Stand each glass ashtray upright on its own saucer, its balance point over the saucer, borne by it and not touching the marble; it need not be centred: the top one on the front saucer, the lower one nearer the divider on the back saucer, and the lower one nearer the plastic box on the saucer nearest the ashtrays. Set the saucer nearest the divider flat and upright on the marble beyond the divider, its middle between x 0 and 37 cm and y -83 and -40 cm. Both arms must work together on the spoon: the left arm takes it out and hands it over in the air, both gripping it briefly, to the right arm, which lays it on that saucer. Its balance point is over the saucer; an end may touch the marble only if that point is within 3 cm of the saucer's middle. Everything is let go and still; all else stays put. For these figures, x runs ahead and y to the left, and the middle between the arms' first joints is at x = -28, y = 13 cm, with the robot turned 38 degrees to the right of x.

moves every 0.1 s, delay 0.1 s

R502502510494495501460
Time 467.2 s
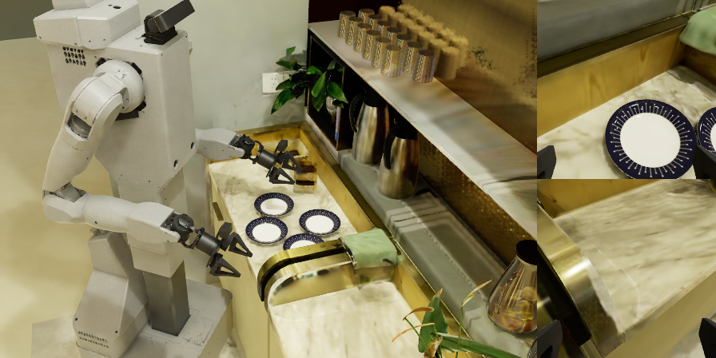C534 R483791560588536469465503406089e335777620 L526789675588536468466500406089e374778724

R504504521488489501460 L501500503
R505506526485486501460 L501501503
R503509524485486502470 L500501502
R503508523485486502486
R503506523485486501500
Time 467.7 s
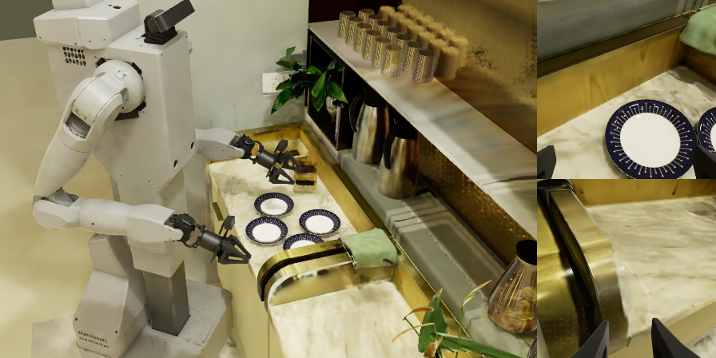C534 R485792569592532477484478404023e331776609 L526789675588536468466500406089e374778724

R504507524485486502500
R504507523485487502500
R504507523485487501500
R505505522485486501500
R505507522485486502500
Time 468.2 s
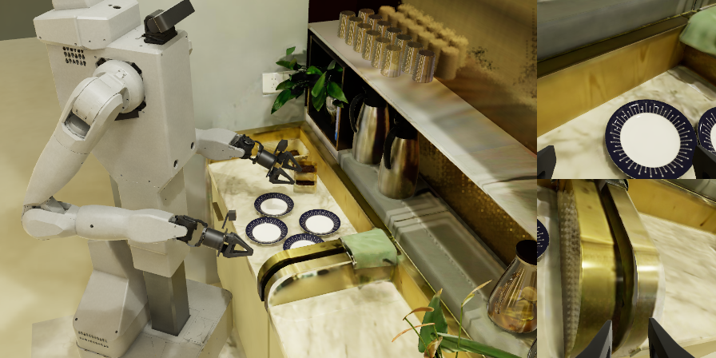C534 R488796581594532490506453412023e329774595 L526789675588536468466500406089e374778724

R506506521485486501500
R506507521485486501500
R506508521485486502500
R507509520485487502500
R508509518485487501500
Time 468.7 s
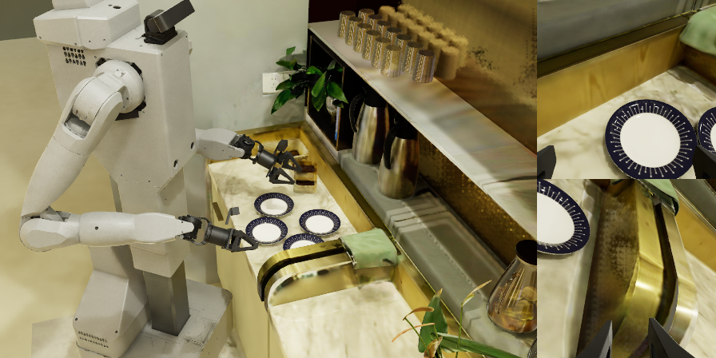C534 R491799592594535503527433431023e332773580 L526789675588536468466500406089e374778724

R508510518485487501500
R508510517485487502500
R508510517485487502500
R509510516485487501500
R510512515485487501500
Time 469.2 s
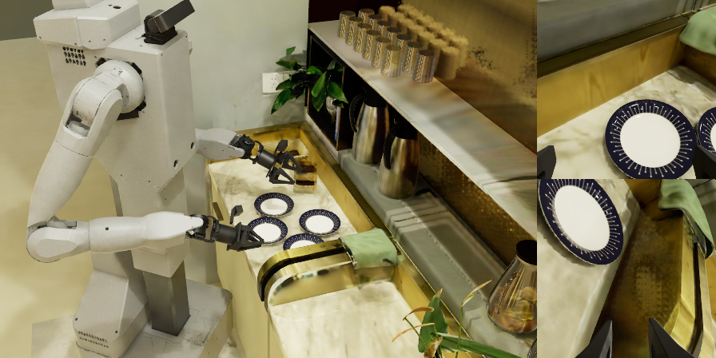C534 R495805601591540513542419459023e341773569 L526789675588536468466500406089e374778724

R510512515485486502500
R511512515484486502500
R512511513484487501500
R512511511486488501500
R510510510489490501500
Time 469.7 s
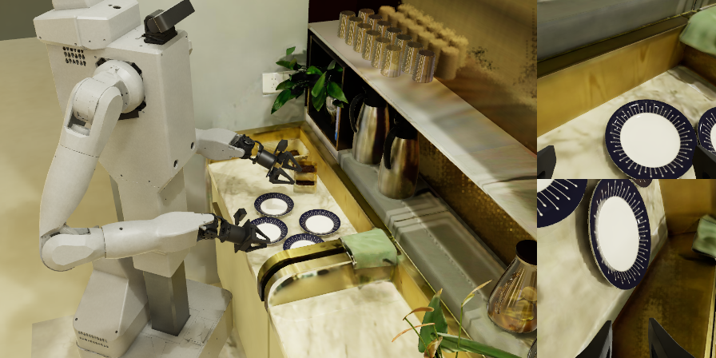C534 R500811609585549521551414492023e352774561 L526789675588536468466500406089e374778724

R508508508491492500500
R504505505495495500500
R502506504496496501500
R502507504495496501500
R502508505494495502500
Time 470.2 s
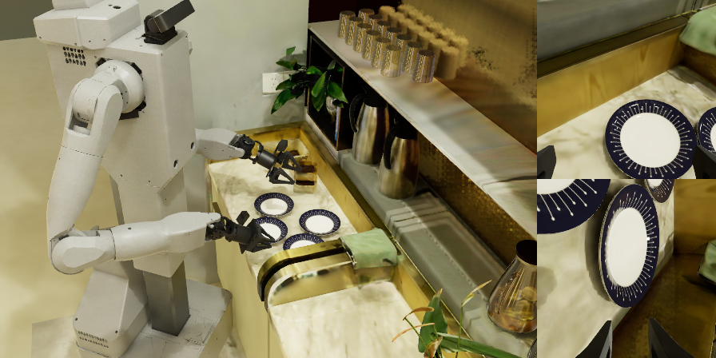C534 R503814611583552523552415505023e358774558 L526789675588536468466500406089e374778724

R503505505495495501500
R504505505495495501500
R503507504495495501500
R502505503497497501500
R500502502
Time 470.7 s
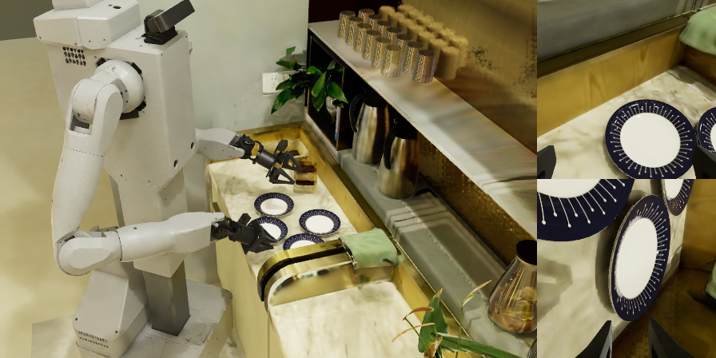C534 R505816613580554524552416515023e362775557 L526789675588536468466500406089e374778724

R499501502
R498502502
R498502502
R498502502
hold
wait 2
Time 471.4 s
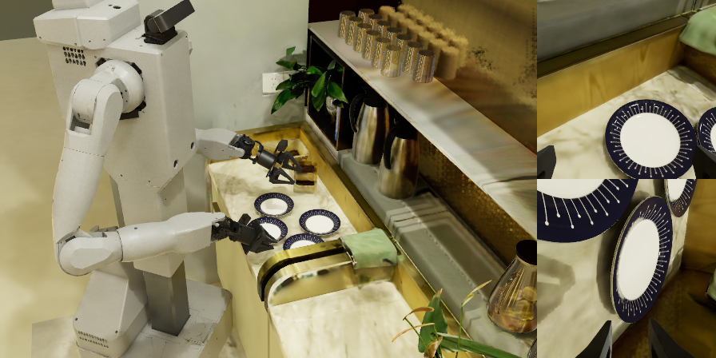C534 R505817613580555525553416516023e362775557 L526789675588536468466500406089e374778724

hold
R503506501501500497500
R506512502501500494500
R507518502502500494500
R506517505503499494500
R509515505502499496500
R510515505
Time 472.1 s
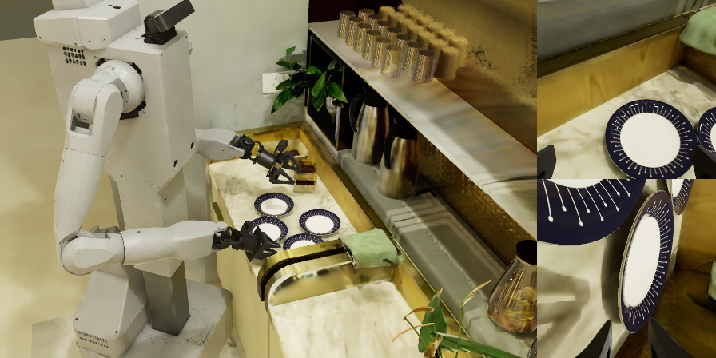C534 R508824613585546526544411515023e364776560 L526789675588536468466500406089e374778724

R514510507
R518505507
R518502507
R517503506
R509501506
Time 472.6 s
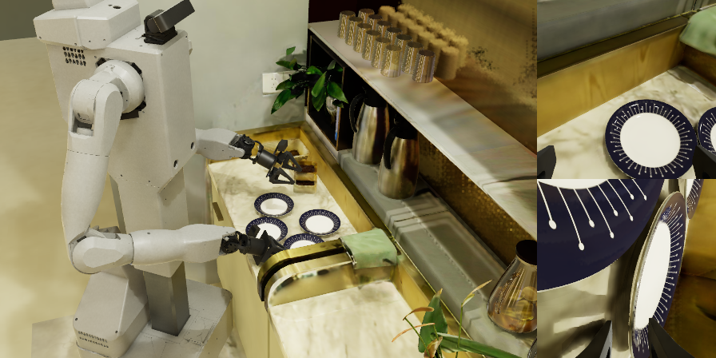C534 R516827615585546526543411515023e369779563 L526789675588536468466500406089e374778724

R503501504
R500500501500500500476
R500500501500500501476
R500500501500500500490
R499501500
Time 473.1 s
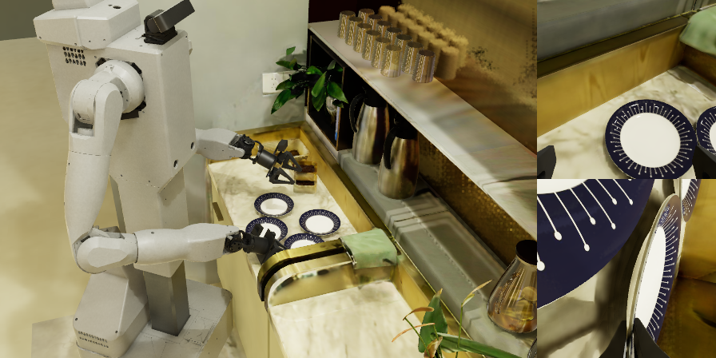C534 R517827616585546526543411515004e371779564 L526789675588536468466500406089e374778724

hold
hold
R499487500
R499473500
R495458502
R494445502
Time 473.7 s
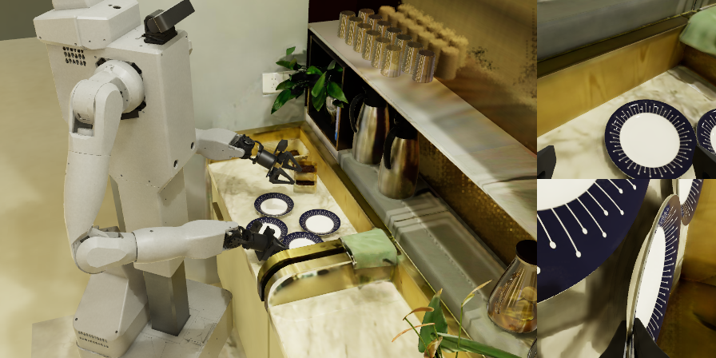C534 R515822618583549526547413516004e370779563 L526789675588536468466500406089e374778724

R490438501
R488434501
R492457501
R499482500
R501498498
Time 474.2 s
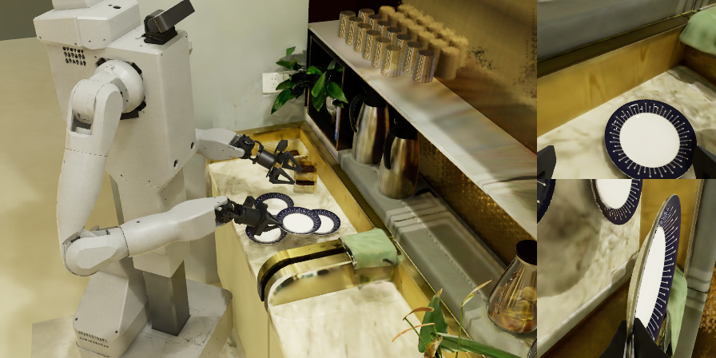C534 R510800618584547526545412516004e366776558 L526789675588536468466500406089e374778724

R502497499
R502495500
R502494501
R502494500
R501496500
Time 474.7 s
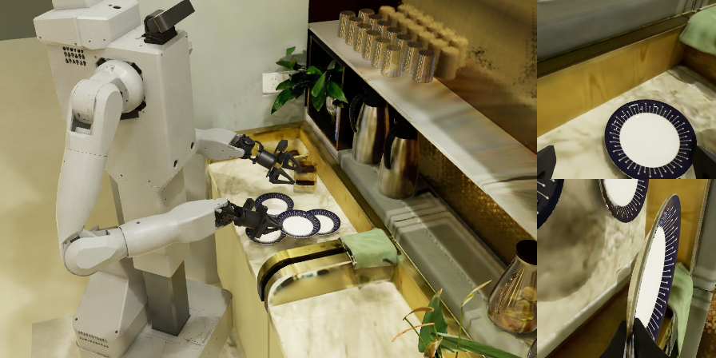C534 R510801618584548526545412516004e366776557 L526789675588536468466500406089e374778724

R501497499
hold
hold
hold
R502494486
R504489473
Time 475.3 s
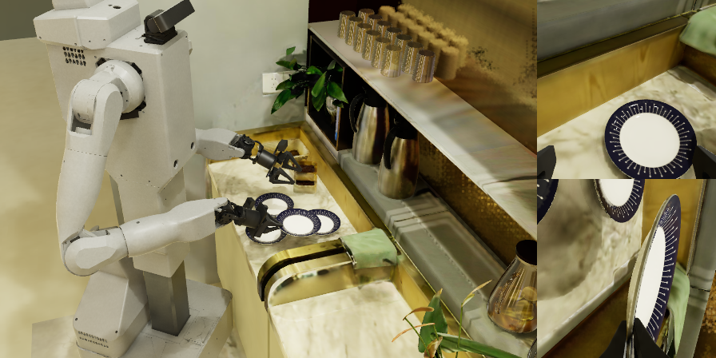C534 R510800617584547526545412514004e366775556 L526789675588536468466500406089e374778724

R505485463
R502492474
R502496477
R503498473
R504497466
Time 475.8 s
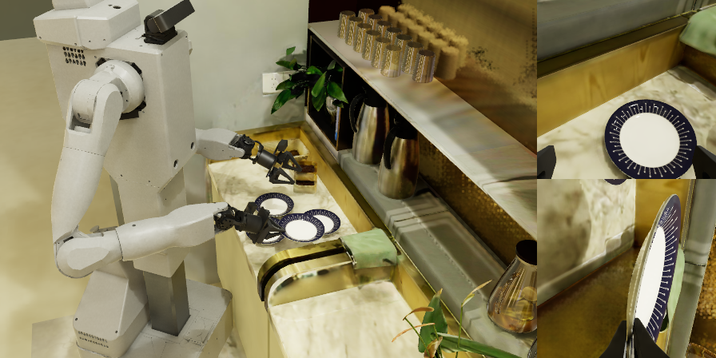C534 R512794603584546527544411514004e365770549 L526789675588536468466500406089e374778724

R504499470
R504502471499500500496
R505504470
R505504466
R504503472
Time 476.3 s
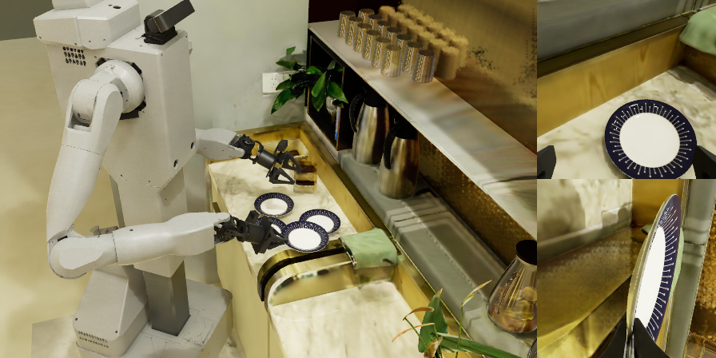C534 R514794587585546527544411514004e364766543 L526789675588536468466500406089e374778724

R505502471499501500496
R505502470
R506503463
R505503472
R505501471
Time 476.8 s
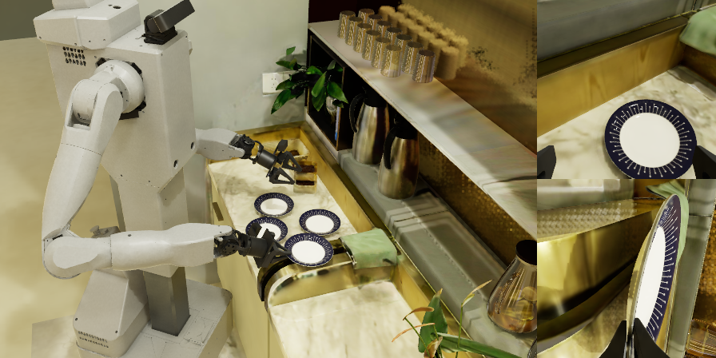C534 R516794572585546525544411514004e364762538 L526789675588536468466500406089e374778724

R506501469501499499496
R507502463
R505502471
R504502470
R505501470
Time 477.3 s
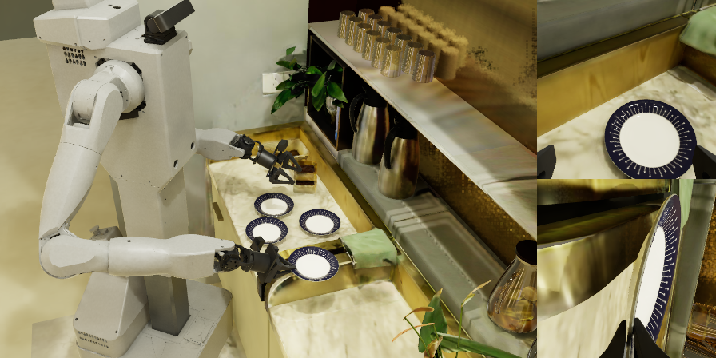C534 R518794559585545527543411514004e364759534 L526789675588536468466500406089e374778724

R507501463
R506500470
R506501470
R505503469
R507502463
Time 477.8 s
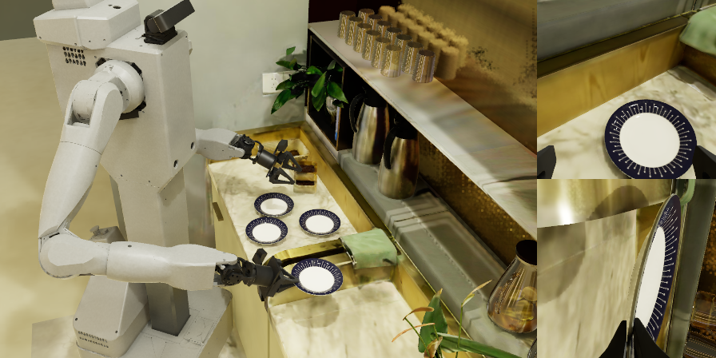C534 R521795545585545528543411514004e366757531 L526789675588536468466500406089e374778724

R506500470
R505510474500501499496
R504522477
R504529474
R503521483
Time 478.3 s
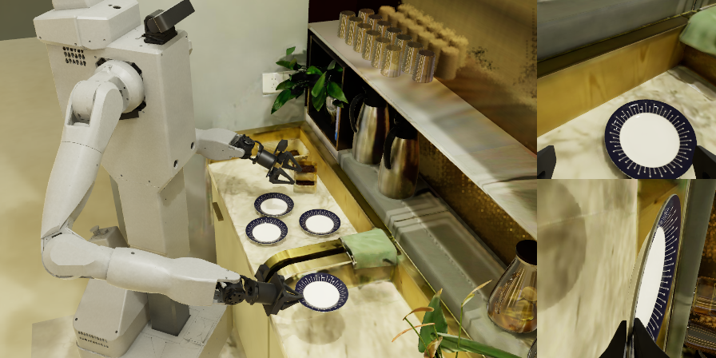C534 R523800530586543527541410514004e370756530 L526789675588536468466500406089e374778724

R502522493
R503527499
R503537498
R500530497
R500528499501500500496
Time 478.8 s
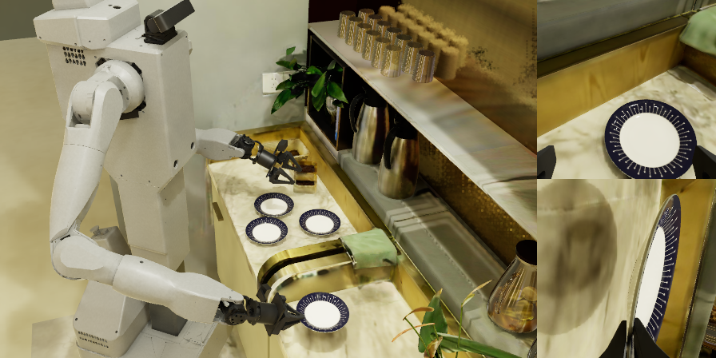C534 R523815527585545526543411514004e374760534 L526789675588536468466500406089e374778724

R502529498
R503535496
R501527498
R500517501
R501511501
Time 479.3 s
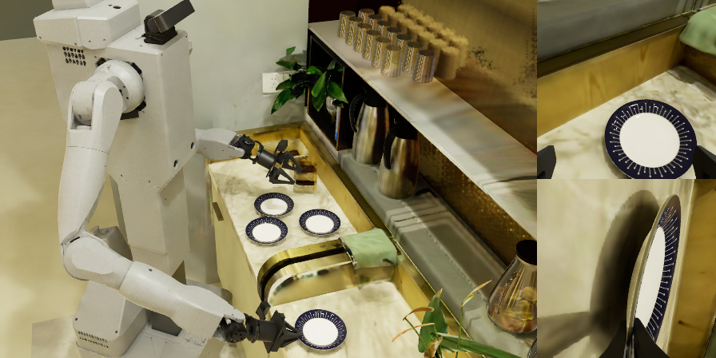C534 R523827527586544527541410514004e378764538 L526789675588536468466500406089e374778724

R501507498
R500504501
R499504500500500501520
R498504500500500501520
R498504501500500501515
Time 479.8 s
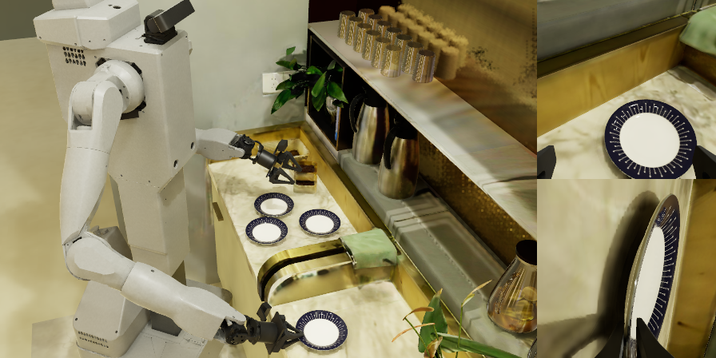C534 R524827526587542527540409513022e379764538 L526789675588536468466500406089e374778724

R498505500
R498504500
R499503501
R499502501
R489497497
R478494493
R472486491
R471479486
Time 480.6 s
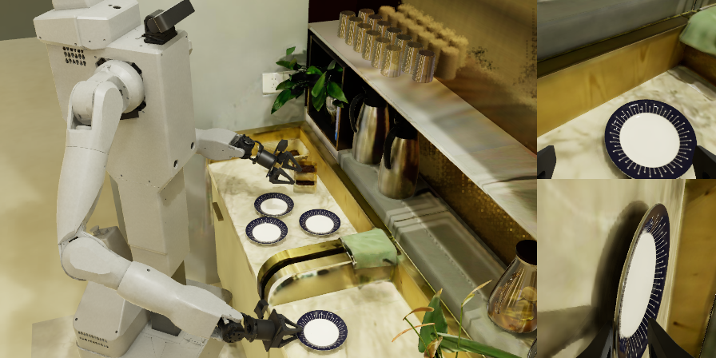C534 R519824527587541528539409512023e374762536 L526789675588536468466500406089e374778724

R476463487
R480450491
R489466495
R494489496
R497504498
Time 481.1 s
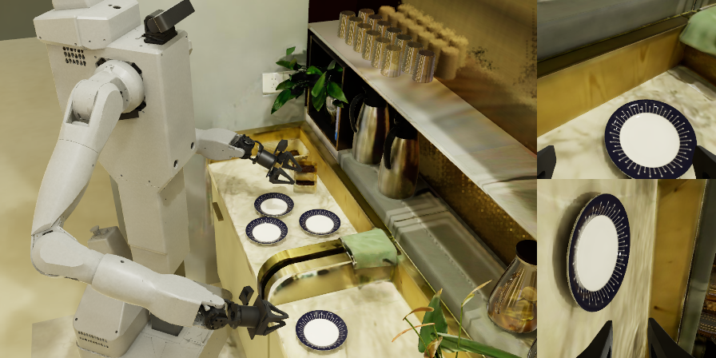C534 R512806521587540527538409513023e362753529 L526789675588536468466500406089e374778724

R497506503
R499504501
hold
hold
hold
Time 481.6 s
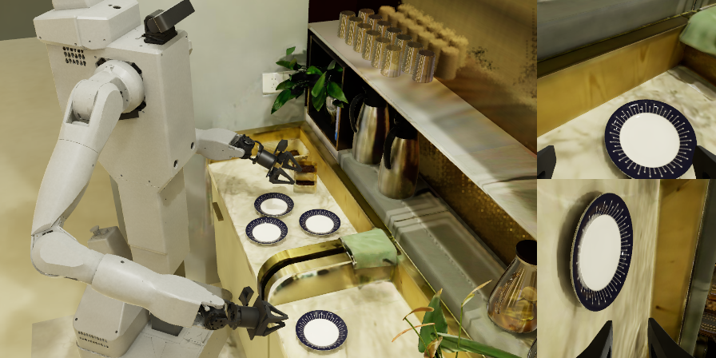C534 R512808522587541527539409513023e362753529 L526789675588536468466500406089e374778723

hold
L502501505501499501500e501501497
L508506520504495503500e504503490
L515513539508489505500e508506480
L518517552509484508500e511508470
L514520557509482511500e514509464
L508520558508482511500e514507463
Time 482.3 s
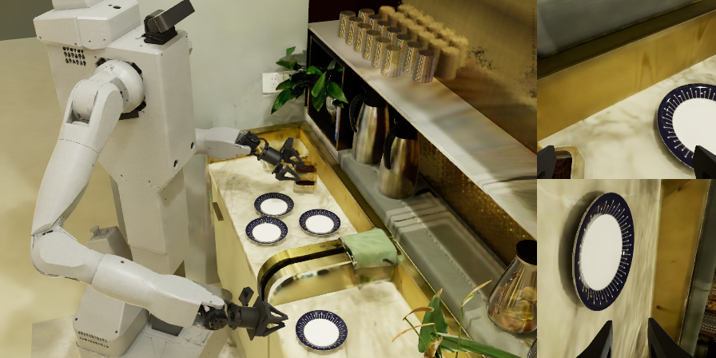C534 R511808522587541527539409513023e362753529 L532797696587549492484512402089e377780715

L502520552506483511500e513505466
L497519540504486510500e511504471
L497511523502491506500e507502481
L499504507501497502500e503501491
hold
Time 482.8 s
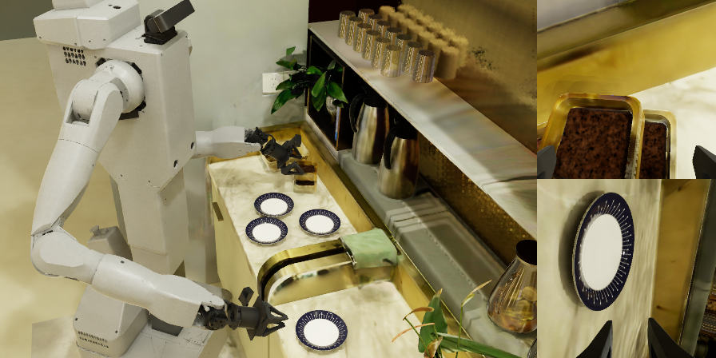C534 R511808522587542527539409513023e362753529 L532804715579559514502519402089e381782704

hold
hold
hold
L510509499499507502460
L520518498499514504460
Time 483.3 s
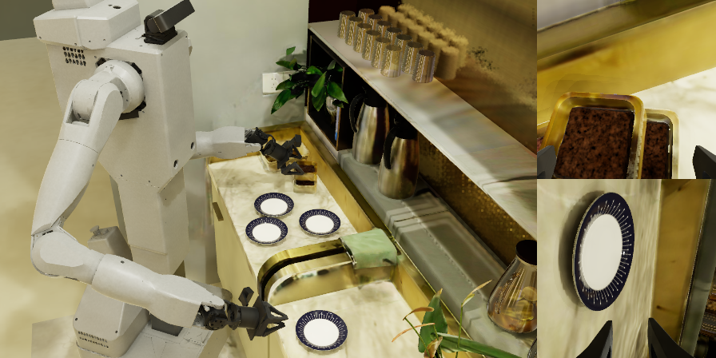C534 R511808522587542527539409513023e362753529 L532805713579561510499518402075e382782706

L520519503501512504460
L514515508503507503476e515503539
L505516502501503502492e507500522
L501516498500502502500
L499510502
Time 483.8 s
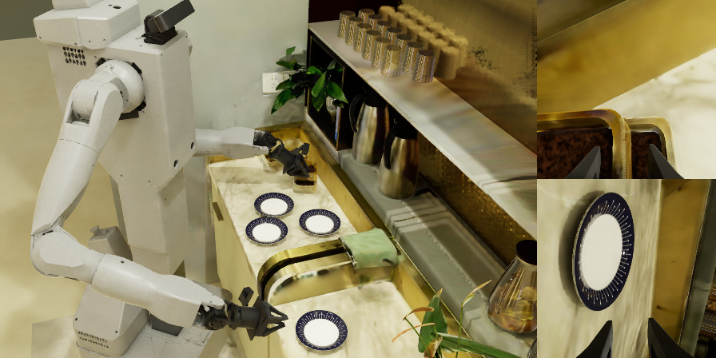C534 R511808522587542527539409513023e362753529 L539814713576565501485519403031e388784718

L499505501
L500501501500500500469
L499501500500500500469
L498502499500500501483
L498502500500500501487
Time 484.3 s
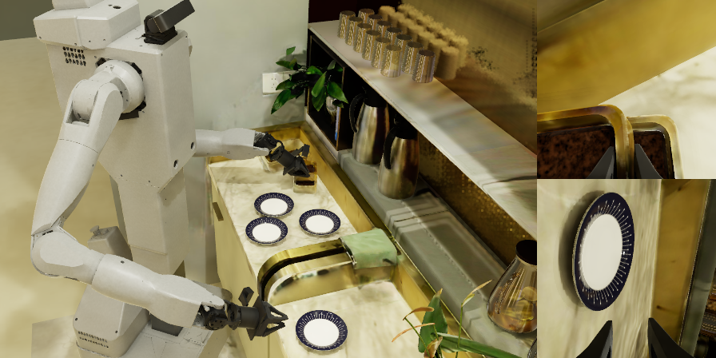C534 R511808522587542527539409513023e362753529 L539814714577564501485519403013e389784719

L499502500500500501487
L499502500500500501487
L498494499500500500490
L496487498500500499490
L497480498500501497490
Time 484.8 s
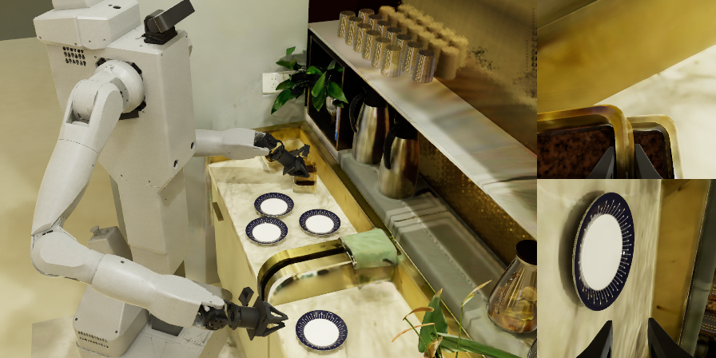C534 R511808522587542527539409513023e362753529 L538815713575566501485518403013e388784719

L499475499500501495490
L502480501500500496490
L502488501500500497490e499499505
L503492501e500499506
L503493501
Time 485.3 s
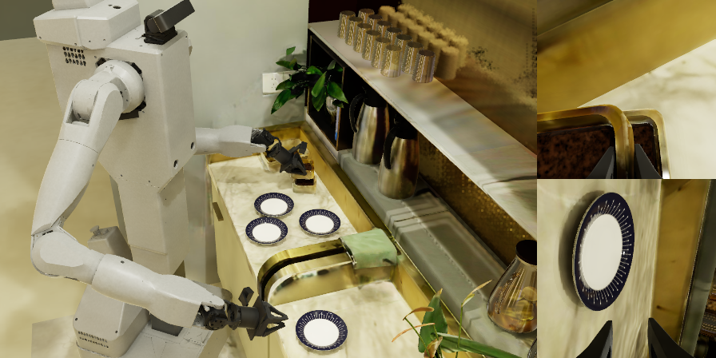C534 R511808522587542527539409513023e362753529 L536811712576565499484516403013e386783719

L504491503502500497490
L503492502
L502494501
L502496501
L501498501
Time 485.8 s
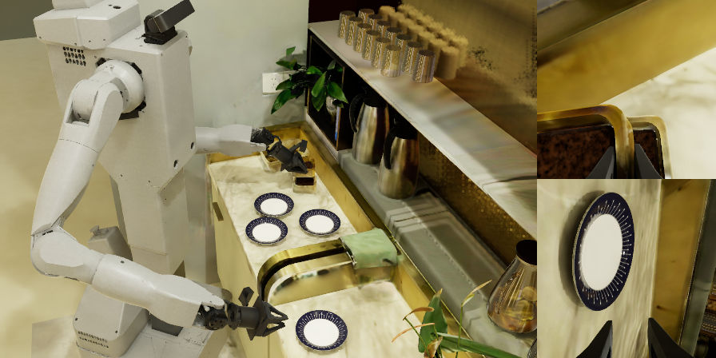C534 R511808522587542527539409513023e362753529 L537809713577564499485518403013e387783720

hold
hold
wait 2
L499501493500502500490e499500499
L495502474500508499490e494499496
L488504449499516499490e488497493
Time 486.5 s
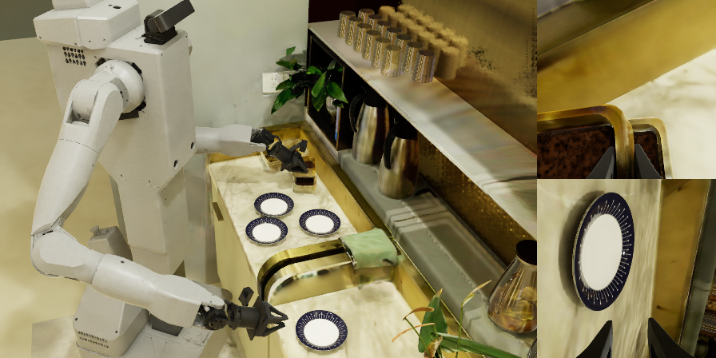C534 R511808522587542527539409513023e362753529 L537808710578562498481520404013e385782719

L478506426498523499490e482495490
L466508412499528500490e477493487
L455508404499532501490e474491485
L445507404500534501490e473490484
L439505411501533502490e473489485
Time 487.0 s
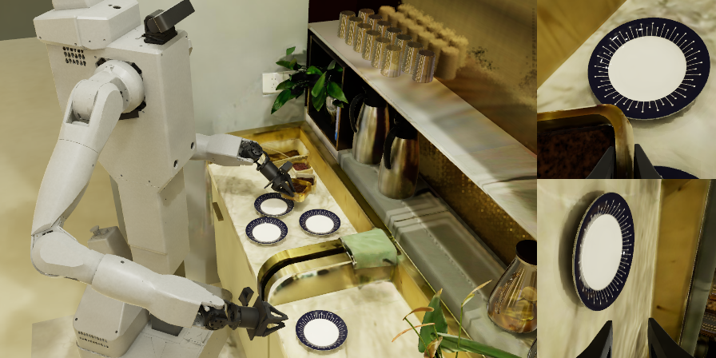C534 R511808522587542527539409513023e362753529 L517811665566562457433520428013e376779716

L437504423501530503490e475489486
L442502439501526503490e479490488
L454500456501519502490e484492491
L472500476501511502490e490495494
L490499491500504501490e496498496
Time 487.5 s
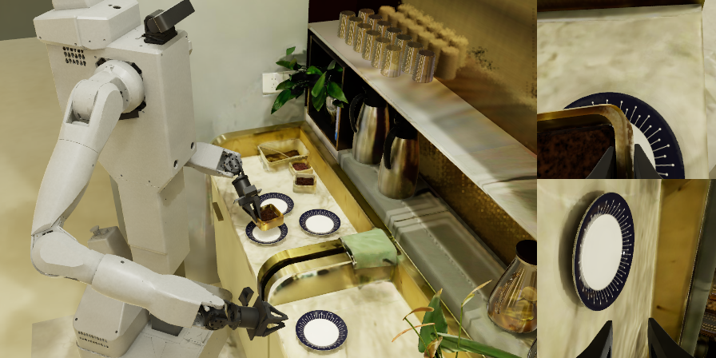C534 R511808522587542527539409513023e362753529 L488813637539566436409519464013e366775712

L500498498
L501498499
L501499498
L500499498
hold
hold
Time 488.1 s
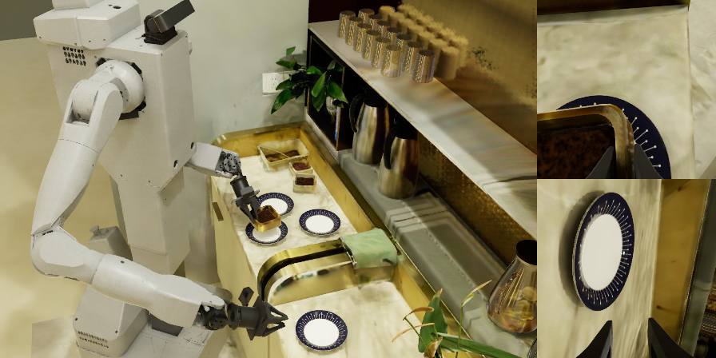C534 R511808522587542527539409513023e362753529 L488813637539566436409519464013e366775711

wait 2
L505514498
L509528497
L508527497e515507517
L503520498e513506525
L500507501500502499518
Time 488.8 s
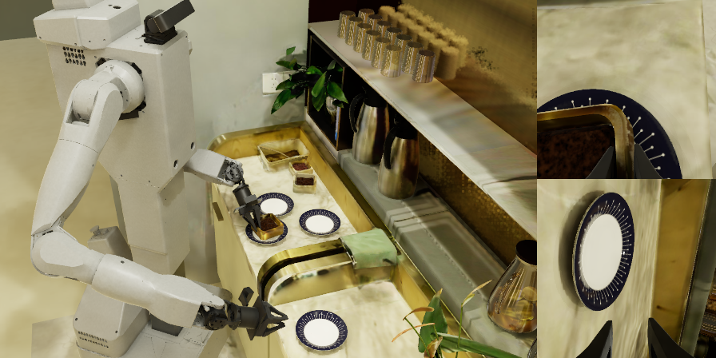C534 R511808522587542527539409513023e362753529 L490821634539565435409517463013e369776711

L502504504501500499518
L500504502501500501516
L498504500
L499504501
L498504501
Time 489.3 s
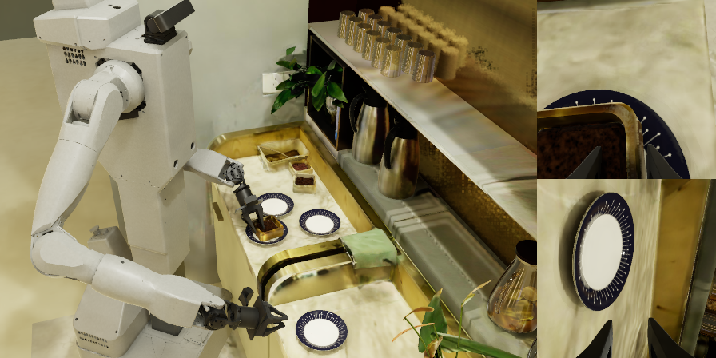C534 R511808522587542527539409513023e362753529 L492821636540565435409519462029e371777716

L498503501
L499487501499500500500
L499472501498500499500
L500463500497501498500e501499516
L499464501496501498500e504500519
L498481502
L500495504
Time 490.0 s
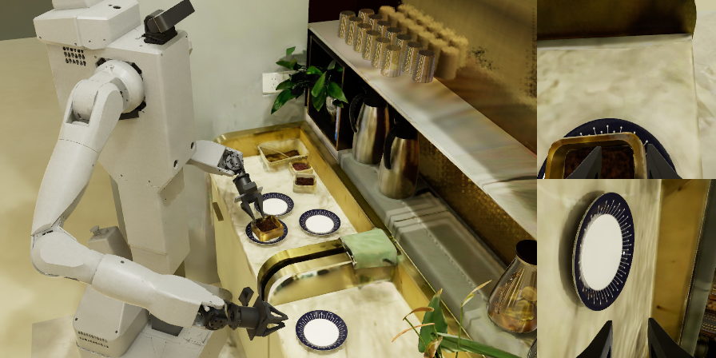C534 R511808522587542527539409513023e362753529 L492805635541560431409520463029e372777719

L498503502
L498503501
L498503501
L498502501
L498502501
hold
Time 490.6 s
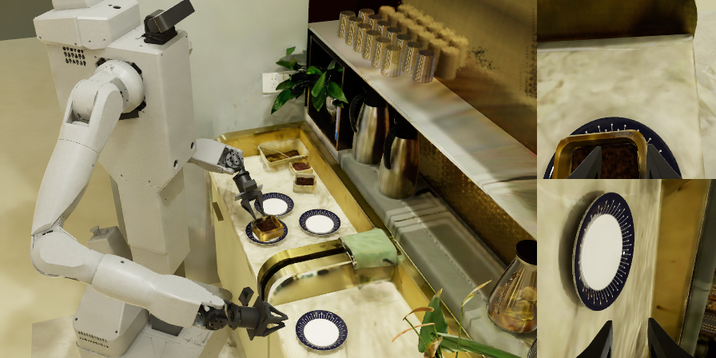C534 R511808522587542527539409513023e362753529 L492806635541560432409520463029e372777721

hold
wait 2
L506500504500497500500e501501499
L520500516500490500500e503502497
L537500533499481499500e505503494
L550500551498474499500e507504490
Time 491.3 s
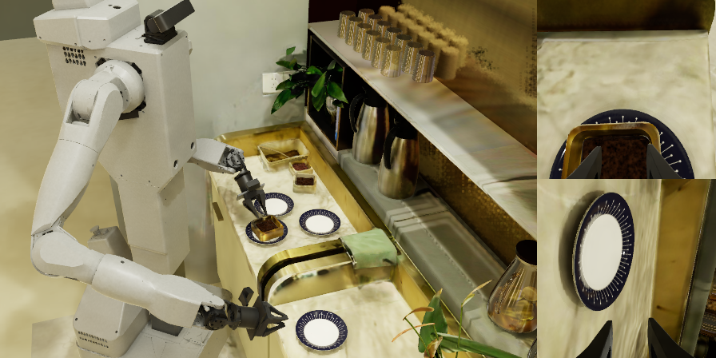C534 R511808522587542527539409513023e362753529 L499807643550560438415519450029e372778720

L554502565499469500500e509505488
L553503577500465500500e511506486
L544504583500464501500e510506486
L533507586500466502500e510505486
L521509581501469503500e509505487
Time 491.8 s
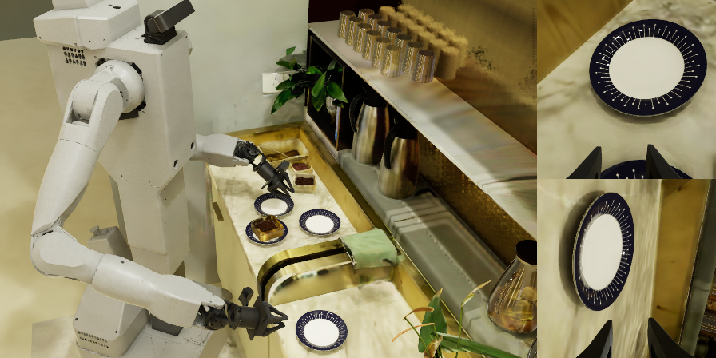C534 R511808522587542527539409513023e362753529 L524810684576561478460519410029e375779715

L511509569501473504500e509504488
L504506550501480504500e507503491
L502503527500489502500e505502493
L503500508499496500500e503501496
L502499500
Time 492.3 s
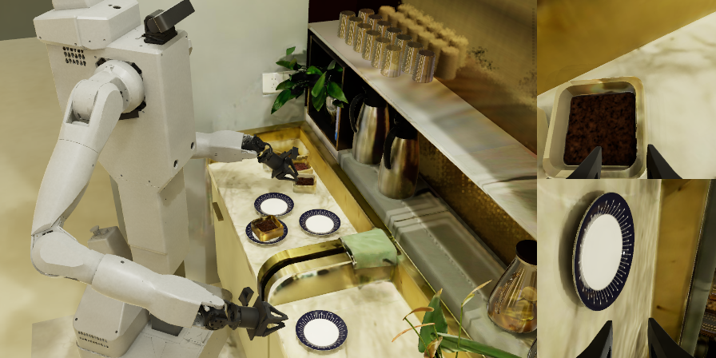C534 R511808522587542527539409513023e362753529 L527814708576565504489520403029e378781711

L502498498
L502498498
L502498498
L502498498
L502498498
L502498498
hold
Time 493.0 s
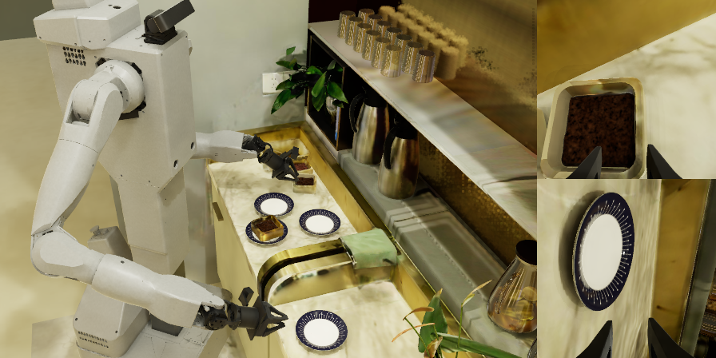C534 R511808522587542527539409513023e362753529 L528814708576565504489519403029e379781711

hold
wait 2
L512509498501503502500
L523518496501505504500
L521513498501504503500
L516508502
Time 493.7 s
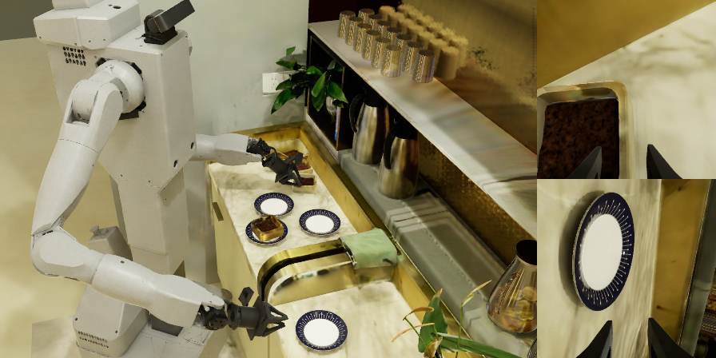C534 R511808522587542527539409513023e362753529 L534819705573568501483519403029e384783713

L511512501501501502500e513503514
L505519500501501503500e510502514
L502518503501501503500
L501509505
L501503503
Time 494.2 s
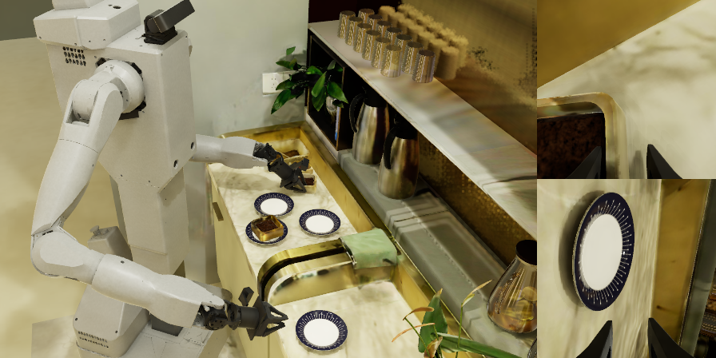C534 R511808522587542527539409513023e362753529 L536825705571570500482519403029e389784717

L500501502501500500470
L500501502501500500470
L499502500500500501484
L498502501500500501488
L498502501500500501488
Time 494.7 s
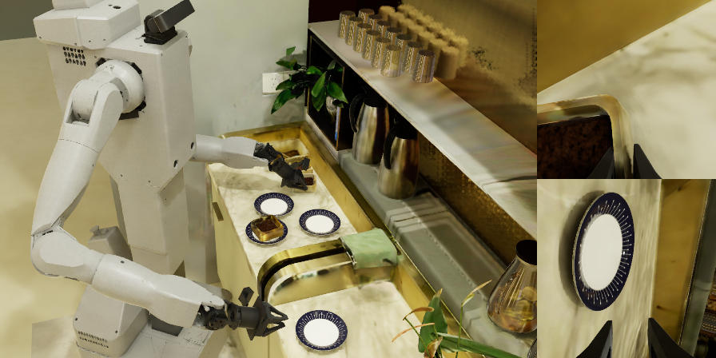C534 R511808522587542527539409513023e362753529 L536824706572570501483520403012e389784717

L499502500500500500488
L498494499
L496487499500500499490
L497470499500500497490
L499455499500501495490
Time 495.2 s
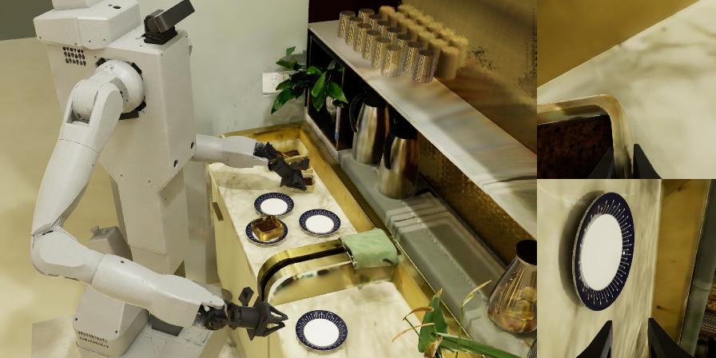C534 R511808522587542527539409513023e362753529 L534823705570571500482518403012e389784717

L502463500500501495490e498498509
L504481500500500496490
L503493502
L503494501
L503493501
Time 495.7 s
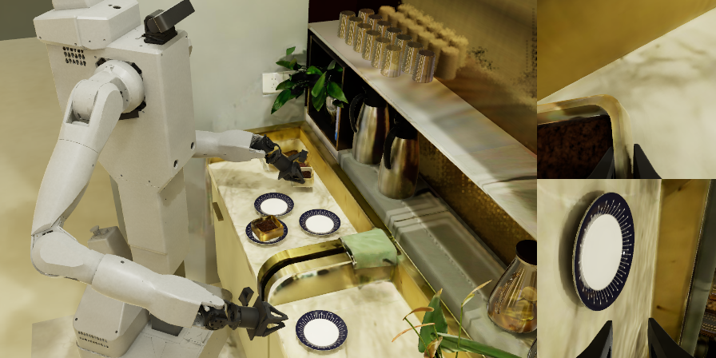C534 R511808522587542527539409513023e362753529 L533816705571570499482518403012e387783718

L503492501
L502493500
L502496500
hold
hold
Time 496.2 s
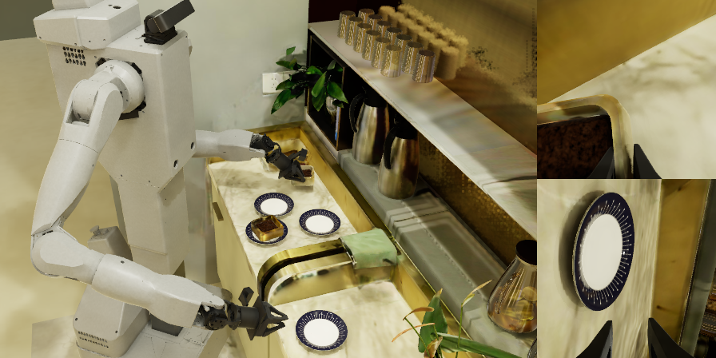C534 R511808522587542527539409513023e362753529 L534814705573569500482518403012e388783718

hold
L502500494500502500490e503501500
L508500475500507500490e510503498
L515500450499513500490e519506495
L521498429497519500490e529508491
L522494420498521500490e534509490
L519493420500522500490e537508490
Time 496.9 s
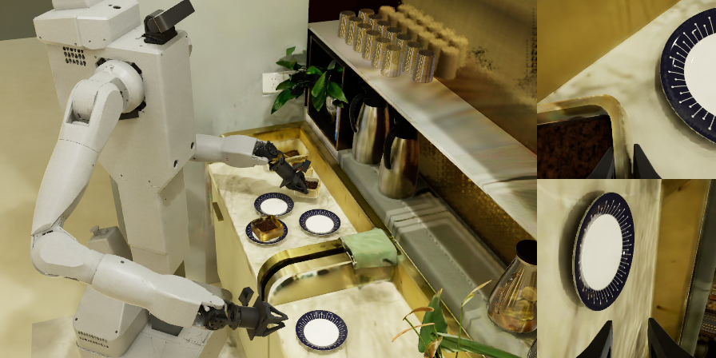C534 R511808522587542527539409513023e362753529 L538815678569570481458517411012e395785715

L515493424501522500490e536506491
L511493435501519500490e532505491
L507494451502514500490e526503493
L505495470501509500490e517502496
L505497491501503500490e509501499
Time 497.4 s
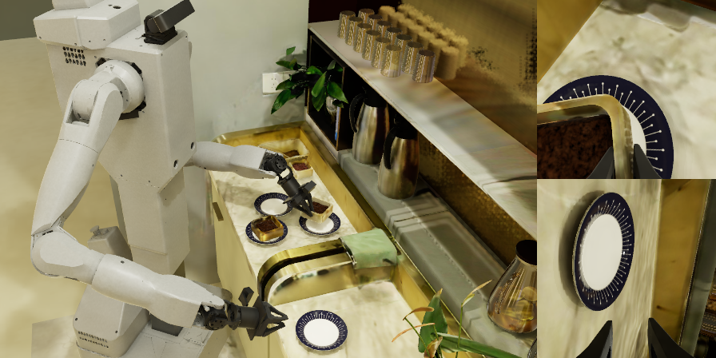C534 R511808522587542527539409513023e362753529 L539813647559571461432517428012e406788711

L504499502
L502499502
hold
L502499500
L502499500
hold
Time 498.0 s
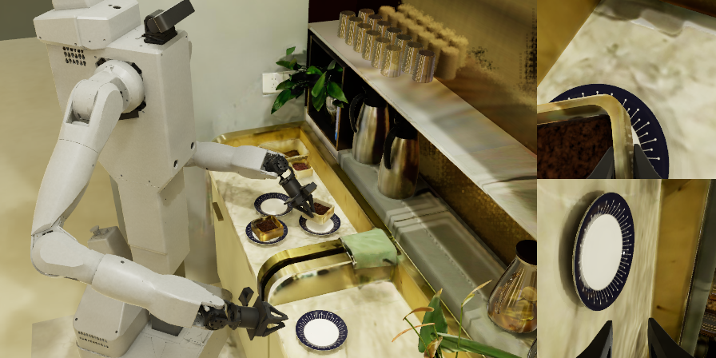C534 R511808522587542527539409513023e362753529 L540813647559571462433518428012e408788711

hold
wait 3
L504514500
L509528500
L507527500
L501521499
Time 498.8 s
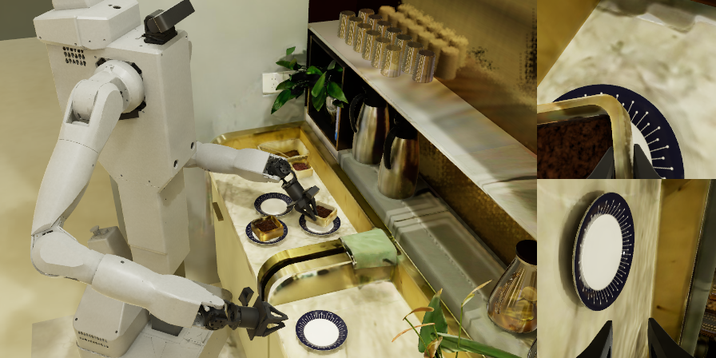C534 R511808522587542527539409513023e362753529 L543822649559572463433519428012e409788710

L498507496499500499519e494500492
L496505497499500500519e495500493
L496505498500500501517
L496506499
L495506500
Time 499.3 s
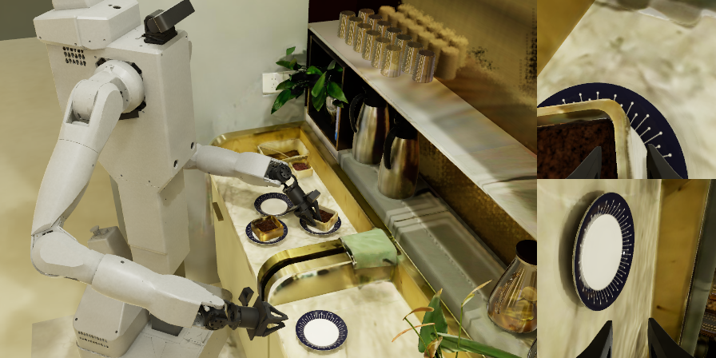C534 R511808522587542527539409513023e362753529 L543821647561569462433520428030e409788708

L495505500
L497504500
L498488500499500500500
L499472500498500498500
L500462499497501497500
L499463500497501497500
L499480501
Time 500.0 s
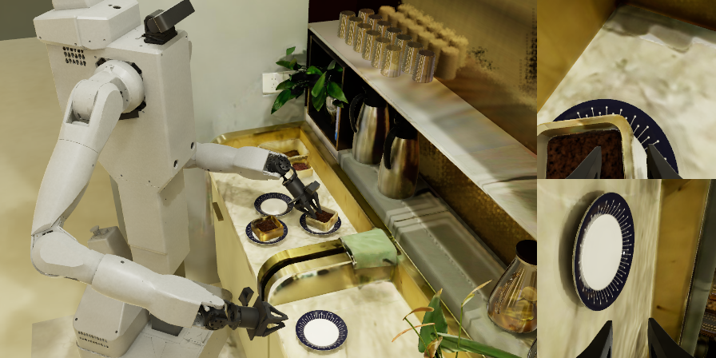C534 R511808522587542527539409513023e362753529 L543809646563566460434519428030e409788708

L499494502
L498503501
L498503501
L498503501
L498503501
L499503501
hold
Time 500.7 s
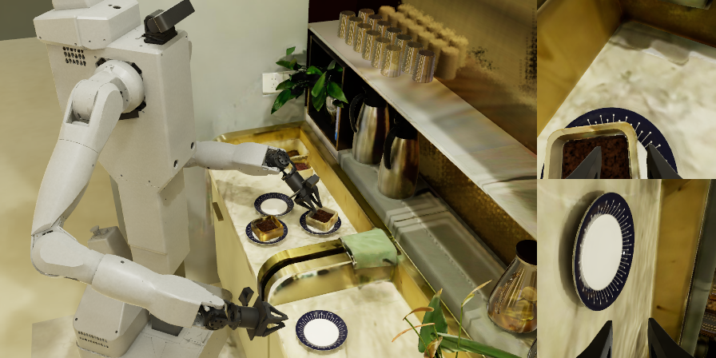C534 R511808522587542527539409513023e362753529 L543806647564565459434520428030e409788709

hold
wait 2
L501499503500499500500e499500501
L502500512499495499500e496500503
L504501526498490499500e492499505
L504504541498486499500e487499507
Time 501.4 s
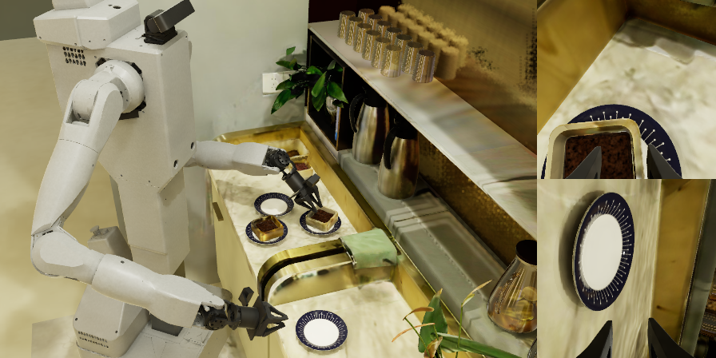C534 R511808522587542527539409513023e362753529 L544807651566565462439518423030e407788710

L503504553498482499500e484498509
L500505562498479499500e481497511
L495507569499477500500e479496512
L490509575499476501500e478496513
L484509577500475502500e477495513
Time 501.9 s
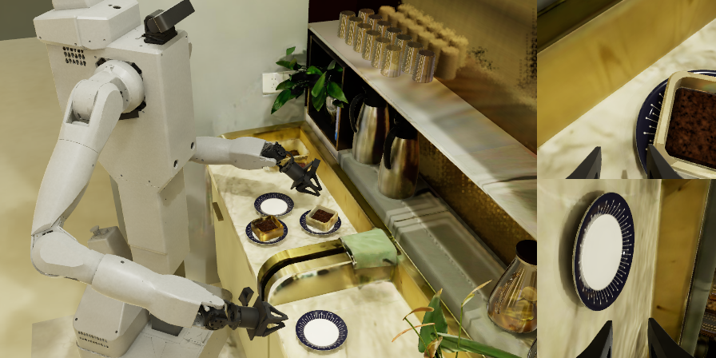C534 R511808522587542527539409513023e362753529 L546810685577563489474515405030e399786716

L479509577501475502500e477494513
L474508573501477503500e478494512
L472507567501479503500e479494511
L472505559502481503500e482494510
L475504547502484503500e485495508
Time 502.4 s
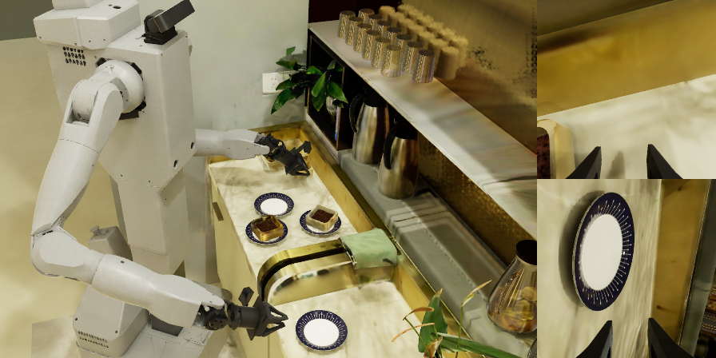C534 R511808522587542527539409513023e362753529 L536814723571567522515517403030e390784721

L480502534501489503500e489496506
L488501519500494502500e494498503
L495500506e497499501
hold
hold
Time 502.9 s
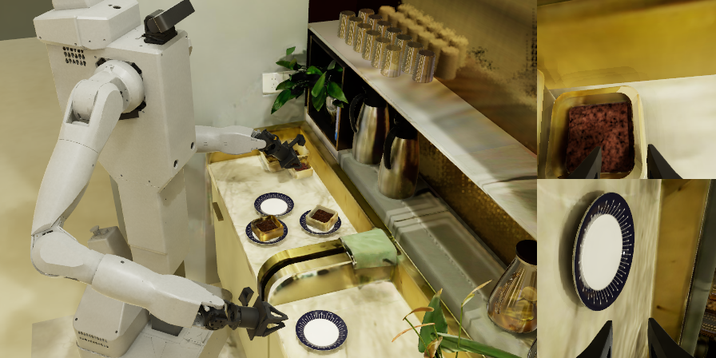C534 R511808522587542527539409513023e362753529 L531814733566568531525518405030e387782724

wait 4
L512508501501502500500
L523518503501504500500
L522521505501504500500
L519515504e516500519
L510514501e509499515
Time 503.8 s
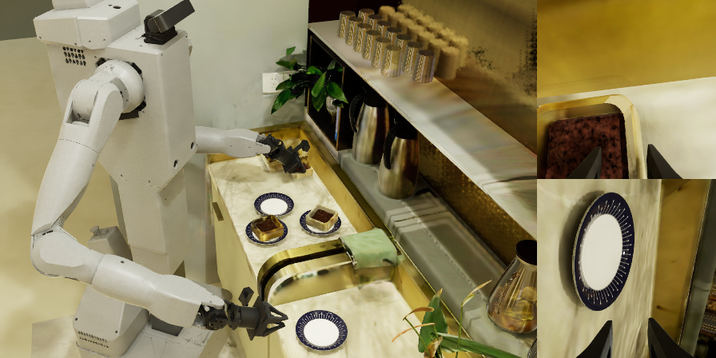C534 R511808522587542527539409513023e362753529 L536822734567568528521519404030e391783728

L505514499
L502508502
L501503501
L501502501500500500470
L500503500500500500470
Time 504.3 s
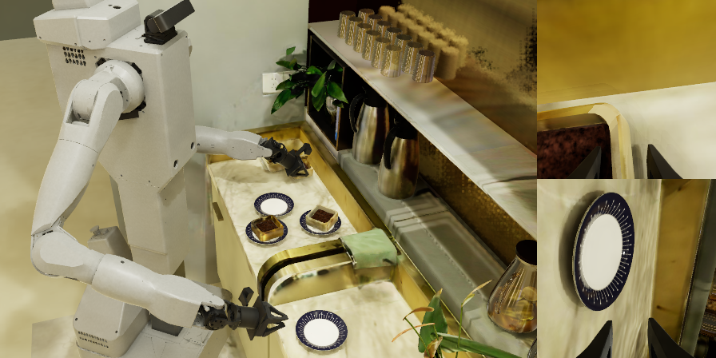C534 R511808522587542527539409513023e362753529 L538824735569567529521520404017e393783732

L500503498499501501483
L500503499500500501485
L500502499500500500485
L500502499499500500485
L501494489
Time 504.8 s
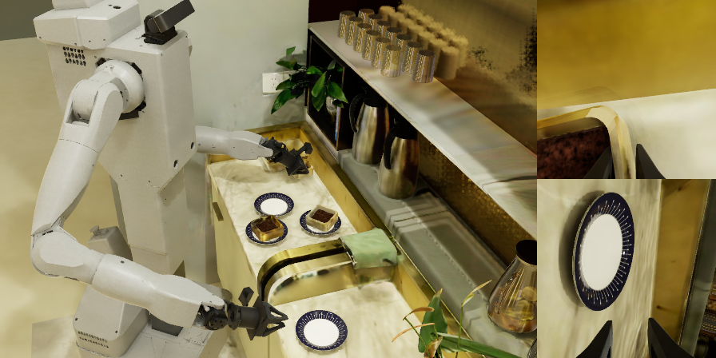C534 R511808522587542527539409513023e362753529 L539824735569567529521520404015e394783731

L503487479
L502471478
L504457482e505501499
L507462494501500497490e505500505
L509475505503500496490
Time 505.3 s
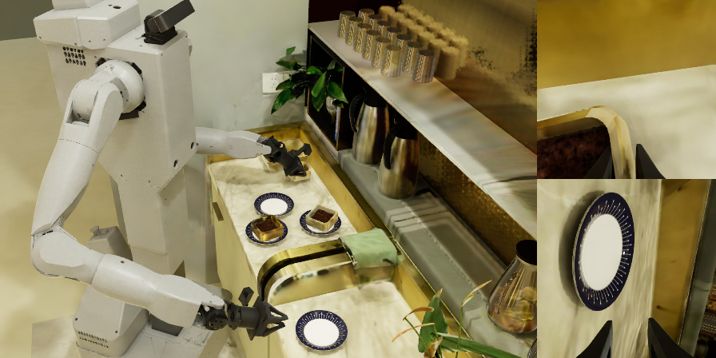C534 R511808522587542527539409513023e362753529 L537817724566571525519516403015e393783728

L506487508503499497490
L503491504502499498490
L503491503502499498490
L503491503502499498490
L503492502
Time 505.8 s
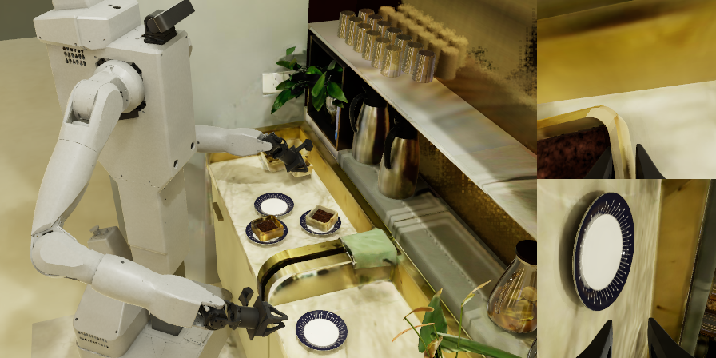C534 R511808522587542527539409513023e362753529 L537816726566570527520518404015e394783729

L503495501
L502496501
L501498501
hold
hold
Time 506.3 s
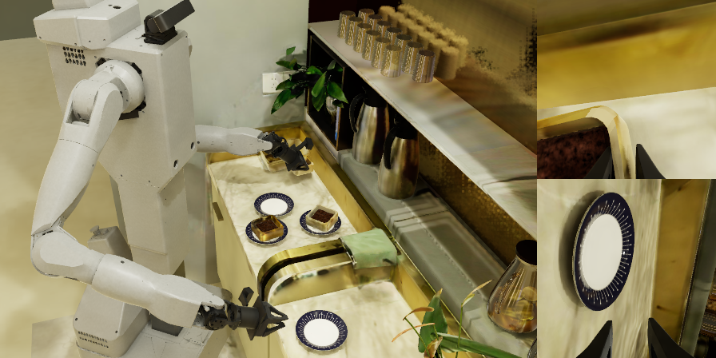C534 R511808522587542527539409513023e362753528 L538814727567569527520519404015e394783729

hold
R498489511501499505519 L493500487500502500490
R496479521502497509519 L486500474500504500490
R497469530503495509510 L481501465500505500490
R499470525502496510500 L478505464499505501490e482494504
R500473525501496510500 L477505468500504501490e483494506
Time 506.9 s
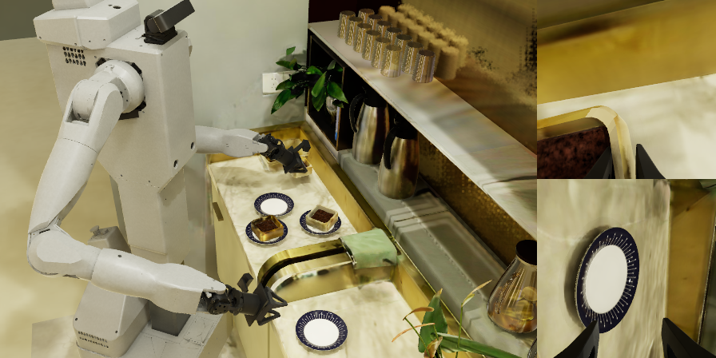C534 R509803532578554532554416511040e362750526 L533813715570568524516518403015e391783728

R502473528502496510500 L479502469500505501490
R501483517501498505500 L487501484
R503486518501498505500 L487501484500502500490
R501488526501497509500 L485501475500503500490
R502485533502496511500 L480502466500505501490
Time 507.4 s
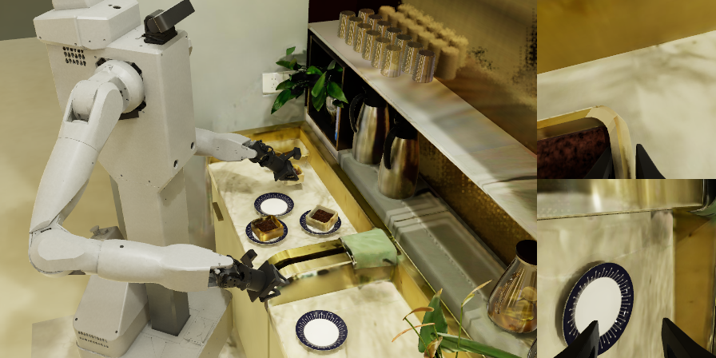C534 R509797543565566537568427512040e366749524 L526812704572567521510520403015e385781729

R509478535503496509500 L478504464499505502490
R511482535503496509500 L478504468500504501490
R510486536503496509500 L479502469500504500490
R509489539503497510500 L480502469500505500490
R510492539502497510500 L480502468500505501490
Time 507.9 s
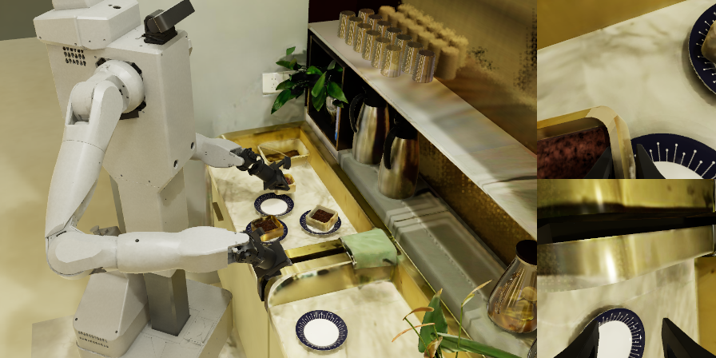C534 R512791560549575544580441512040e378752526 L516812686573567514501519402015e379779726

R512492539503496509500 L479502468500504501490e485496487
R513491538503496509500 L483511475500503501490e486497487
R512492537503497509500 L486521480499502501490
R512493537503497510500 L487527483499503502490
R511494537503497510500 L491522492
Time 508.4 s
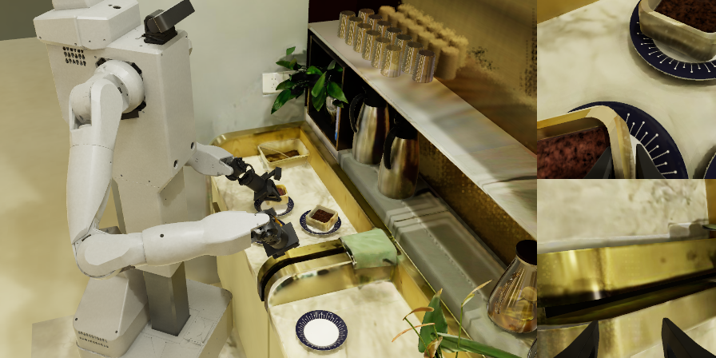C534 R516789579531580551589456515040e393757532 L509818673573568509496518402015e375778722

R512494538503497510500 L495514499
R511493538503497510500 L498511502e496499496
R511494538503497510500 L498508501501500500516e496499494
R511494538503496510500 L497505500500499501516
R511495537503496510500 L495504498499500502514
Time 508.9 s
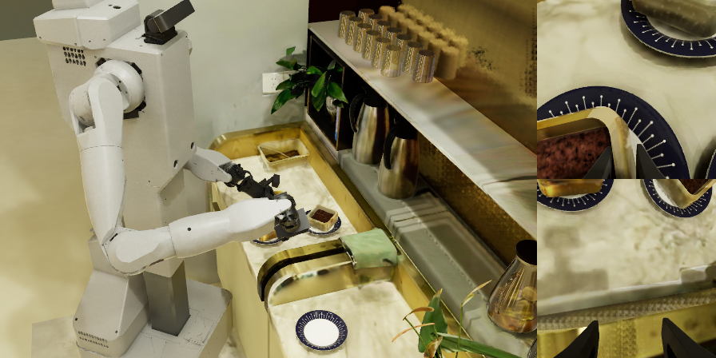C534 R520788597511582556595474519040e410760541 L509821675574567510496520402028e374778722

R512494538503497510500 L495495497
R511494538503497510500e536491513 L495486498
R509494536503497509500e533487508 L495483497
R509493519501498505500 L495491497
R511492512500500503500 L495495497499501502510
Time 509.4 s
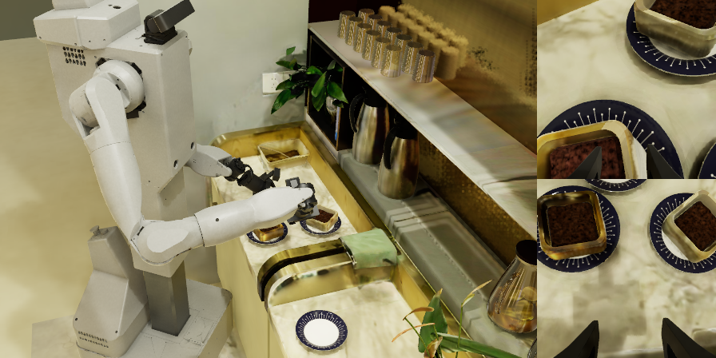C534 R525787616495579561596488524040e425758548 L509813674574566510496519402029e374778721

R506497514500499505500 L495495497499501502510
R504499516501499505500e518488501 L494496497500500502506
R503498518502498504500e517486497 L495496497
R505496509500499503500 L495499496
R509493502 L495500497
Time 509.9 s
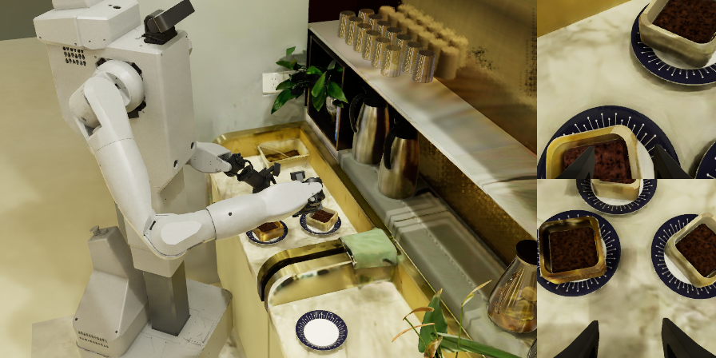C534 R526787623486577562596496526040e432755549 L509809674574566511497520402038e374778720

R505497504500500501500 L495501497
R502500506501499502500e509489496 L495501497
R501501509501499503500e511487495 L495501497
R504498505 L495501497
R508493499 L495503497
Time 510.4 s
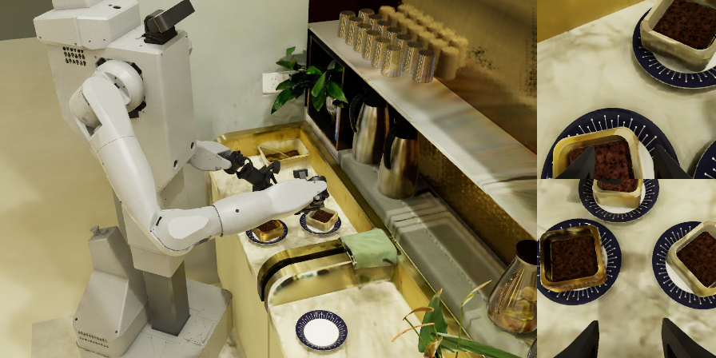C534 R526787626482576562596500528040e436752549 L509807675574566511497520402038e373778720

R504496499 L495505497
L495506497
L495506497
L497504498
L497503498
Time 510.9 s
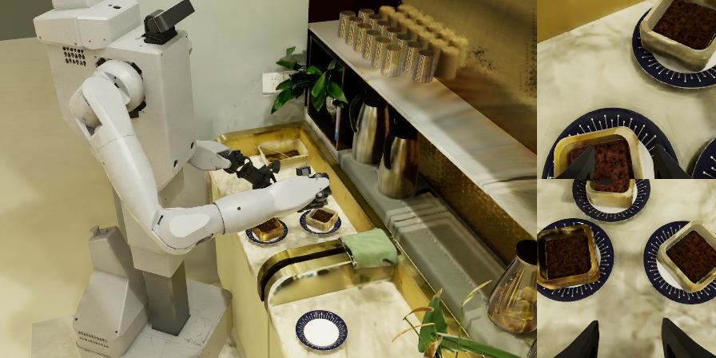C534 R528785626484577562596499527040e437751549 L509807674574566511496520402038e373778720

L498502499
L499502499
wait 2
L501499502e500500501
L505498505500501499500e501500500
L511496509500501497500e502501499
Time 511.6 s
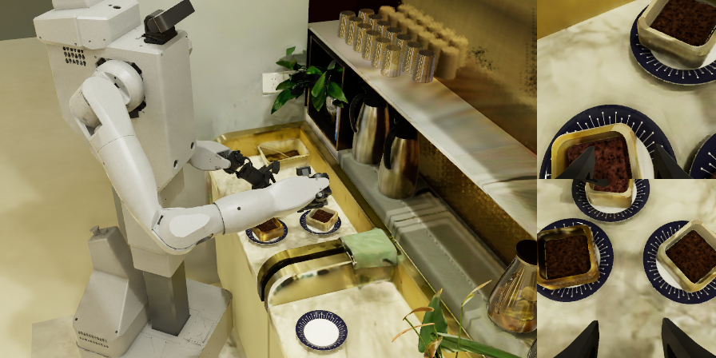C534 R528785626484577562596498527040e437751549 L509807674574567509495519402038e373778719

L517493517502501496500e503502497
L521491521503501495500e505503495
L524490524503501495500e506503494
L525489528503502495500e507504493
L527487532504503495500e508504491
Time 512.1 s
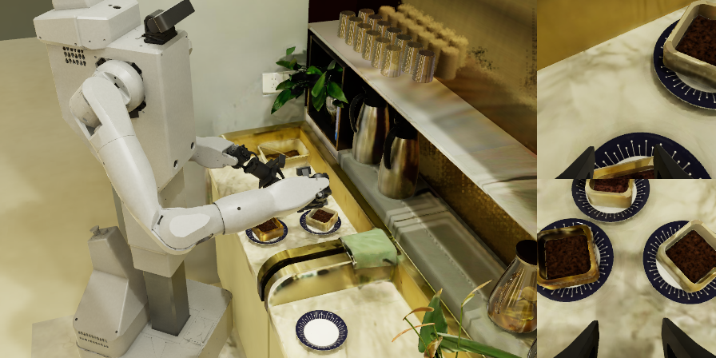C534 R528785626484577562596498527040e437751549 L518804685578562509493523403038e374779718

L526487536505502496500e509504491
L523489539506502497500e509505490
L520490542507503498500e509504490
L515493546507502500500e509504490
L510496547507502502500e509504491
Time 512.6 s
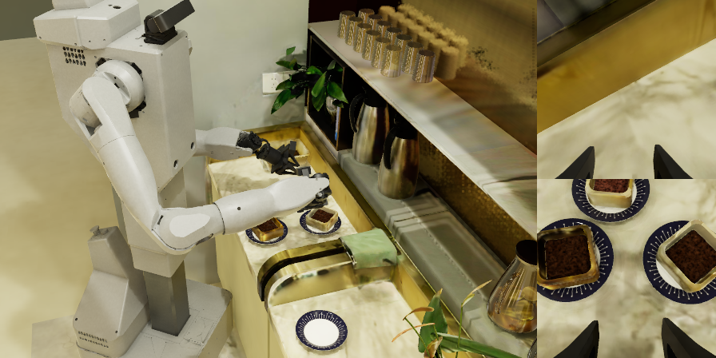C534 R528785626484577562596498527040e437751549 L529799706581558511488535407038e378780714

L505498548507502504500e509504490
L500501551507501506500e509504490
L495503551506500507500e509503490
L489505549505499509500e508503490
L484507547504498510500e508503491
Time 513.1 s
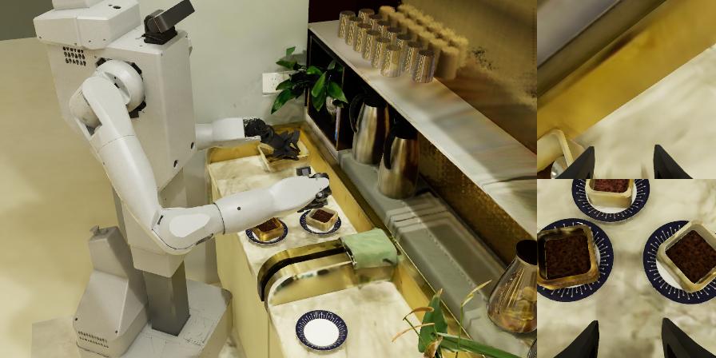C534 R528785626484577562596498527040e437751549 L528801733573566517481544412038e381782710

L480508546503497511500e507503491
L477509543502497511500e507502492
L475508539502496511500e506502492
L474509533501496510500e505502493
L476508529500496509500e505501493
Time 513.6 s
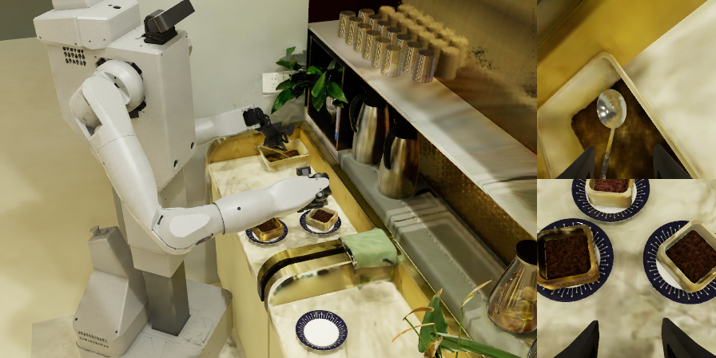C534 R528785626484577562596498527040e437751549 L515806756557578525477544413038e383783707

L477507523499497508500e505501494
L482504518499497506500e504501495
L487503512499497505500e504501497
L494501507500498503500e504501498
L500499503e503501499
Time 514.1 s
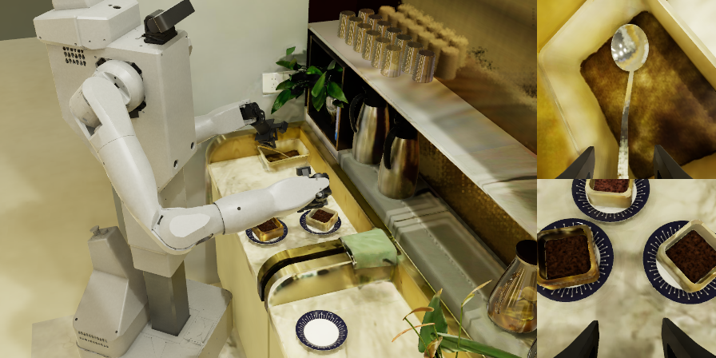C534 R528785626484577562596498527040e437751549 L506809765547584527476541412038e384783705

hold
hold
hold
hold
hold
hold
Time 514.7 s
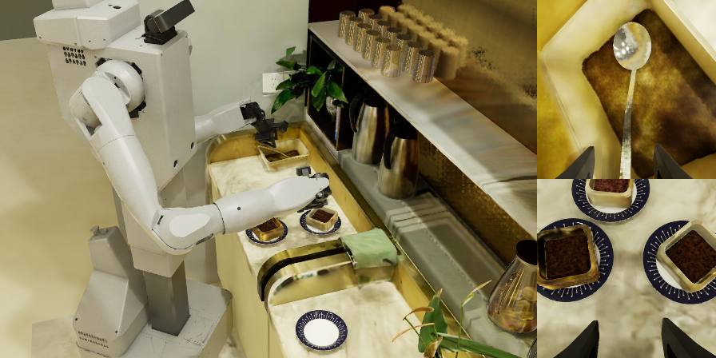C534 R528785626484577562596498527040e437751549 L507808765547584527477541412038e385783704

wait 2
L500503501500500501500e502500498
L500510503501499504500e508502496
L499518505502498509500e517504493
L500524505503496512500e525506491
L502524505503495513500e529506490
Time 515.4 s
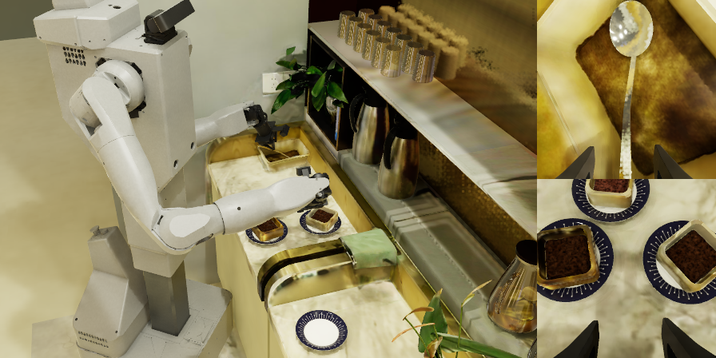C534 R528785626484577562596498527040e437751549 L505815768535588532475542413038e390785702

L503523503502495513500e531506490
L504519502502496512500e529505491
L504514500502497509500e524503492
L503508500501498506500e515502495
L502504499e507501498
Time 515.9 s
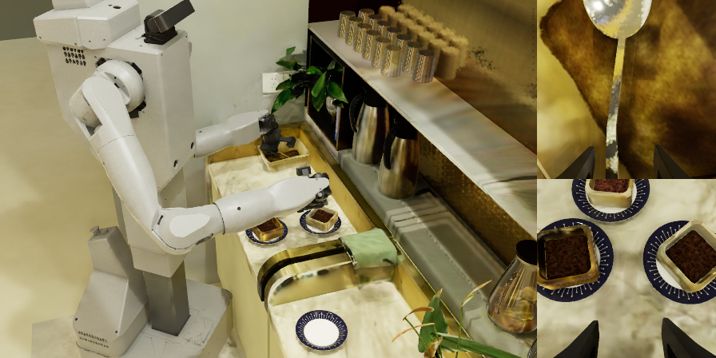C534 R528785626484577562596498527040e437751549 L506824769515591538472541413038e401787698

hold
hold
hold
hold
L499500500500500499461
L499500500500500499461
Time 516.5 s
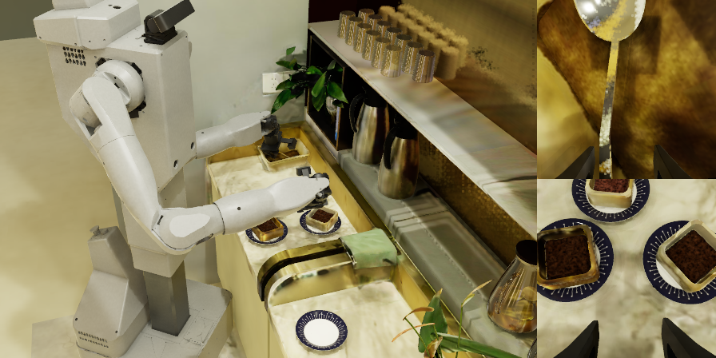C534 R528785626484577562596498527040e437751549 L506824769515591538472541413024e402787698

Re501500501 L499500500500500500476e497500502
Re501500501 L499501499500500500490e493500510
L499489496504504494490
Re501500500 L498489497504504494490e479497502
Re501500501 L494495498e482498510
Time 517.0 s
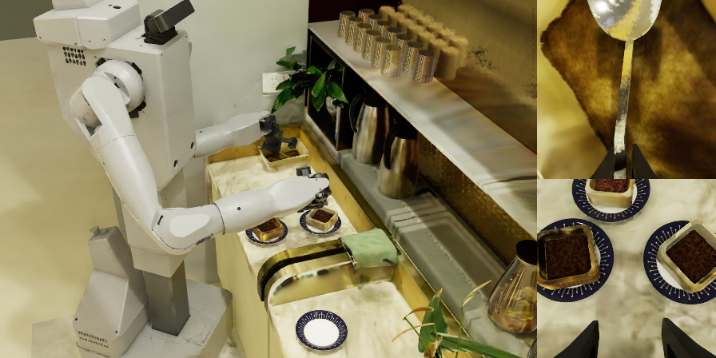C534 R528785626484577562596499527040e437751549 L507820768522589541473546415010e399786699

L495491494505504495490
Re501500501 L499488496505505495490e480496503
Re501499500 L495494497e484497511
L497491493504504495490
Re501499501 L499488498506504494490e480495503
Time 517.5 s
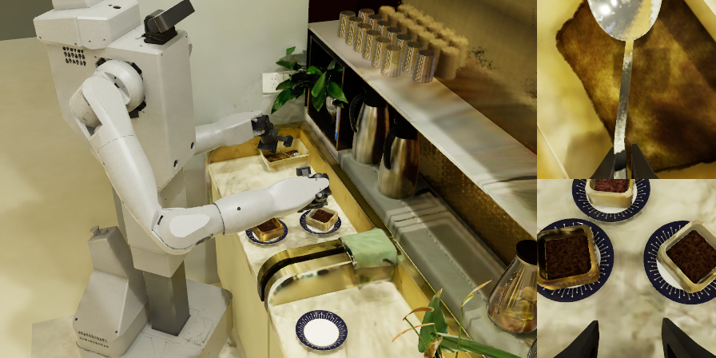C534 R528785626484577562596499527040e437751549 L506817765531585543471552419010e390784700

L495483492506505492490
Re501500501 L496491492503504495490e479494502
Re501500501 L495497495e484495512
L497490493504504495490
Re501499500 L499487498506504494490e481493507
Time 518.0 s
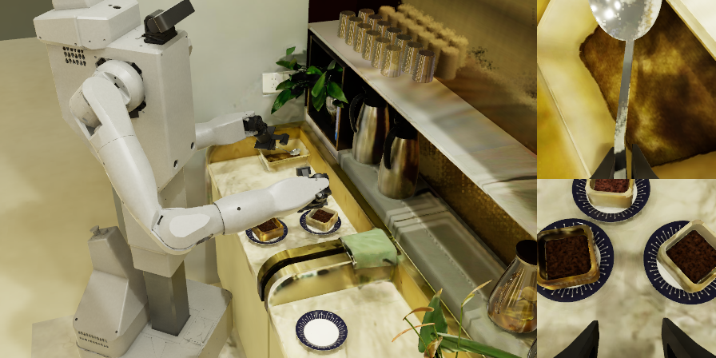C534 R528785626484577562596499527040e437751549 L506812763542578547472560426010e381782701

L494484492506505492490
L496491492504504495490
L495497496
L498501498
hold
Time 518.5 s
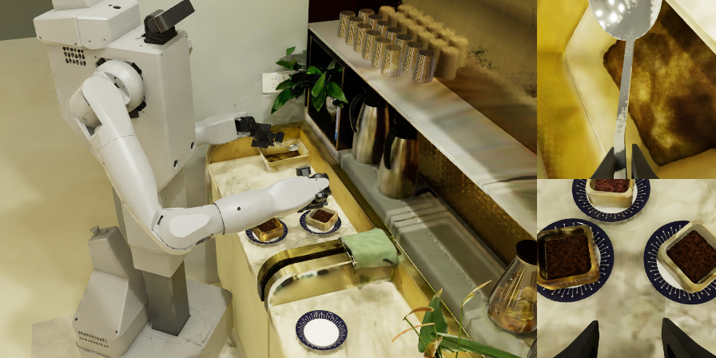C534 R528785626484577562596499527040e437751549 L504808761550572549473566430010e374779701

hold
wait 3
L503499495499501500490e501500501
L513499482499505500490e504502503
L526499463498510499490e507503505
L537497444497514498490e511505506
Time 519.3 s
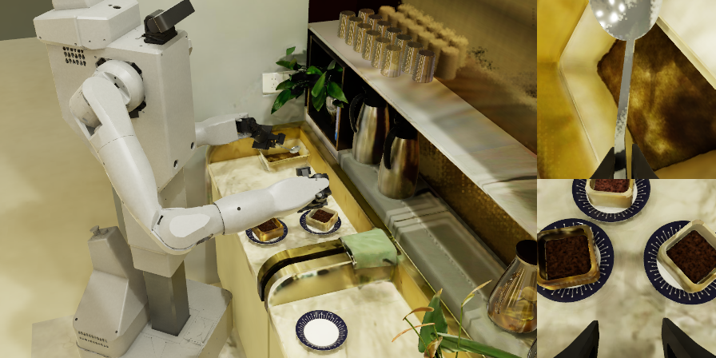C534 R528785626484577562596499527040e437751549 L508808754552572545469565431010e375780702

L543494429497518498490e515507507
L544491417497521498490e518507509
L540489409497523498490e519508511
L533487404498524498490e519507512
L524486403499524498490e519507513
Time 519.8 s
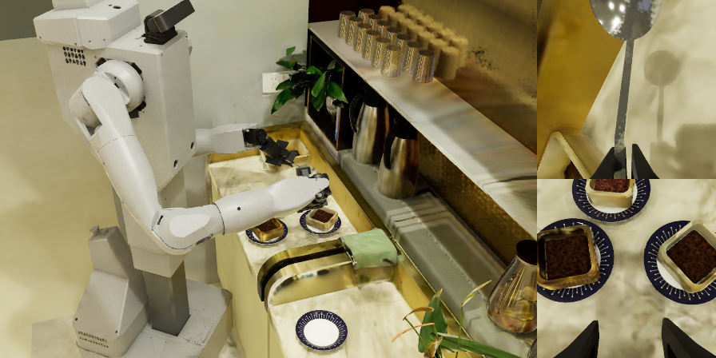C534 R528785626484577562596499527040e437751549 L525804708566573517446562443010e382782706

L514487404500524498490e519506513
L504488410501523499490e518505513
L496490419502522499490e516504512
L492491431502519499490e514504511
L490493446502515499490e512503509
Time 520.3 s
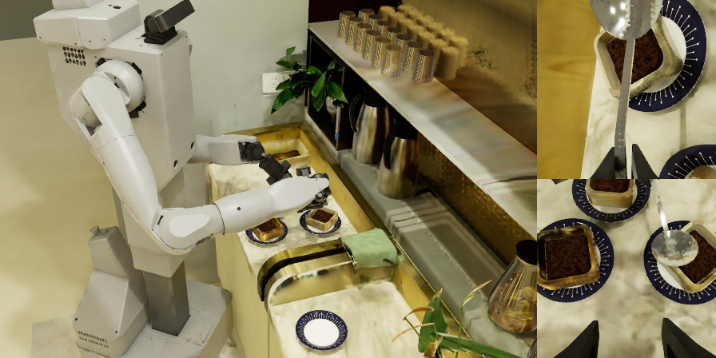C534 R528785626484577562596499527040e437751549 L523799661568572490429563469010e389784711

L492495461501511499490e510502508
L495497478501507499490e506501505
L500498493e503501502
L501499499
L502499500
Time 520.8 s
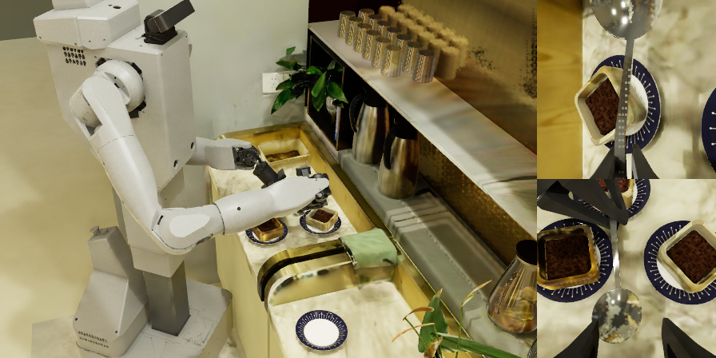C534 R528785626484577562596499527040e437751549 L519798650567572483426563478010e392785713

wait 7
R494508511500499501493
R488516521500498501493
R489513518
R489513518500497501500e502500502
R491510516e504497500
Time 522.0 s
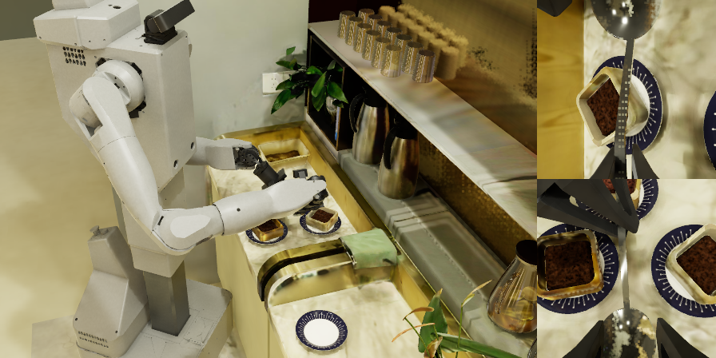C534 R523792632481577561596501529034e437753551 L520798650567572483426564479010e392785713

R495506513
R498502508500499499500
R497505508
R497506508
R497507508
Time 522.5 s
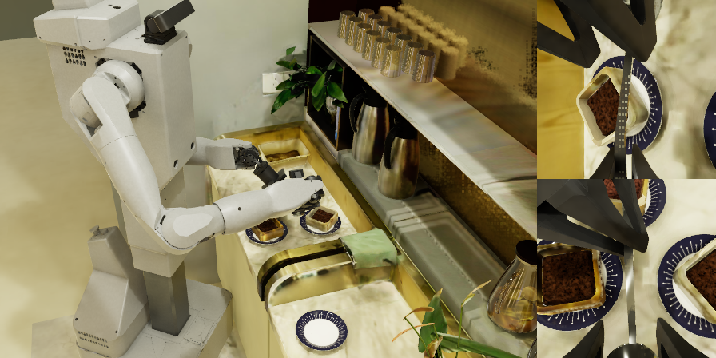C534 R522794636481577561595500530034e437753551 L520798650567572483426564479010e392785713

R498504505e503496498
R498504504e504495498
R499504502
R503502502
R501504503
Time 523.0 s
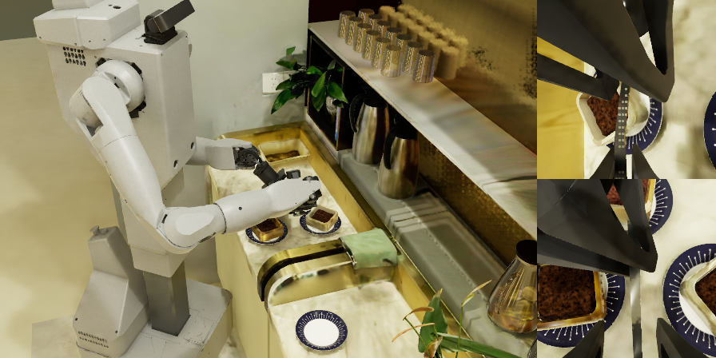C534 R520798640480577561595501531034e438753552 L520798650567572483426564479010e392785713

R500504502
hold
hold
R500500501500499500466
R501500501500499500466
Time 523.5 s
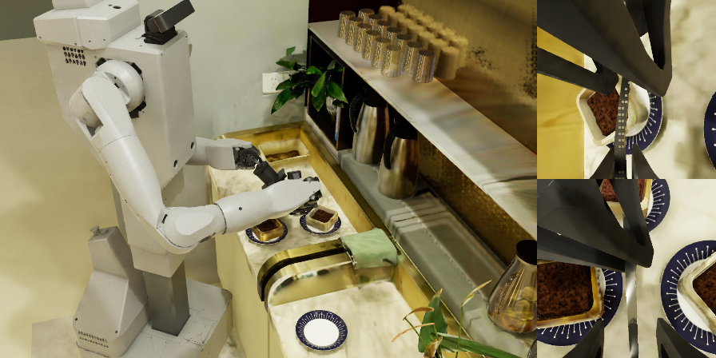C534 R521798639480577561595500530018e438753552 L520798650567572483426564479010e392785713

R501500500500500500482
R500500500500500500494
R499499500500500500494
R500499500500500500494
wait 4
L500500500500500500525
L500500500500500500525
L500500500500500500520
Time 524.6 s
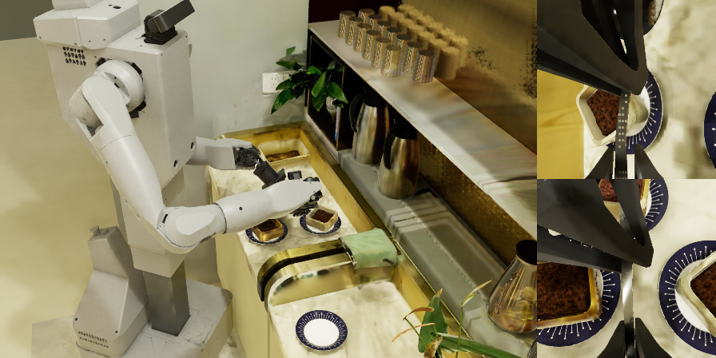C534 R521798639481577561595500530006e438753552 L520798650567572483426564478030e392785713

hold
hold
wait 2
R505499486 L492488501
R510497472 L484475503
R513497464 L481467504e484496494
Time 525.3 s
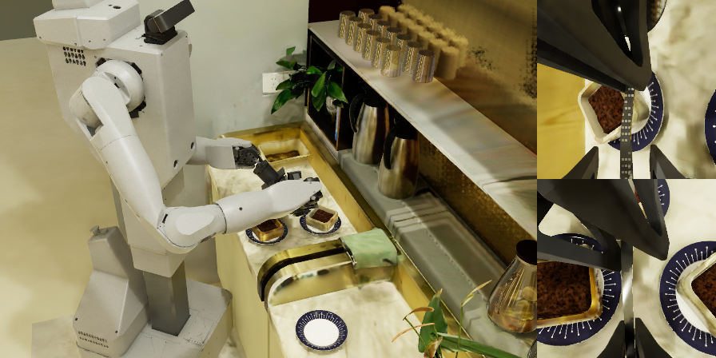C534 R521798637479576561595500532006e438752551 L518793651567572483426564478033e391785712

R512497468 L485479504e483496489
R510497469500504500494 L491495501
R507496468500506500494 L496503499
R506496463500506500494 L498503500
R505498471500505500494 L498502500
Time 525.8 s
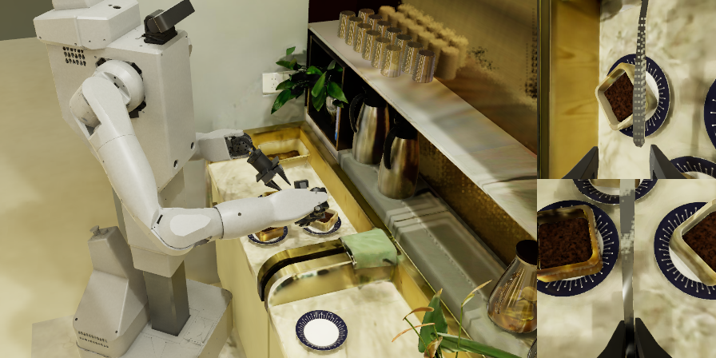C534 R526796620484577562597500525006e435749545 L515786652569571483427565478033e388784711

R504498471500506500494 L498502500e495499494
R504497468500508501494e489491481 L499502500e496499494
R504498464500509501494e487491480 L499502501
R503499469499507500494
R505496469500507499494
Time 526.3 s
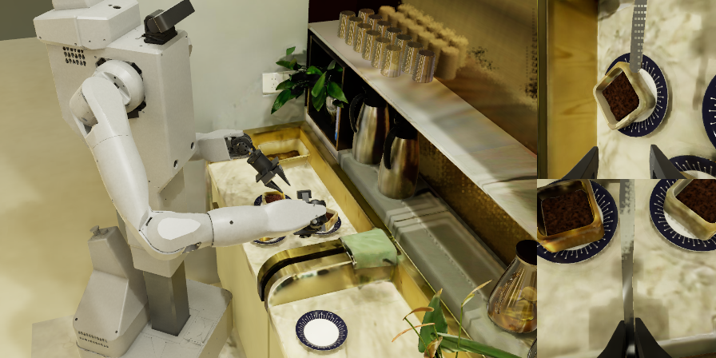C534 R527796605491577563599501514006e430747538 L515787652568571483427565479033e387784710

R505496468500508500494
R505495464500510500494
R503499474500507500494
R502501470500507501494
R505500467501508501494
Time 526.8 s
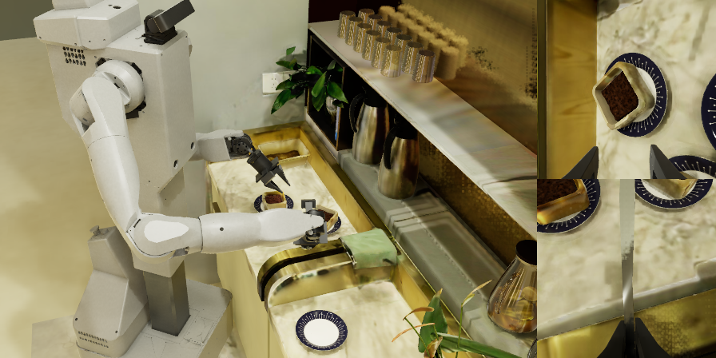C534 R529793591499577564600500502006e424744532 L514787652568571483427565479033e387784710

R507499463501510500494
R504500472500507500494
R503503469499507501494
R505503467500509500494
R507502463500510500494
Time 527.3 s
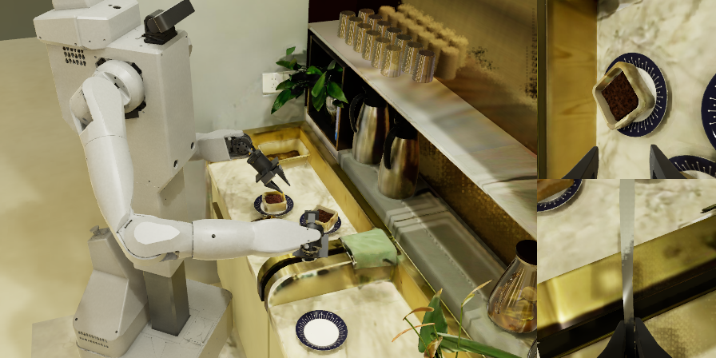C534 R532793576508576564599499488006e420742528 L515787652568571483427565479033e387784710

R504502473500507501494
R504503469500507501494
R506502467501508500494
R508502463500510500494e493502498
R504503471500507500494e494502499
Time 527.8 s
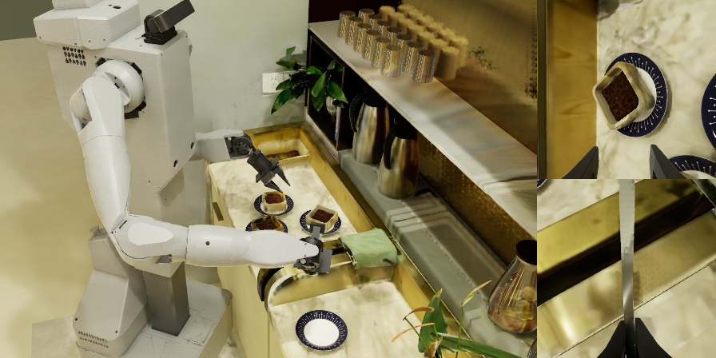C534 R535793561517575563597500475006e418741526 L515787652568571483427565479033e387784710

R503505473500507500494
R504505469500508501494
R506503464500509500494
R505501471500507500494
R504508473500506500494
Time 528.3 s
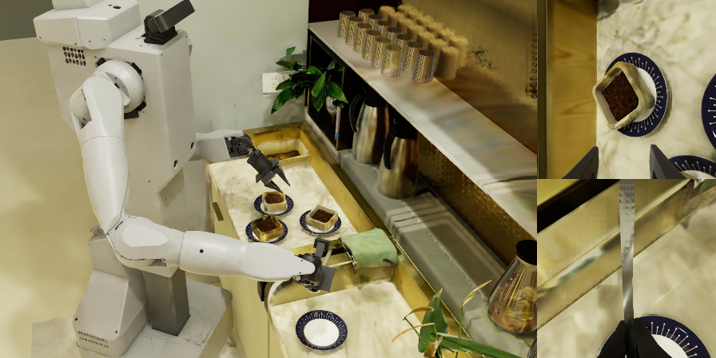C534 R536795546524576560593500462006e416742526 L515787652568571483427565479033e387784710

R505517473501507500494
R507522469500508500494
R505513483500505500494
R503519496
R502529501
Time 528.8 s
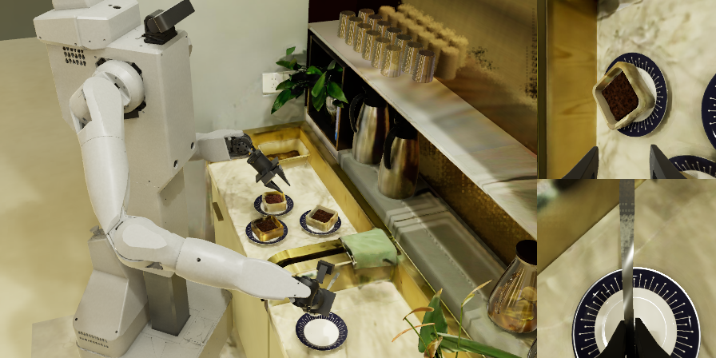C534 R537803534530576558589500454006e417742527 L515787652568571483427565479033e387784710

R503537500
R500528501
R500528501
R502531500
R503537499
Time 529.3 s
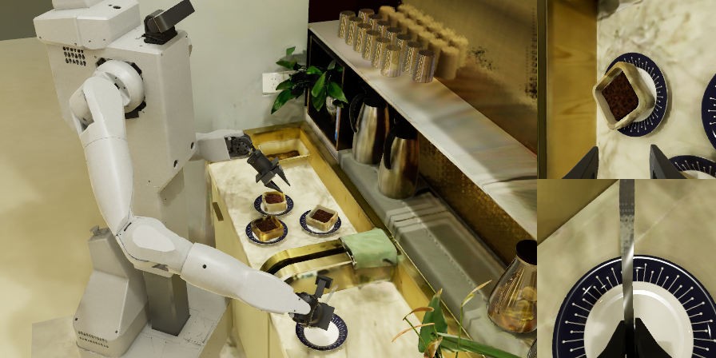C534 R537819533530576558589500454006e421746532 L515787652568571483427565479033e387784710

R502525502e512510518
R503515504e509508514
R503511504
R502507503501500499520
R501503501501500500520
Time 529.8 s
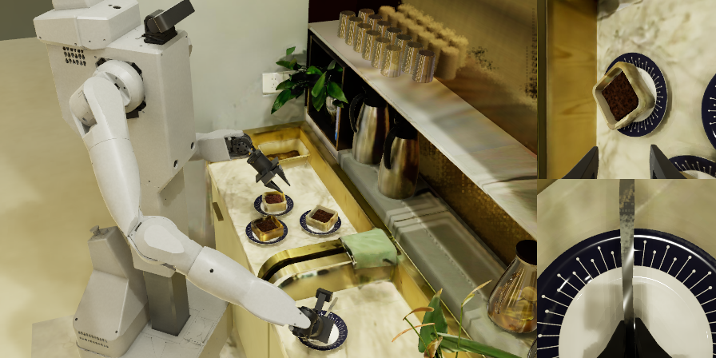C534 R538829533530576558589500454009e426749538 L515787652568571483427565479033e387784710

R500500501500500500516
hold
hold
hold
hold
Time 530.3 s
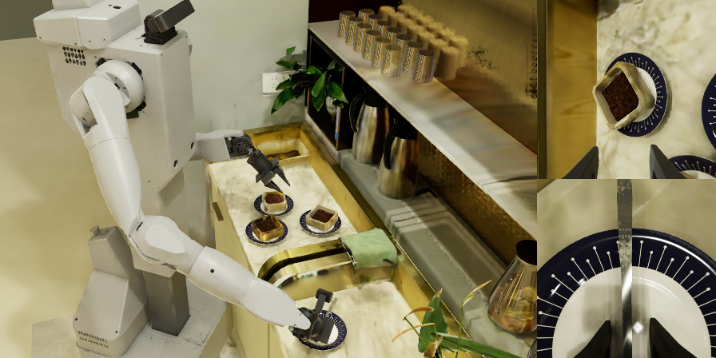C534 R538828533530576558589500454025e425749537 L515787652568571483427565479033e387784710

R500487499
R500474498
R497466490
R493468480
R491474479
R492481484
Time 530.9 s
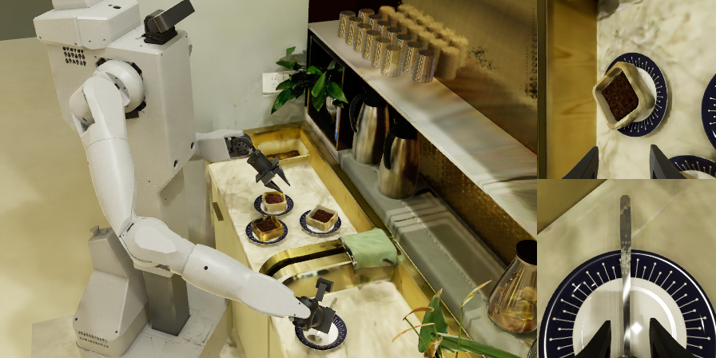C534 R537815530531575558589500454025e421747532 L515787652568571483427565479033e387784710

R494484487
R496487491
R496489493
R498490495
R498491495
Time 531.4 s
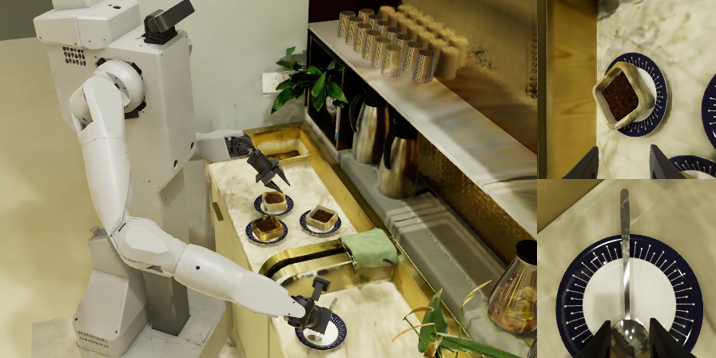C534 R534810527530576558589500454025e418744528 L515787652568571483427565479033e387784710

R498493493
R498492493
R498492495
R498493496
R499496497
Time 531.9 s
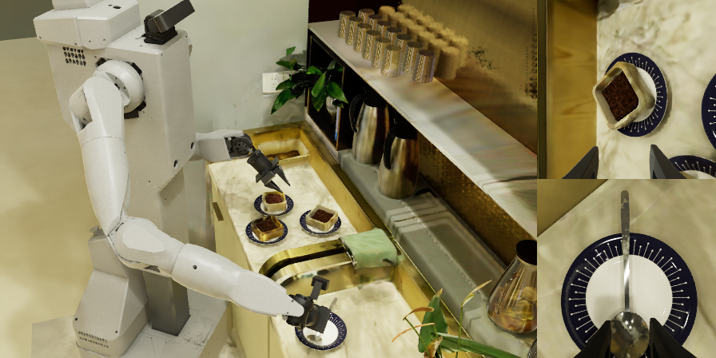C534 R533807524530576558589500454025e417743527 L515787652568571483427565479033e387784710

R500498498
hold
hold
hold
hold
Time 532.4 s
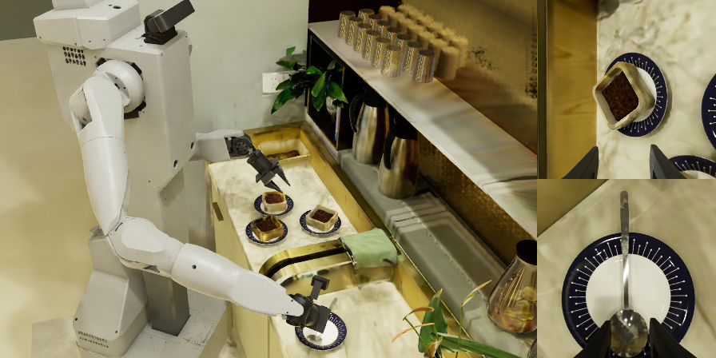C534 R533807524530576558589500454025e416743526 L515787652568571483427565479033e387784710

hold
hold
hold
hold
hold
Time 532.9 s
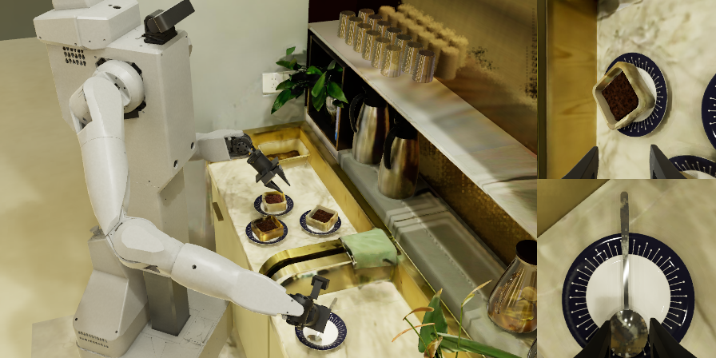C534 R533806524530576558589500454025e416743526 L515787652568571483427565479033e387784710

hold
hold
hold
hold
hold
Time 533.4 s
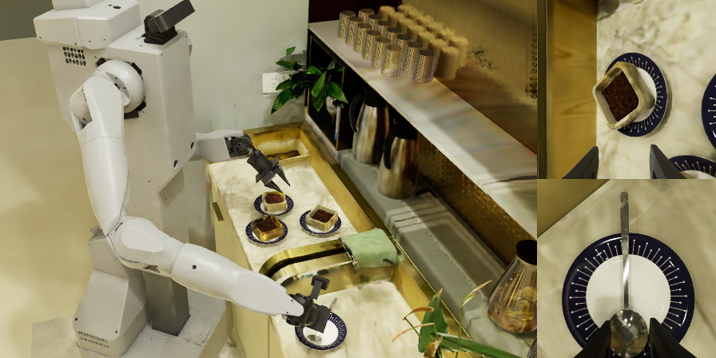C534 R533806524530576558589500454025e416743526 L515787652568571483427565479033e387784710

done
